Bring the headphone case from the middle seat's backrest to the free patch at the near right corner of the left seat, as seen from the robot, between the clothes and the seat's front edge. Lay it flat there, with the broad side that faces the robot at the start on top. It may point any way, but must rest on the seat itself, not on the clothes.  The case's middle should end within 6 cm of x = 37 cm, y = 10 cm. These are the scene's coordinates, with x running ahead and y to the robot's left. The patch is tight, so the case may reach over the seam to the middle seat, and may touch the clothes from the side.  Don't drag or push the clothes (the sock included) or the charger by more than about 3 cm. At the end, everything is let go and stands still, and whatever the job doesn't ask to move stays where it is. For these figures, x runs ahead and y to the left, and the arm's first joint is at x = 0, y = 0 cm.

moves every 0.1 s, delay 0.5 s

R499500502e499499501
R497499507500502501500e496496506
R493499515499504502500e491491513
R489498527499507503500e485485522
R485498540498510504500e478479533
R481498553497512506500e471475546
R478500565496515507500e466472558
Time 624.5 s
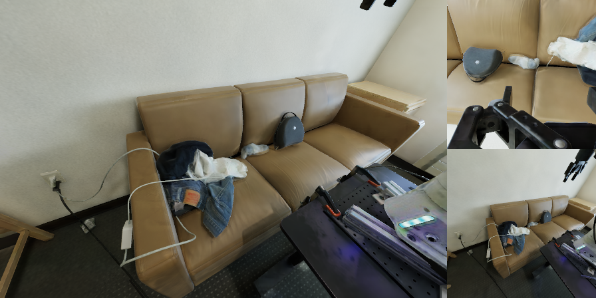C542 R590495367501597524412512455089e659446253

R476504576496517508500e462472569
R475510585495520508500e459474579
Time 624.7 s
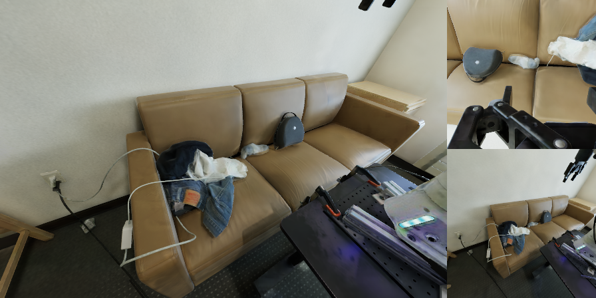C542 R589495368500597524411511456089e658445254

R476518594494522509500e458479589
R478526603494524510500e458486598
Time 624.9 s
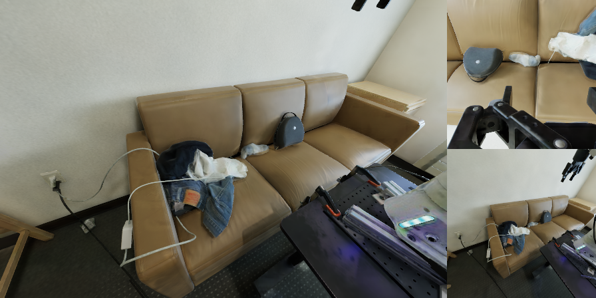C542 R588495372500597525409510460089e656443257

R483535611494526510500e459495605
R489545616494528510500e461505610
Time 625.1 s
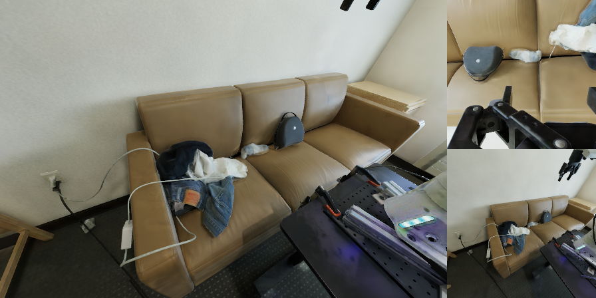C542 R586496380498597524406507466089e652439263

R496556619495529510500e465516613
R503567621495530510500e469527614
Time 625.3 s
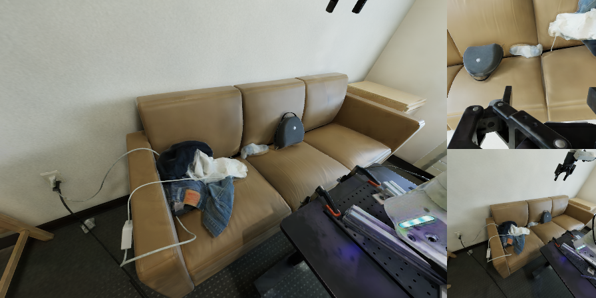C542 R583498392497597523403503476089e647436273

R502550588496522507500e478525584
R508556587497522507500e483533583
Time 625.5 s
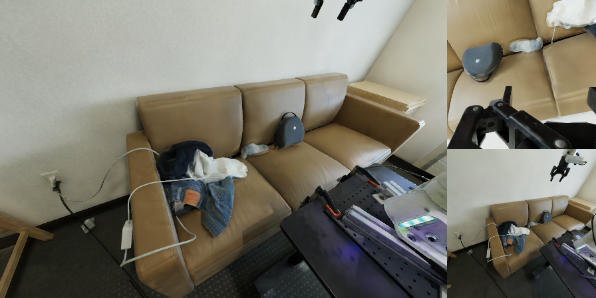C542 R582502405495598522401498487089e642434285

R513564587498525508500e488542583
R522579593498528508500e491553588
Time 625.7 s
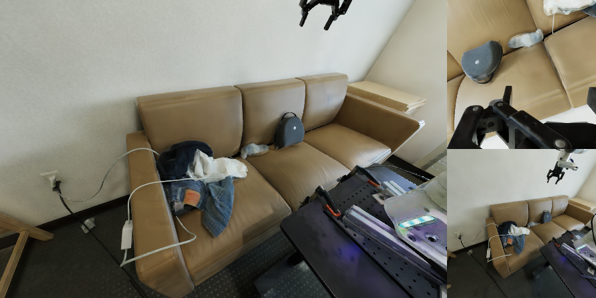C542 R581509421494598520400494501089e637434299

R533596595498530508500e495566592
R523574572498522507500e497554570
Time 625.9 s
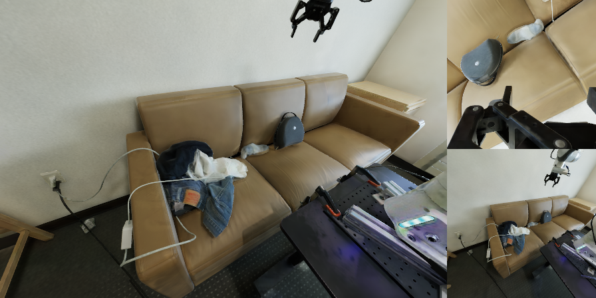C542 R583520436493598519402490515089e633437313

R527579568499522506500e500561566
R532582563499524506500e502566560
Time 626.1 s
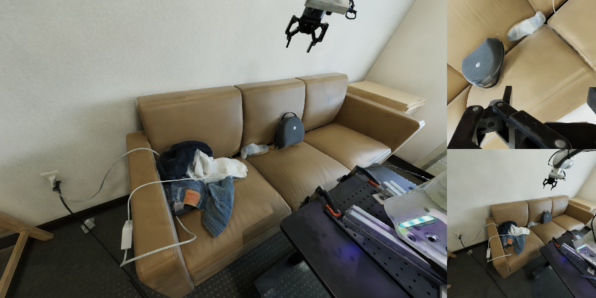C542 R586529448493598518404488526089e630441325

R540592561500526506500e506575558
R548603557500527505500e509582556
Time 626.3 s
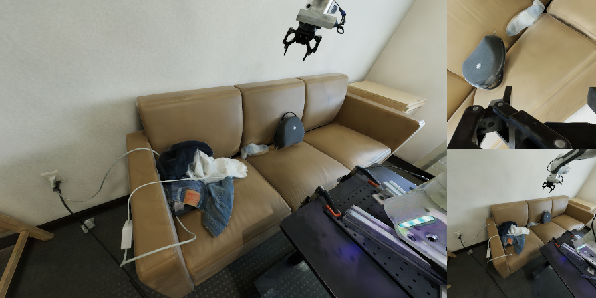C542 R591541459492598519409486539089e630447336

R551607550500526505500e511587550
R549604541501525504500e512586542
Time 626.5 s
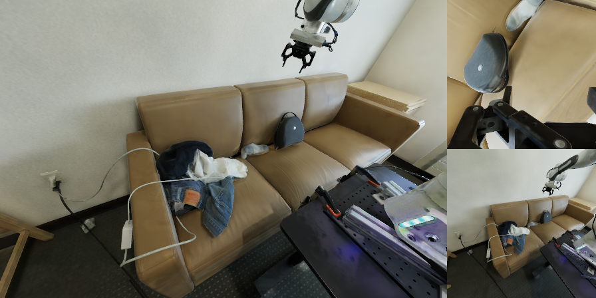C542 R597555469492598518415484550089e630455347

R544594533501522503500e512582532
R539582526502520503500e511574524
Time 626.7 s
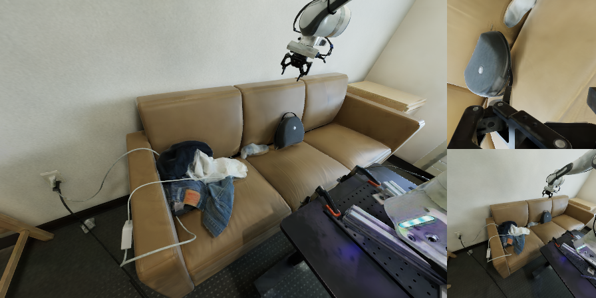C542 R602567476492598518422483560089e630463354

R533568521502517502500e509565517
R527554518502514502500e507555512
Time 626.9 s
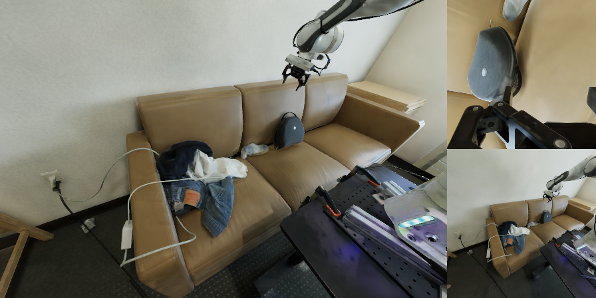C542 R610583482493598518430482570089e632473362

R520540515502511502500e505544508
R512524514502508501500e503532505
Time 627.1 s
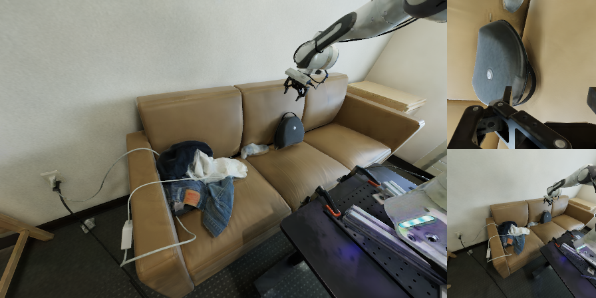C542 R619600486493598518440482578089e634484368

R506510513502506501500e501520502
R502501512502504501500
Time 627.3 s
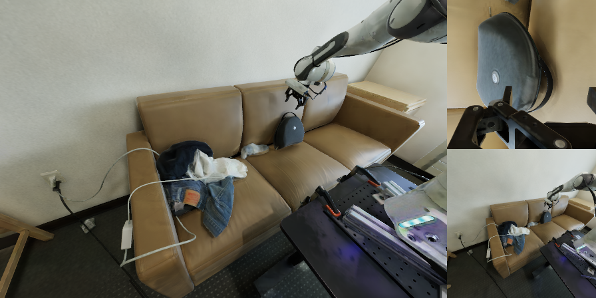C542 R625613487494598518447482583089e636494371

R500497511502502500500
R500496509
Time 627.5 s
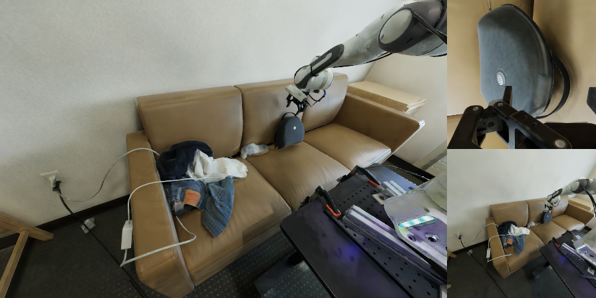C542 R629621488495598518452482586089e638500373

R500497507
R500499506
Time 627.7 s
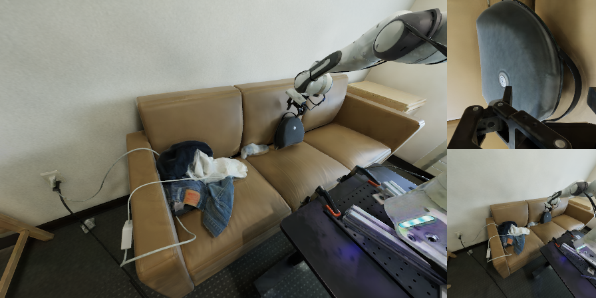C542 R632627488495598518456481588089e639505373

R500499505
R500500504
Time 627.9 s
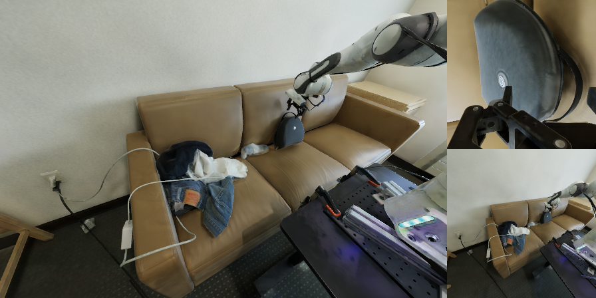C542 R632628489495598519457481588089e639507374

R500501502
hold
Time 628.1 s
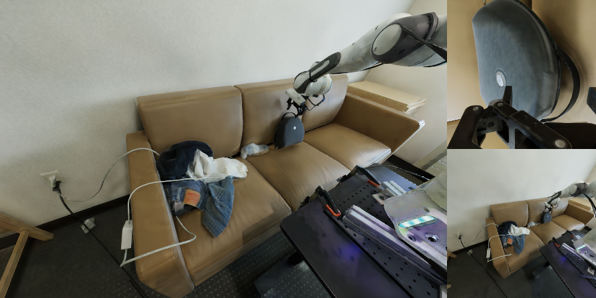C542 R632627490495598520457480588089e639507374

hold
hold
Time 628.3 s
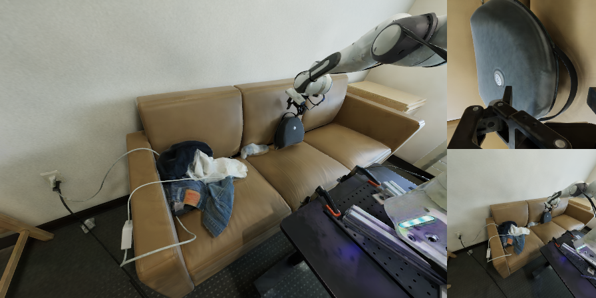C542 R632627491495598520458480588089e639507374

hold
R501499498
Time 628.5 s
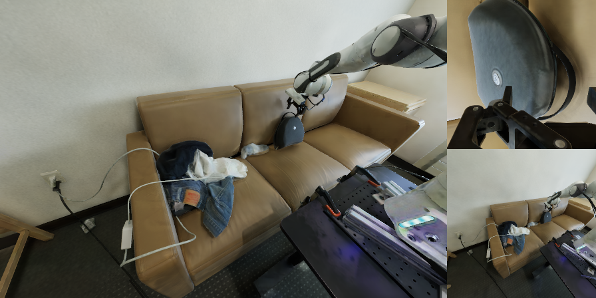C542 R632627491495598521458479588089e639508374

R501499498
R501499498
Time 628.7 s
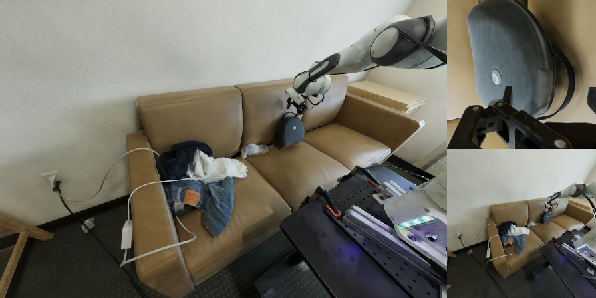C542 R632627492495598521458479588089e638508374

hold
hold
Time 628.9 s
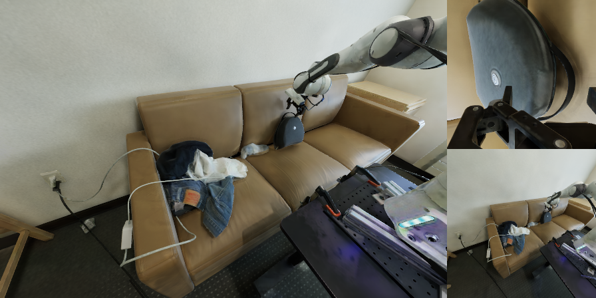C542 R632627492495598521458479588089e638508374

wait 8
R501501499
R502505499
R502506499
R503509499
R503511500
R503512500
R503514500
R503516501
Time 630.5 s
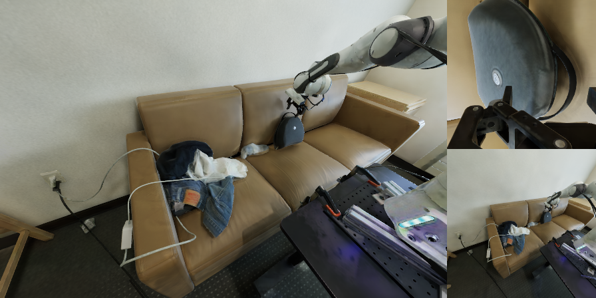C542 R632627491496598520458480589089e638508374

R503515502
R503515503
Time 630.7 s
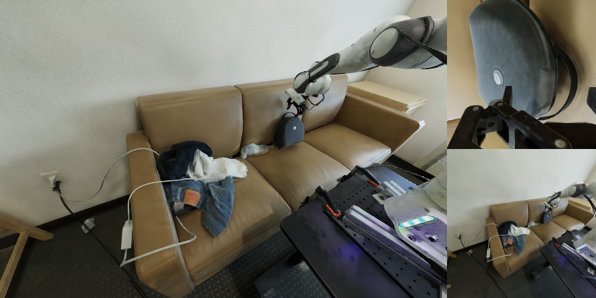C542 R632627491496598520458480589089e638508374

R503516504
R502514505
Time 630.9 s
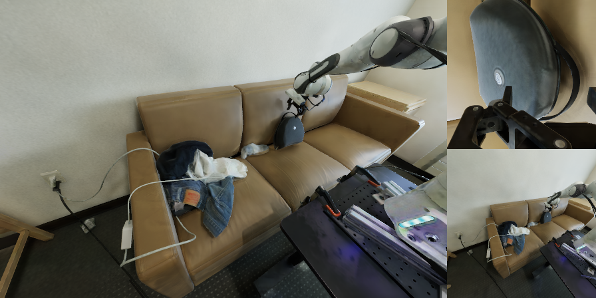C542 R633628491496598520459480589089e639509374

R502515505
R502516506
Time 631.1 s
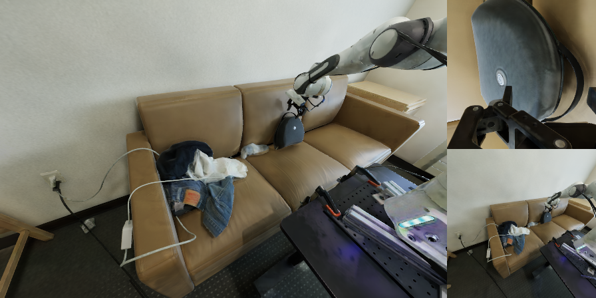C542 R633629490496598519459481589089e639509374

R502515506
R502515506503499500500
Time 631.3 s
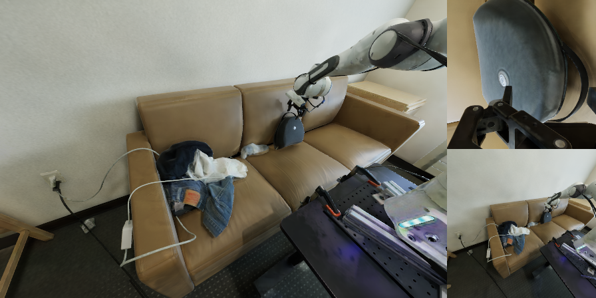C542 R634630490496598519459481589089e639510374

R503516506503499500500
R502515507503499500500
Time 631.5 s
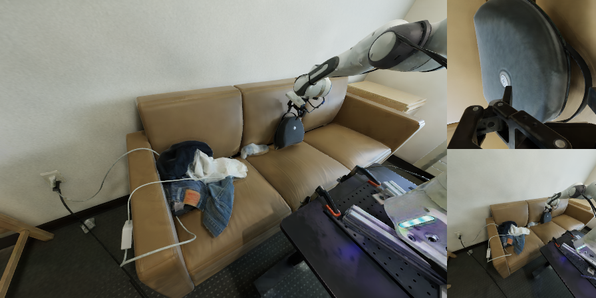C542 R634631489496598518459482589089e639510374

R503515507503498500500
R503516507503498500500
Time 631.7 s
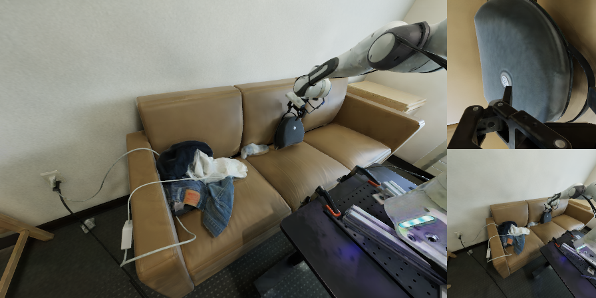C542 R634633489496598518459482589089e639511374

R503515507503498500500
R503516506503499500500
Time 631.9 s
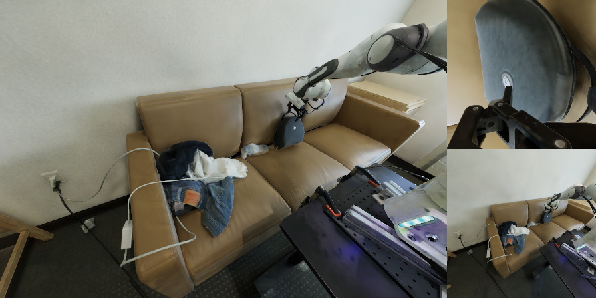C542 R634634489496598518459482590089e639512374

R502516506503499500500
R502515506503499500500
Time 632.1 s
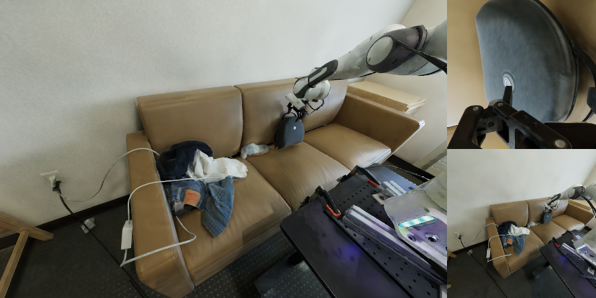C542 R635635489496598518459482590089e639513374

R502515506504499500500
R502516506504499500500
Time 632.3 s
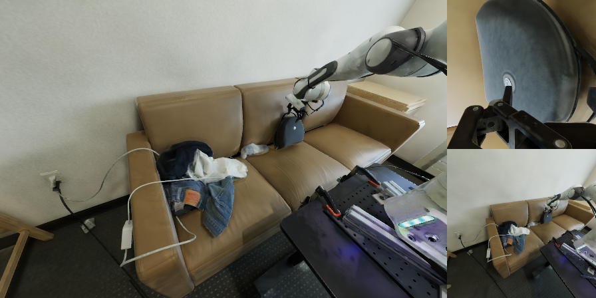C542 R635636488496598518459482590089e639514374

R502515506504499500500
R502514506504499500500
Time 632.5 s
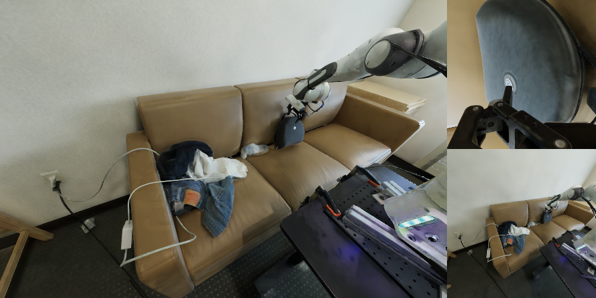C542 R635637488496598517459482590089e640515374

R502513506504498500500
R502513506504498500500
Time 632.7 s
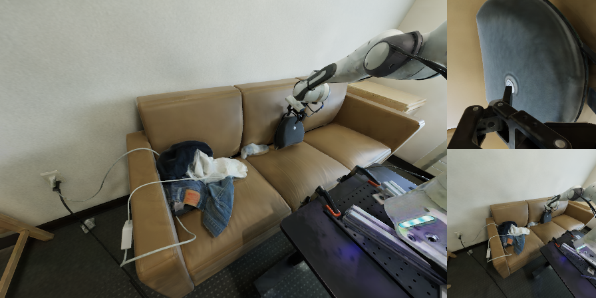C542 R635638488496598517459483590089e640516374

R502513506504498500500
R502514506504499500500
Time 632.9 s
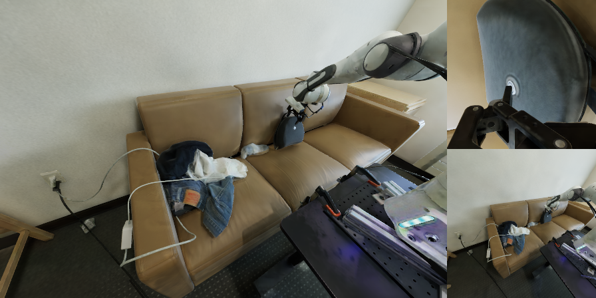C542 R636640488496598517459483590089e640517374

R502514506504499500500
R502514506504499500500
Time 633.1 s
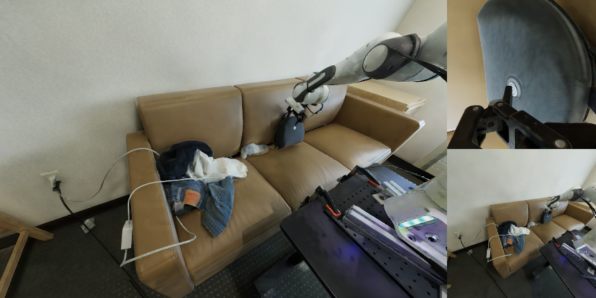C542 R636641487496598517459483590089e640518374

R503514505504499500500
R503515504503499500500
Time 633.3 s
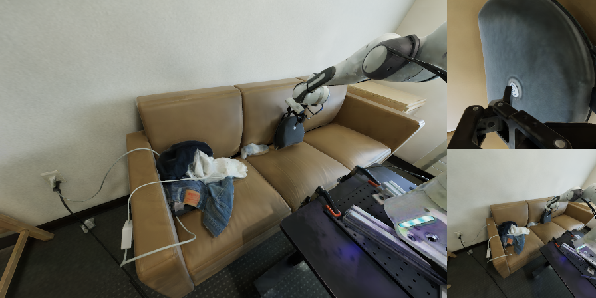C542 R636641487496598517459483590089e640518374

R503516503503499500500
R504518502503499500500
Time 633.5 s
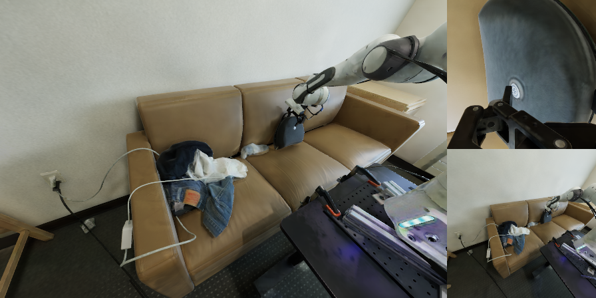C542 R636642487496598517459483590089e640519374

R504519501503499500500
R504520500503499500500
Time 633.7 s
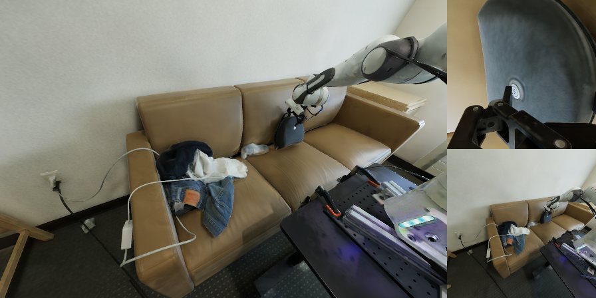C542 R636643487496598518459482589089e640519374

R505521499
R500500500500500500500
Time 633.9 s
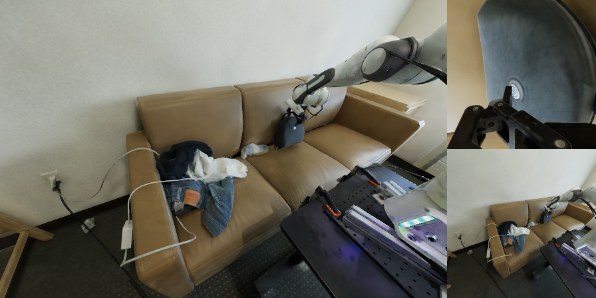C542 R636643487496598518459482589089e640519374

hold
hold
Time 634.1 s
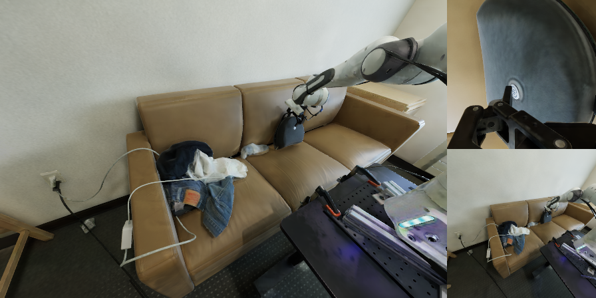C542 R636643487496598518459482589089e640520374

hold
R502500495
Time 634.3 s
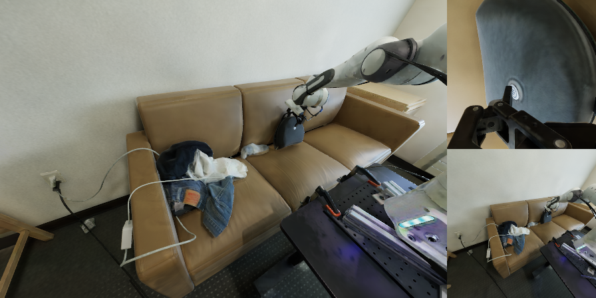C542 R636643488496598519459481589089e640520374

R504499490501500500500
R507497484502500501500
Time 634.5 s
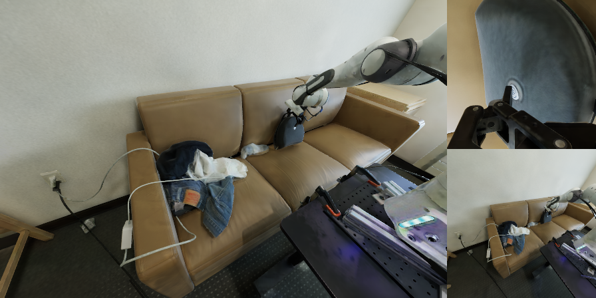C542 R636643488496598519459481589089e640520374

R509495480503500501500
R508495481
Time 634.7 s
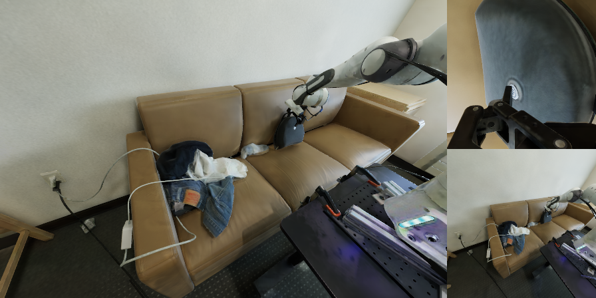C542 R636643488496598519459481589089e640520374

R507495479
R505495479502499501500
R504495480
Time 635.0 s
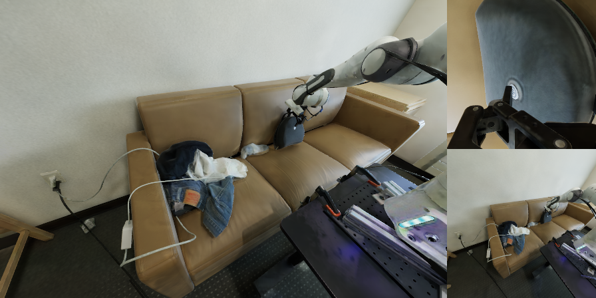C542 R636643487496598519459481589089e640519374

R503495482502499502500
R501495483502499502500
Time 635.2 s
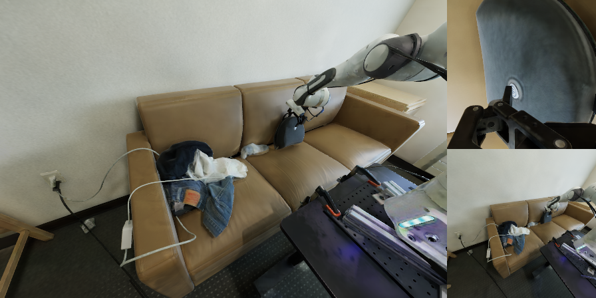C542 R638643486496598520460480589089e640516374

R501494484503499502500
R500494485503498502500
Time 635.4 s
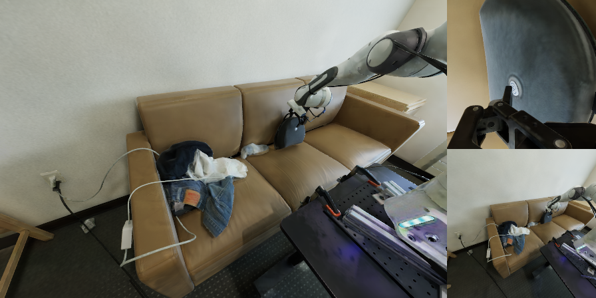C542 R639642484496598520460480589089e641513374

R497494487503498502500
R495495490502498502500
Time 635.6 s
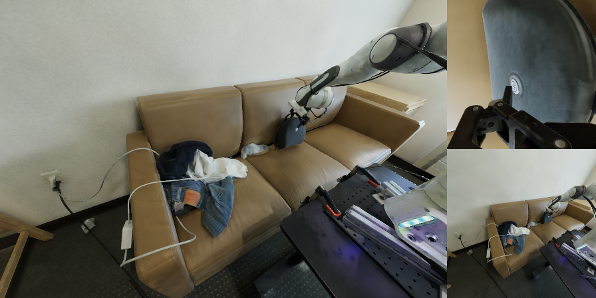C542 R640642483496598521460479589089e641511374

R494494493502498502500
R493495496502498502500
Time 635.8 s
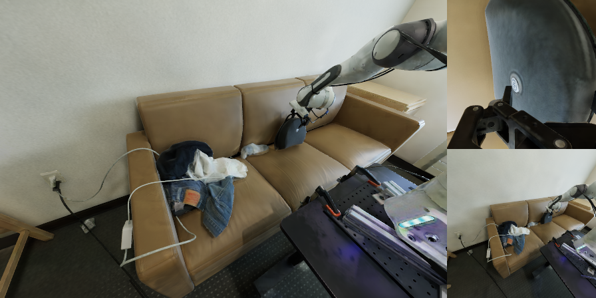C542 R641641481496598521461479590089e642509374

R493495497503498502500
R493496498503498502500
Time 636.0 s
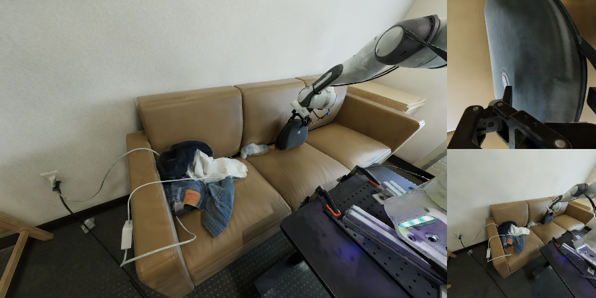C542 R642641479496598522461479589089e642507374

R493496498503498502500
R495497497
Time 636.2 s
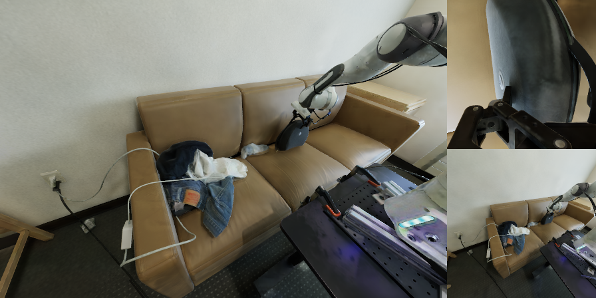C542 R642641478496598522461479590089e643506374

R496498498
R498499499
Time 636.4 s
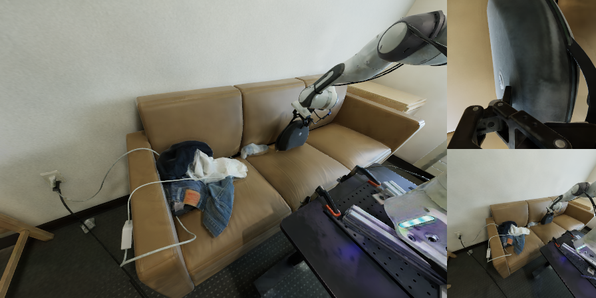C542 R642641478496598521461479589089e643505374

hold
hold
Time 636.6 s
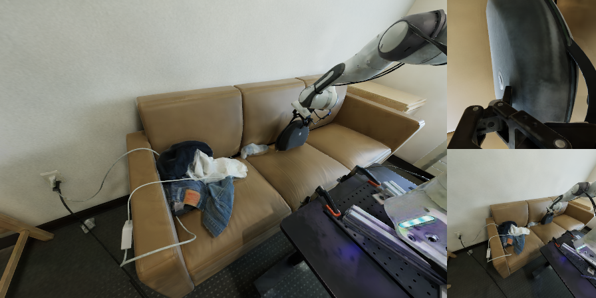C542 R642640478495597522460478589089e643505373

hold
hold
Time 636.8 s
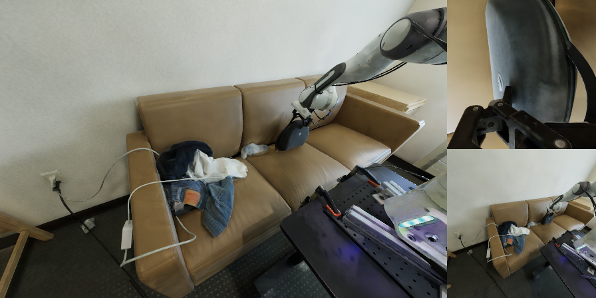C542 R641640477494597523460476588089e644504373

R504507498497501498500
R508514496494501496500
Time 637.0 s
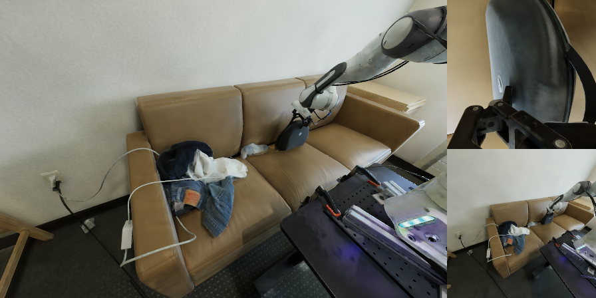C542 R641640477494597524459476588089e644504373

R510524493491501495500
R511532493490501494500
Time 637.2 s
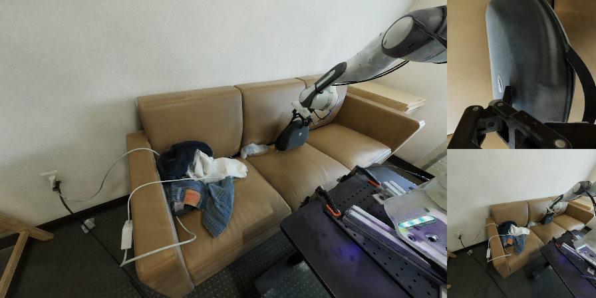C542 R641640477494597524459476588089e644503373

R509536497491502493500
R507538501492502493500
R505534505494502494500
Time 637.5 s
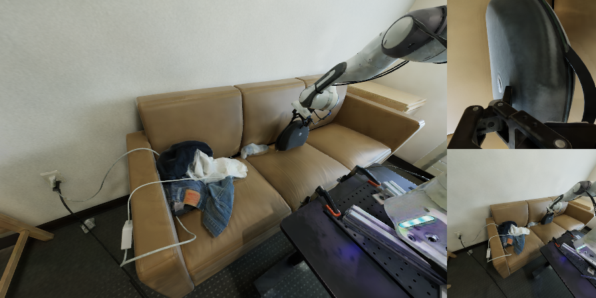C542 R641640477494597523459476588089e644503373

R504529508496501495500
R503521510498501495500
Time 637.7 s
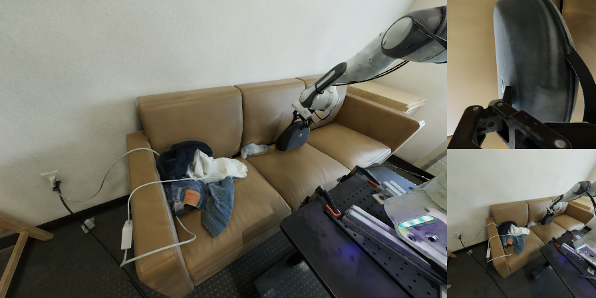C542 R642642474495598519459481589089e644504373

R504515511499501496500
R504513510500501496460
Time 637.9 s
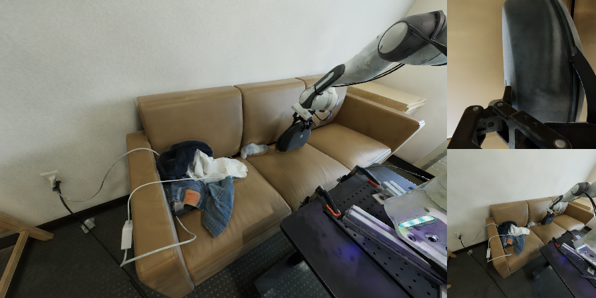C542 R643645472496599514459486590089e643506374

R504514508500501496460
R504514507500501496460
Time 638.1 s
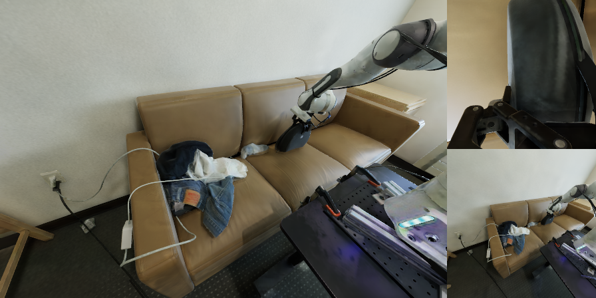C542 R643649471498599510459490591089e642510374

R505516505500501496460
R505516505500501496460
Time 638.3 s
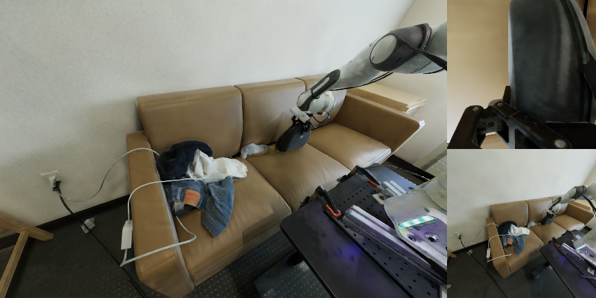C542 R643650471498600509459491591089e642512374

R505516505500501496460
R505516505500501496490
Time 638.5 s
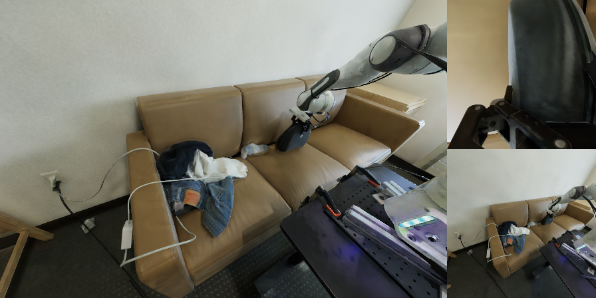C542 R643650472498600509459491591083e642512374

R505516505500501496490
R505516505500501496490
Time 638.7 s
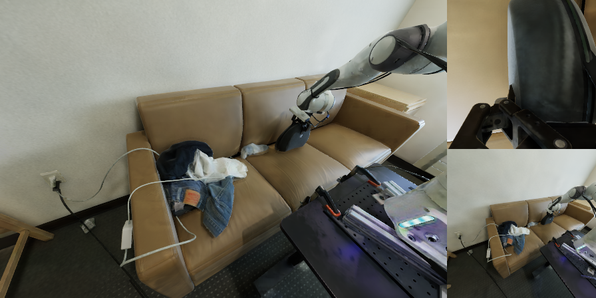C542 R643649472498600509459491591079e642512374

R505516505500501496490
R505505504500501496490
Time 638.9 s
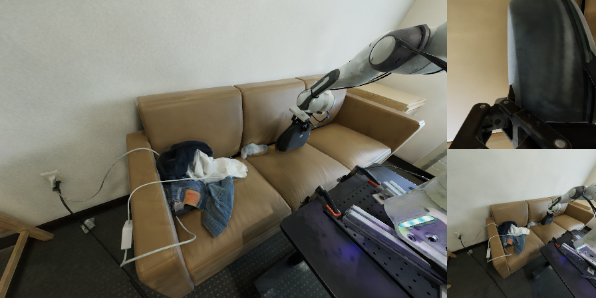C542 R643649472498600509459491591079e642512374

R505494504500501496490
R505478502500501496490
R505463499500501496490
R505453495500501496490
R505447491500501496490
R505457491500501496490
R506471491500501496490
R506483493500501496490
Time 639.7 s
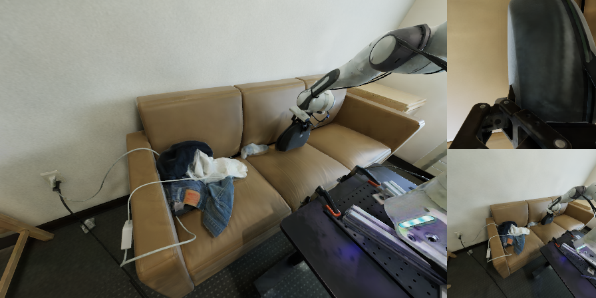C542 R643648472498600509459491591079e642511374

R506491496500501496490
R506494499500501496490
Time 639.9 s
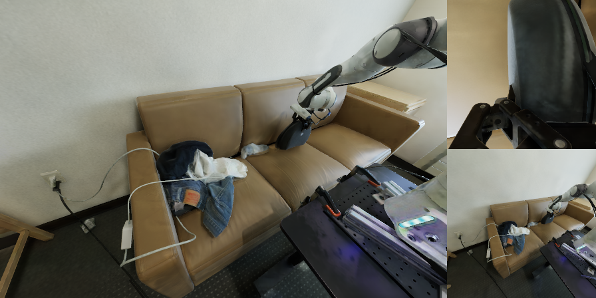C542 R643644472498600510459490591079e642506374

R506493502501501496490
R505492503501501496490
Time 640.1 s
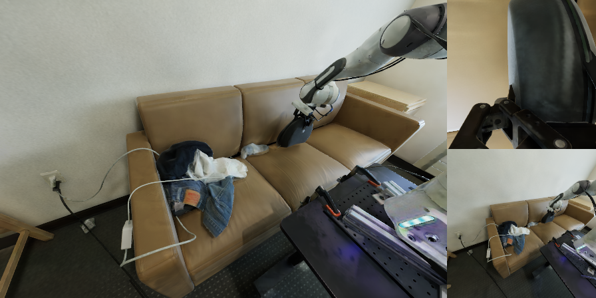C542 R643638471498600510459490591079e641501373

R503493503500501497490
R502495502
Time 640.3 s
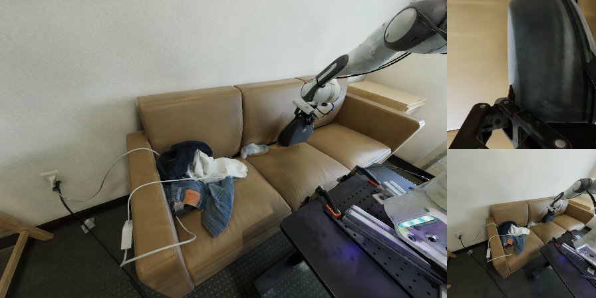C542 R643636470498600509459491591079e641498372

R501498500
R501501498
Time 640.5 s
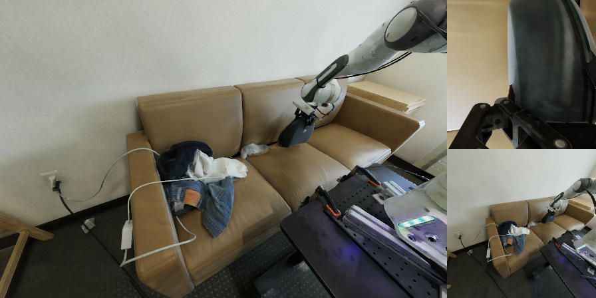C542 R643636469498600509459491591079e641498372

R501502498
R501502498
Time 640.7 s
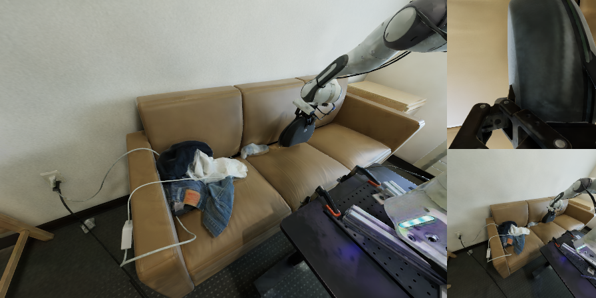C542 R644635470500600510460491591079e640497372

hold
hold
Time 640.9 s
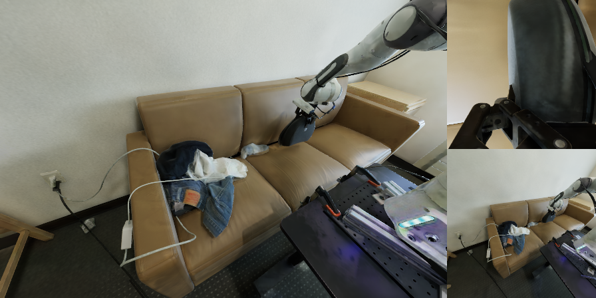C542 R644634470502599510460491591079e640497372

hold
hold
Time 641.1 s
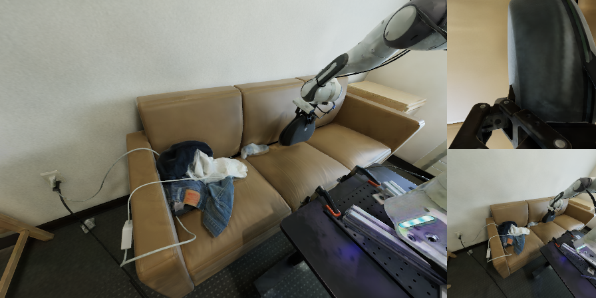C542 R644634470502599510460491591079e640497372

R500500502
R500500502
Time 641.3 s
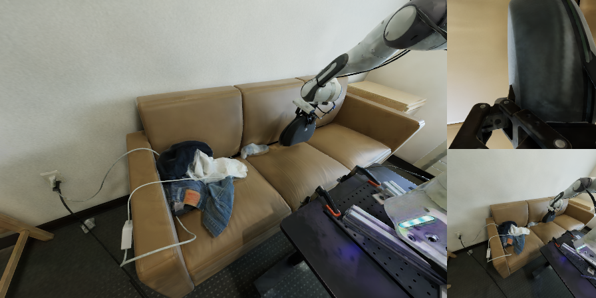C542 R644634470502600509460492591079e640497372

R499494491499503500490
R498488479497507499490
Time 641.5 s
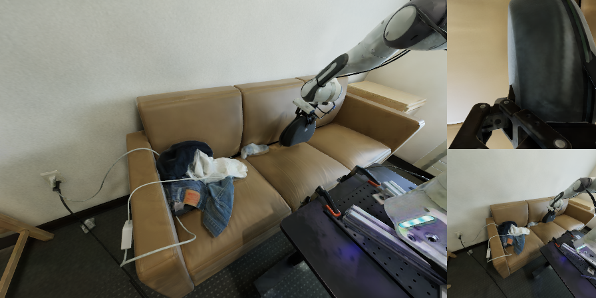C542 R644634469502600509460493591079e640497372

R495483466495511498490
R492479454493513497490
R489478450492513497490
R484479447492514498490
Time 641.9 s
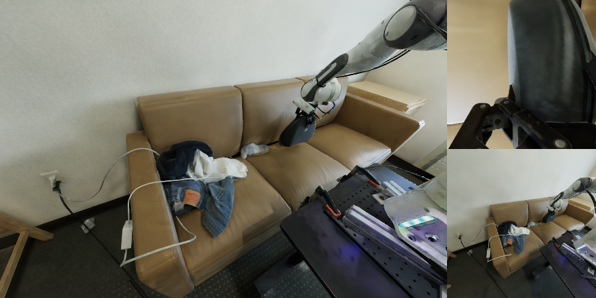C542 R644634469502600509460493591079e640496372

R482481445491515498490
R480483444491516499490
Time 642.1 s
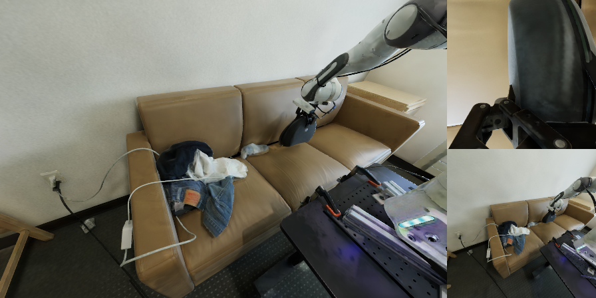C542 R644634468502600508463494593079e639495372

R485487456494512500490
R483489457494512500490
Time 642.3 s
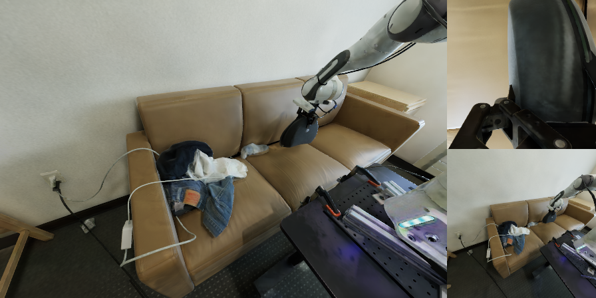C542 R643632463504600504469497595079e637491370

R481491457494513500490
R477493452493515500490
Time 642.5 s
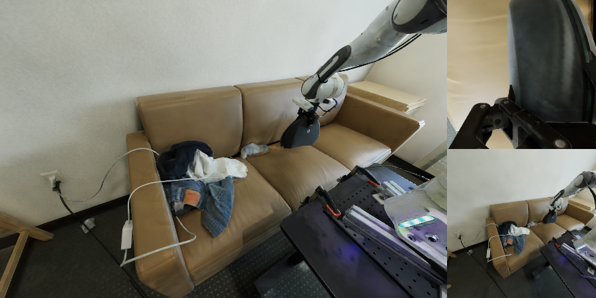C542 R641629457506600500475502597079e635486369

R480494462494512501490
R477494462494512501490
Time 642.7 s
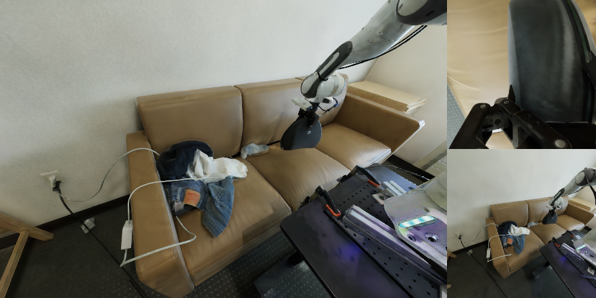C542 R639627450507600495482507598079e632482367

R476495461494513501490
R473495457493515501490
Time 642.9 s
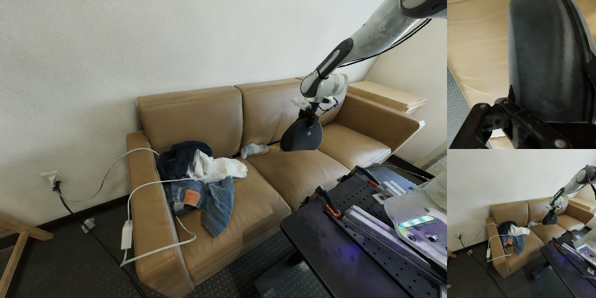C542 R636626445507599491487509599079e630480365

R478496465495512502490
R475496464494512502490
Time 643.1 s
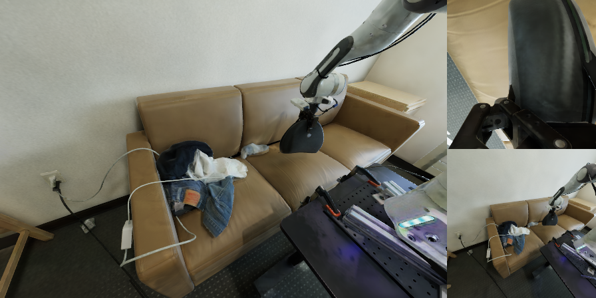C542 R633626439507599487494513599079e629478364

R473496463494513502490
R468497459493514503490
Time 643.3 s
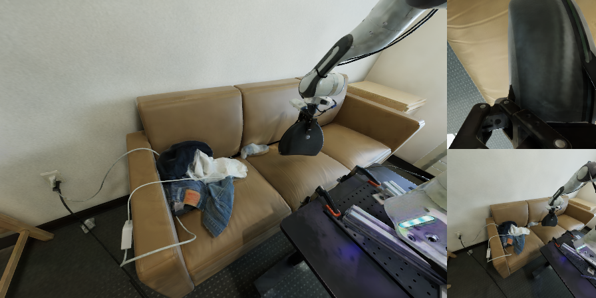C542 R630626434506599484499516599079e627476363

R473497467495511503490
R470497465495512503490
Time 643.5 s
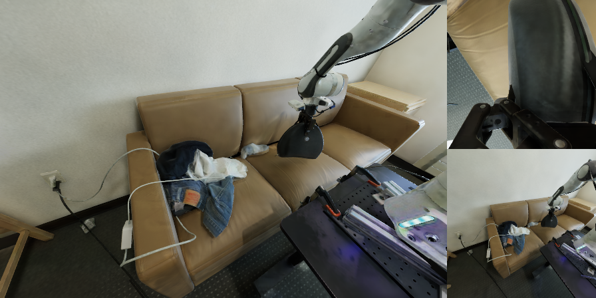C542 R627626429505598480506519598079e626475362

R469497464494513504490
R465497459493515504490
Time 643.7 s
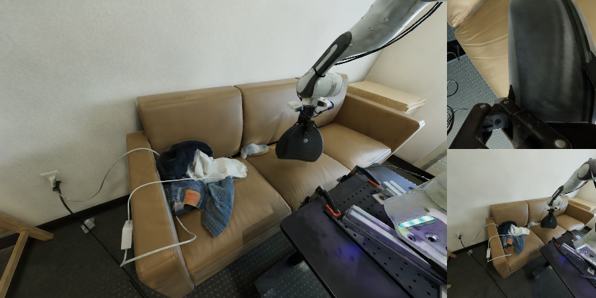C542 R624626425504597478511522597079e624473361

R471496467494512504490
R470497467494512504490
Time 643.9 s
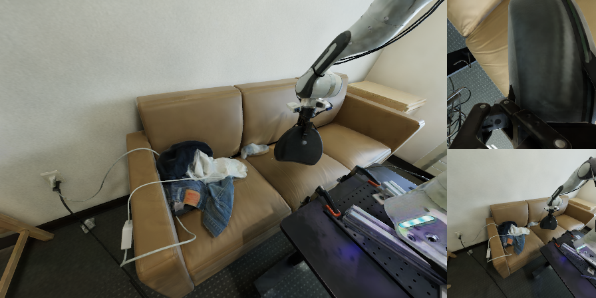C542 R620626420502597474517525595079e623473360

R468497465494514505490
R465498461493516505490
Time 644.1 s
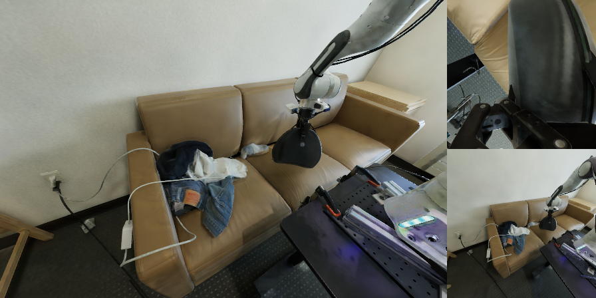C542 R617626416500596472522527594079e622472359

R471497468495512504490
R471497467494513505490
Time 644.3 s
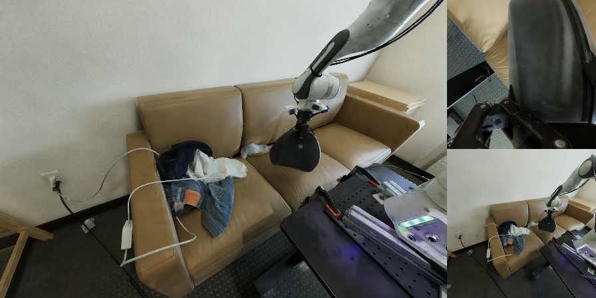C542 R613627411497595469527531591079e622471359

R469497466494514505490
R466498462493517506490
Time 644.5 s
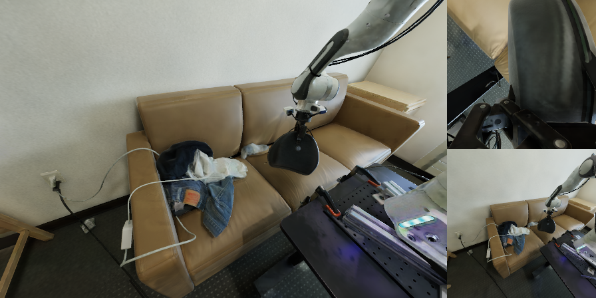C542 R609627407495594466531534589079e621470358

R464500459493518507490
R464502459493519507490
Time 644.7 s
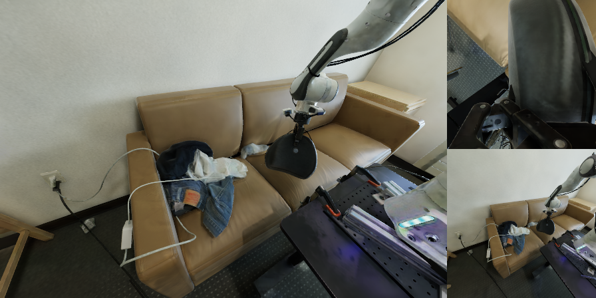C542 R605627402491593464537537585079e621470358

R468503463494518507490
R471508465494519507490
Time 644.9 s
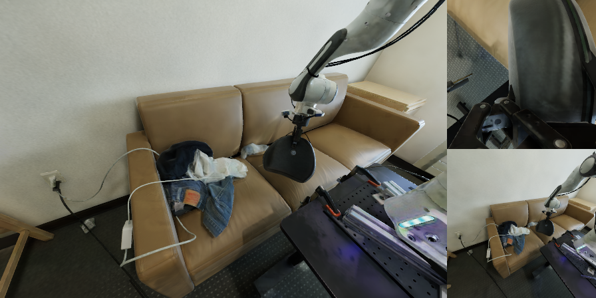C542 R601628398488592462541540582079e620470357

R472512466494521507490
R477513471495519506490
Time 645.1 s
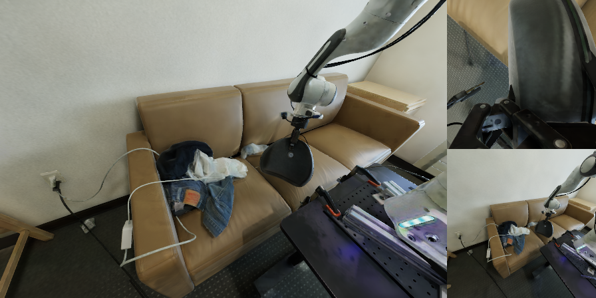C542 R596628393483590459545544578079e620469357

R478520470495519507490
R479526469494520508490
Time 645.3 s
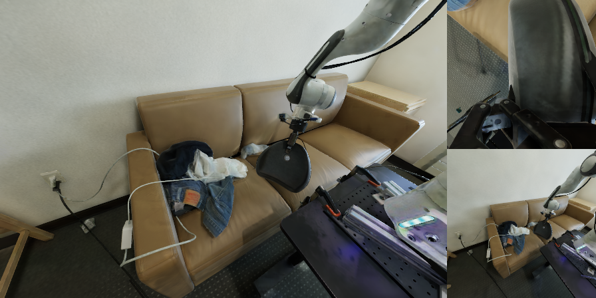C542 R591629387477587457550549572079e620469357

R483524476496517508490
R487526477496516508490
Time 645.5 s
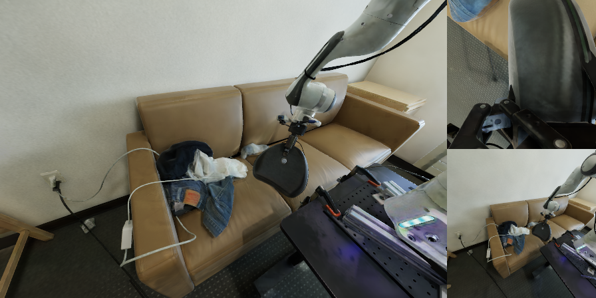C542 R587629383472585456553552567079e621469357

R490527479497517508490
R492525482497517508490
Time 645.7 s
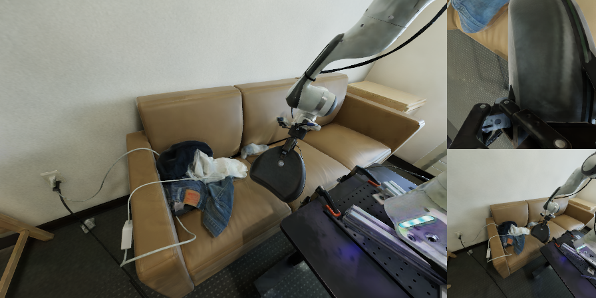C542 R583631377464582456559556558079e622470358

R494524483497516508490
R495523488497511507490
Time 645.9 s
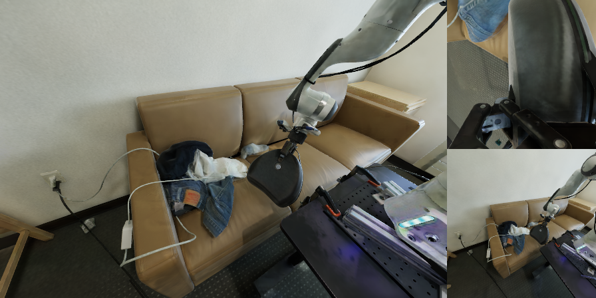C542 R580633372458580457562560551079e624472360

R495522492498507507490
R494519497498505506490
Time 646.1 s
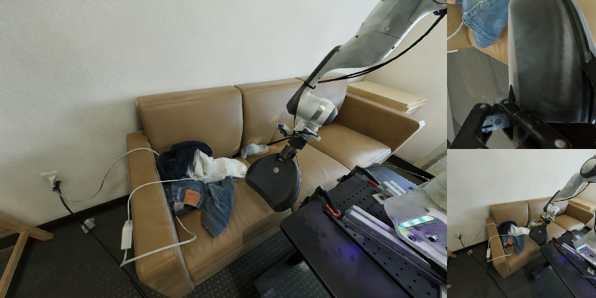C542 R578636369452577458563563545079e627475362

R491516501499504505490
R490512502499503505490
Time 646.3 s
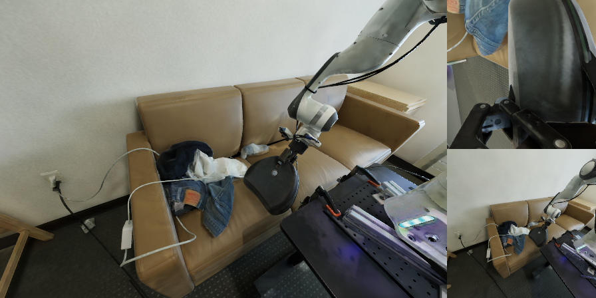C542 R577639367446575461564566539079e630479365

R490508501499502505490
R491505500499502504514
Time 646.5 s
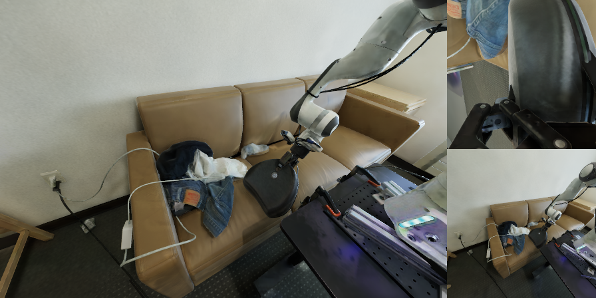C542 R578642364442572462564569534079e633482367

R492504498499502504510
R493503498500502503510
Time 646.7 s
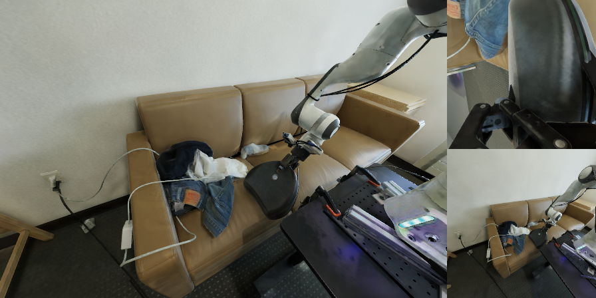C542 R579644364441571462563570533079e635485368

R495504498500502503505
R496505498
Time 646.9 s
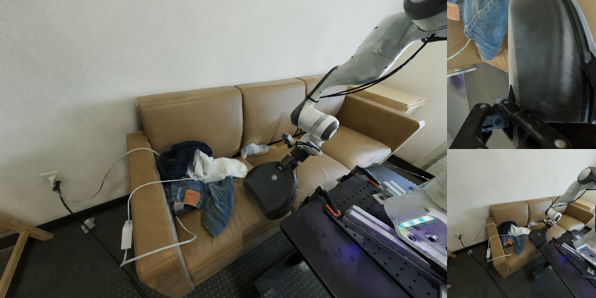C542 R578646365440570462563571533079e635487369

R497506498
R498506497
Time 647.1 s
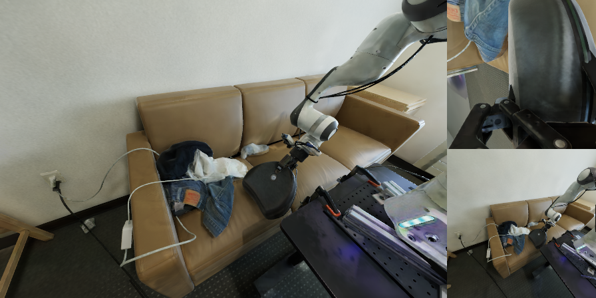C542 R578646365439570462562571532081e635487369

R498505497
R498504497
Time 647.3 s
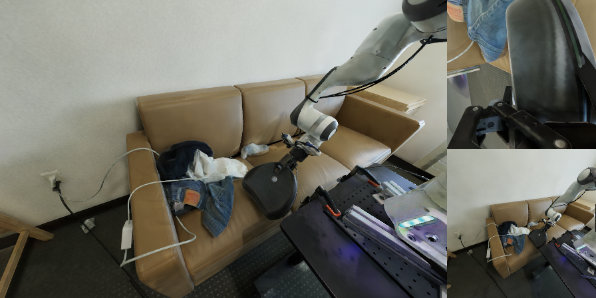C542 R577645365438569462561572532089e636487369

R499502498
R499502499
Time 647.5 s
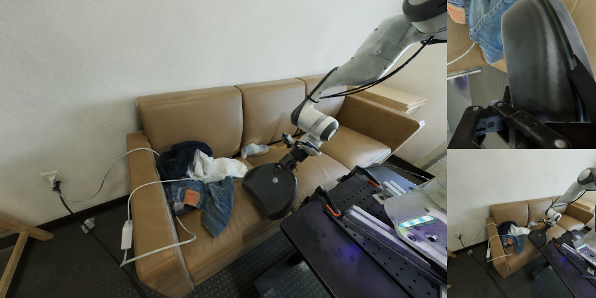C542 R577646365437568463561573532089e637488369

R511498505
R522494510
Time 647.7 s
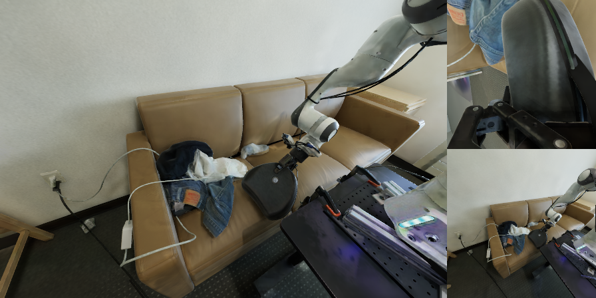C542 R577646365436568463560574531089e637489370

R528494513500499500500
R532493515499499502500
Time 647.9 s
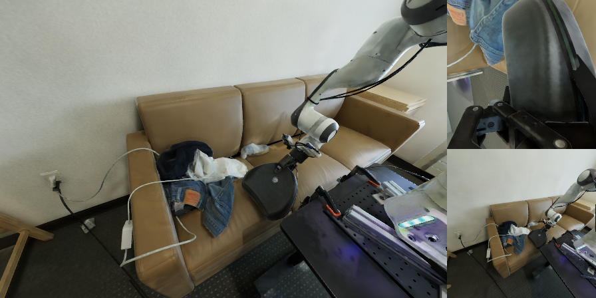C542 R576646365436567463560574531089e637489370

R534501517498499504500
R535511517498499505500
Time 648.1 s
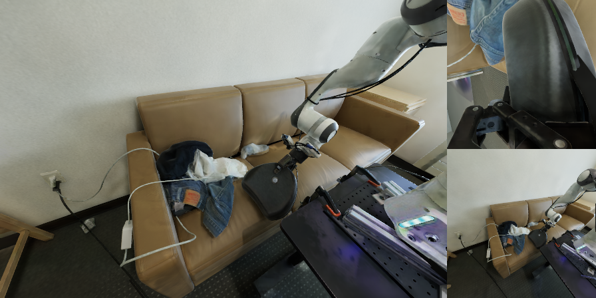C542 R576646364436567463560574531089e637489370

R534524516497499505500
R532535513497498505500
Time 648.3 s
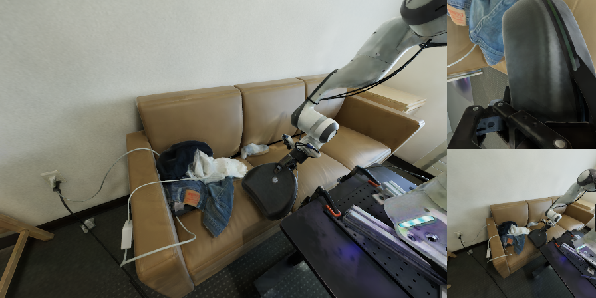C542 R577647365436568464560574531089e638489370

R525534509498498505500
R521538508498498505500
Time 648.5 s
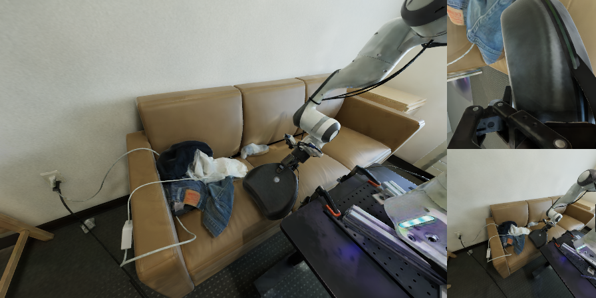C542 R581647367435567463560574531089e639490370

R519540508498498506500
R514529507498497505500
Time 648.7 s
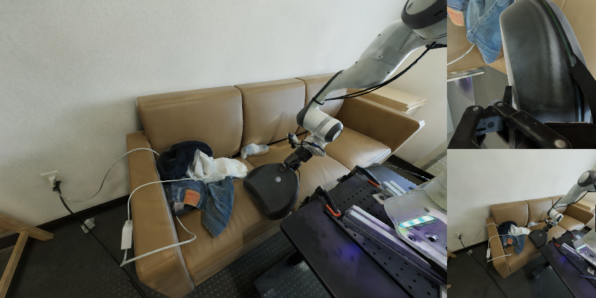C542 R585648369434565463558576530089e642491371

R512528505498497503500
R510530502498497501500
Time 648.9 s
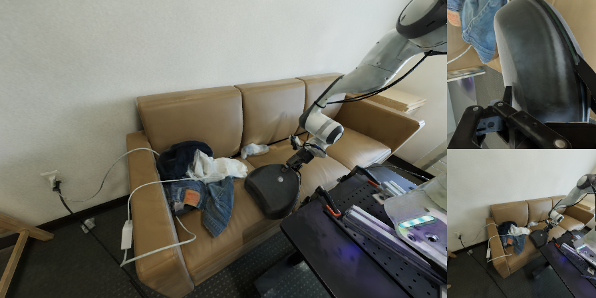C542 R589653371432564463557577529089e644496372

R509527499499497500500
R508524497498496500500
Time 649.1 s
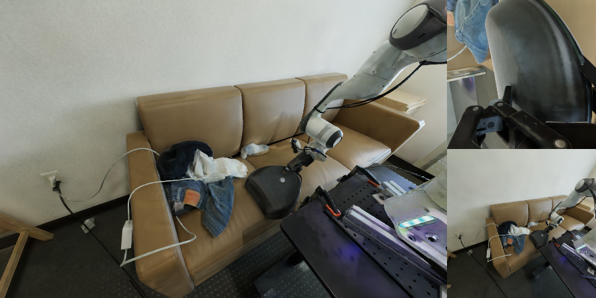C542 R592659372431562463555578529089e646503373

R512516497498496499500
R517508501498496500500
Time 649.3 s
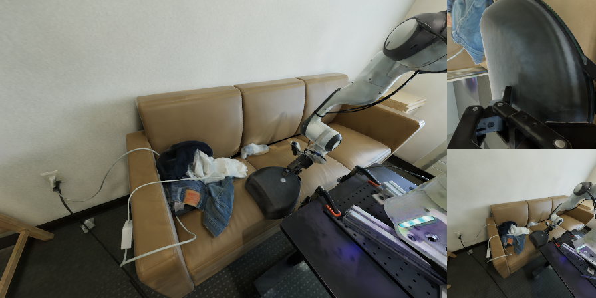C542 R593663374429560463553580528089e648508374

R529495509499496500500
R539484517499497500500
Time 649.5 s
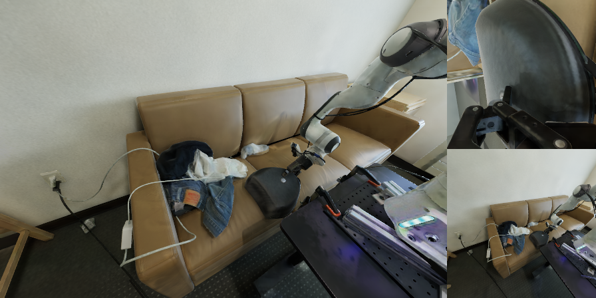C542 R594667375428559463552581528089e649512374

R535482515
R540467517
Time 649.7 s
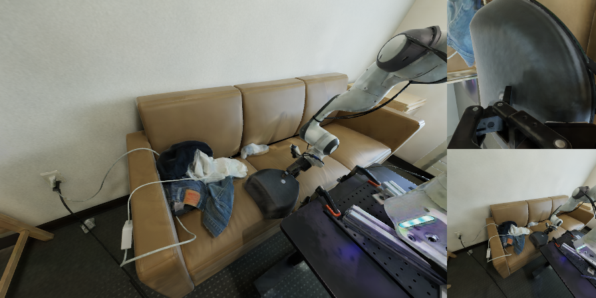C542 R595671375428559463552581528089e649516374

R543453517498498498500
R541438515498497498500
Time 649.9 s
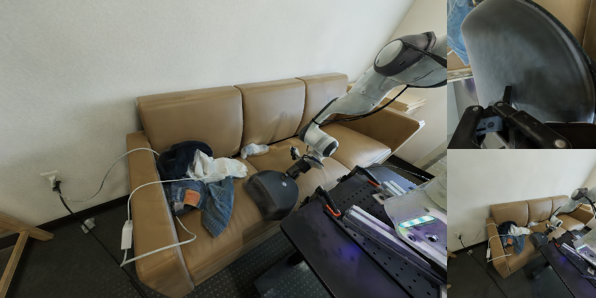C542 R596673375428559463552581528089e649518374

R538426512497497497500
R529438504497498497500
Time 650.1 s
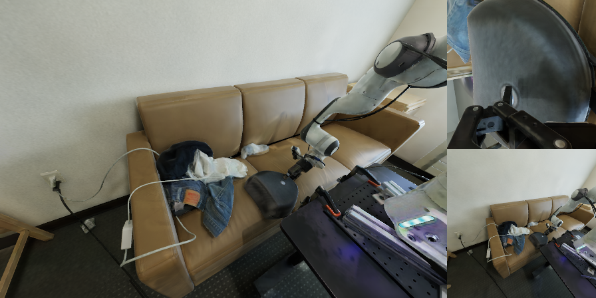C542 R599673377428559462551581529089e650518374

R521455496497498497500
R515472490497498497500
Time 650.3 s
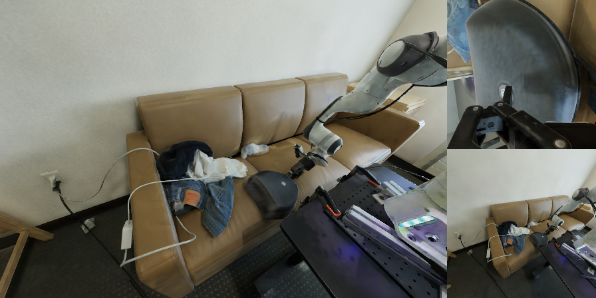C542 R603670379428558463551581529089e652517373

R513483487496498497500
R513488488496498497500
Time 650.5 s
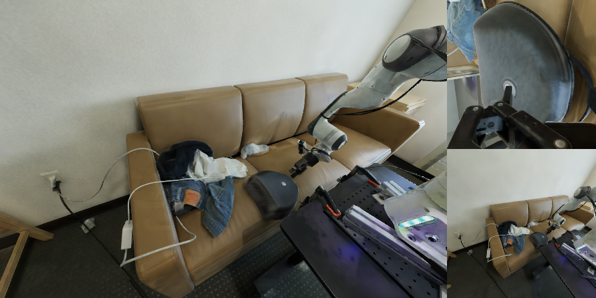C542 R607665383427558463550581529089e654512373

R513489491497498497500
R512488495498498497500
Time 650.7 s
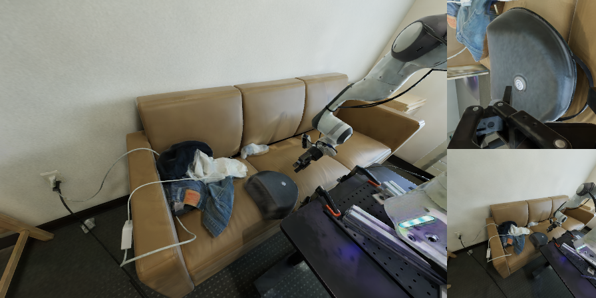C542 R610657386427558463550581530089e655505372

R508489499
R504492500
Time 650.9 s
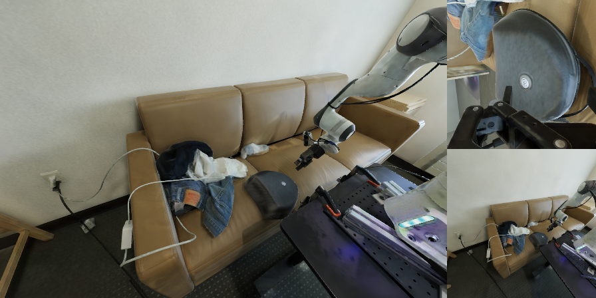C542 R610654386427558463550581530089e655502372

R501496500
hold
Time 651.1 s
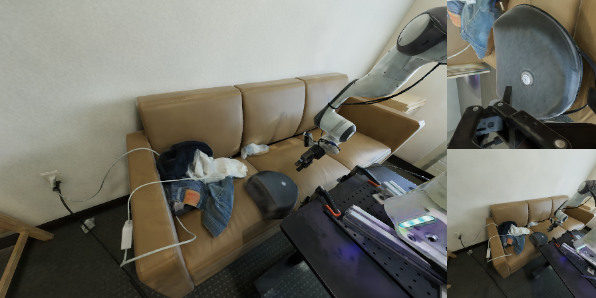C542 R611654384428558462550582529089e655502372

R499503499
R499504499
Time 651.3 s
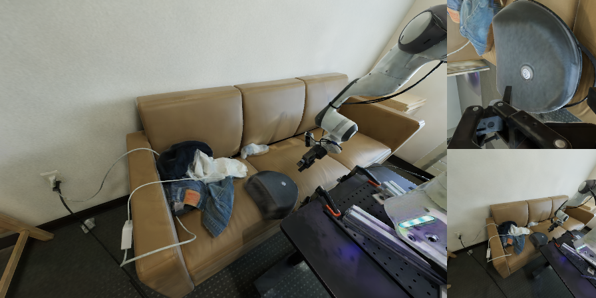C542 R613653383429558461551581528089e655501372

R499504500
R499504501
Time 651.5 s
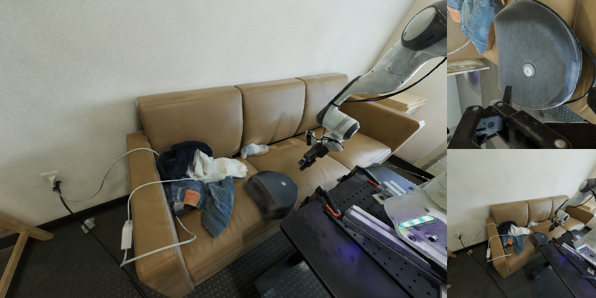C542 R614651384429559460552581528089e655499371

R500504501
R500504501
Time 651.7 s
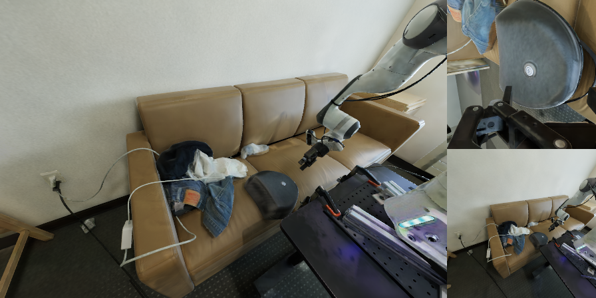C542 R614650383430559460552581528089e655498371

R500504502
R500504502
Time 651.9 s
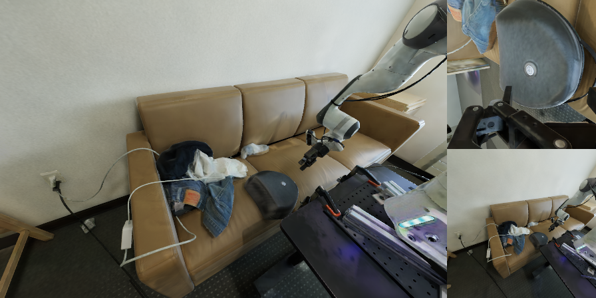C542 R614650383430559460552581528089e655498371

R500504502
R500504502
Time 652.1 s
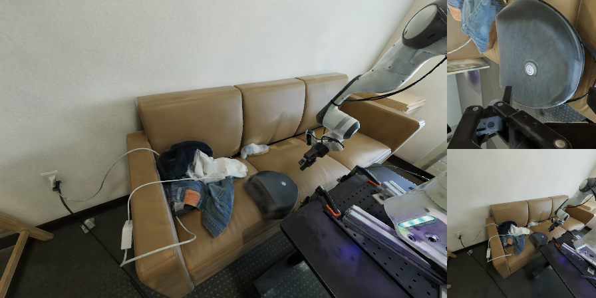C542 R614650383430559460552581528089e655498371

R500503503
R500503503
R500502503
R500501502
hold
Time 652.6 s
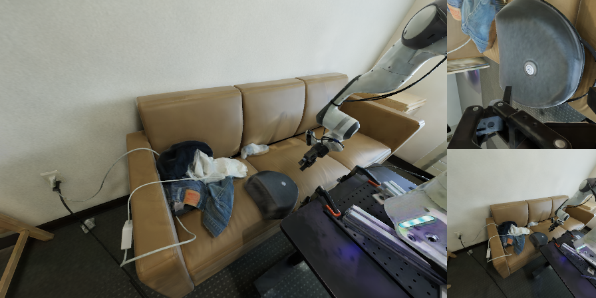C542 R614650383430559460552581528089e654498371

hold
hold
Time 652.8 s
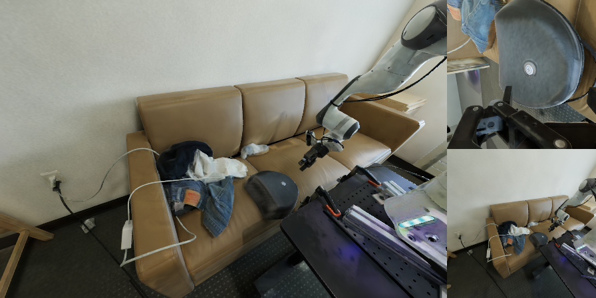C542 R614651383430559460552581528089e654499371

hold
hold
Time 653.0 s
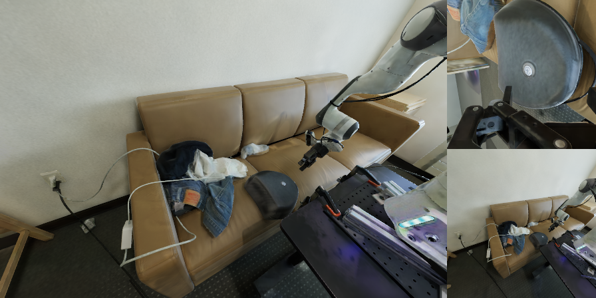C542 R614651383430559460552581528089e654499371

hold
hold
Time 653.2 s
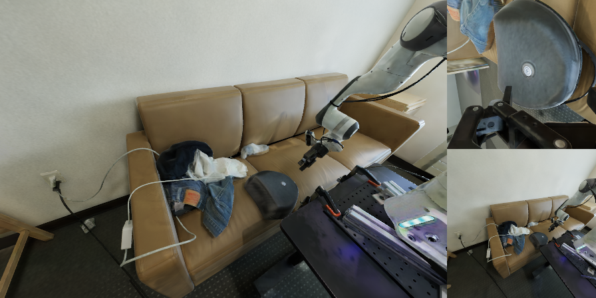C542 R614651383430559460552581528089e654499371

hold
hold
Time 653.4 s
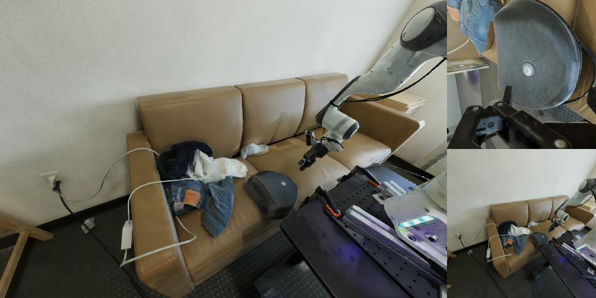C542 R614651383430559460552581528089e654499371

hold
hold
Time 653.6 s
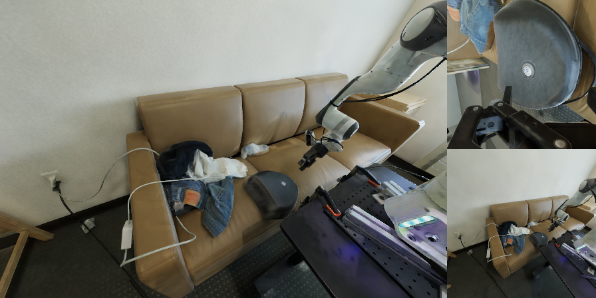C542 R614651383430559460552581528089e654499371

hold
hold
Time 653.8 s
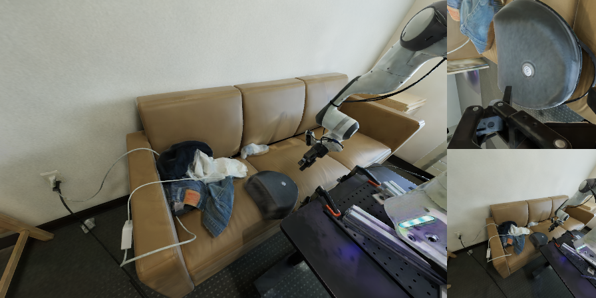C542 R614651383430559460552581528089e654499371

done
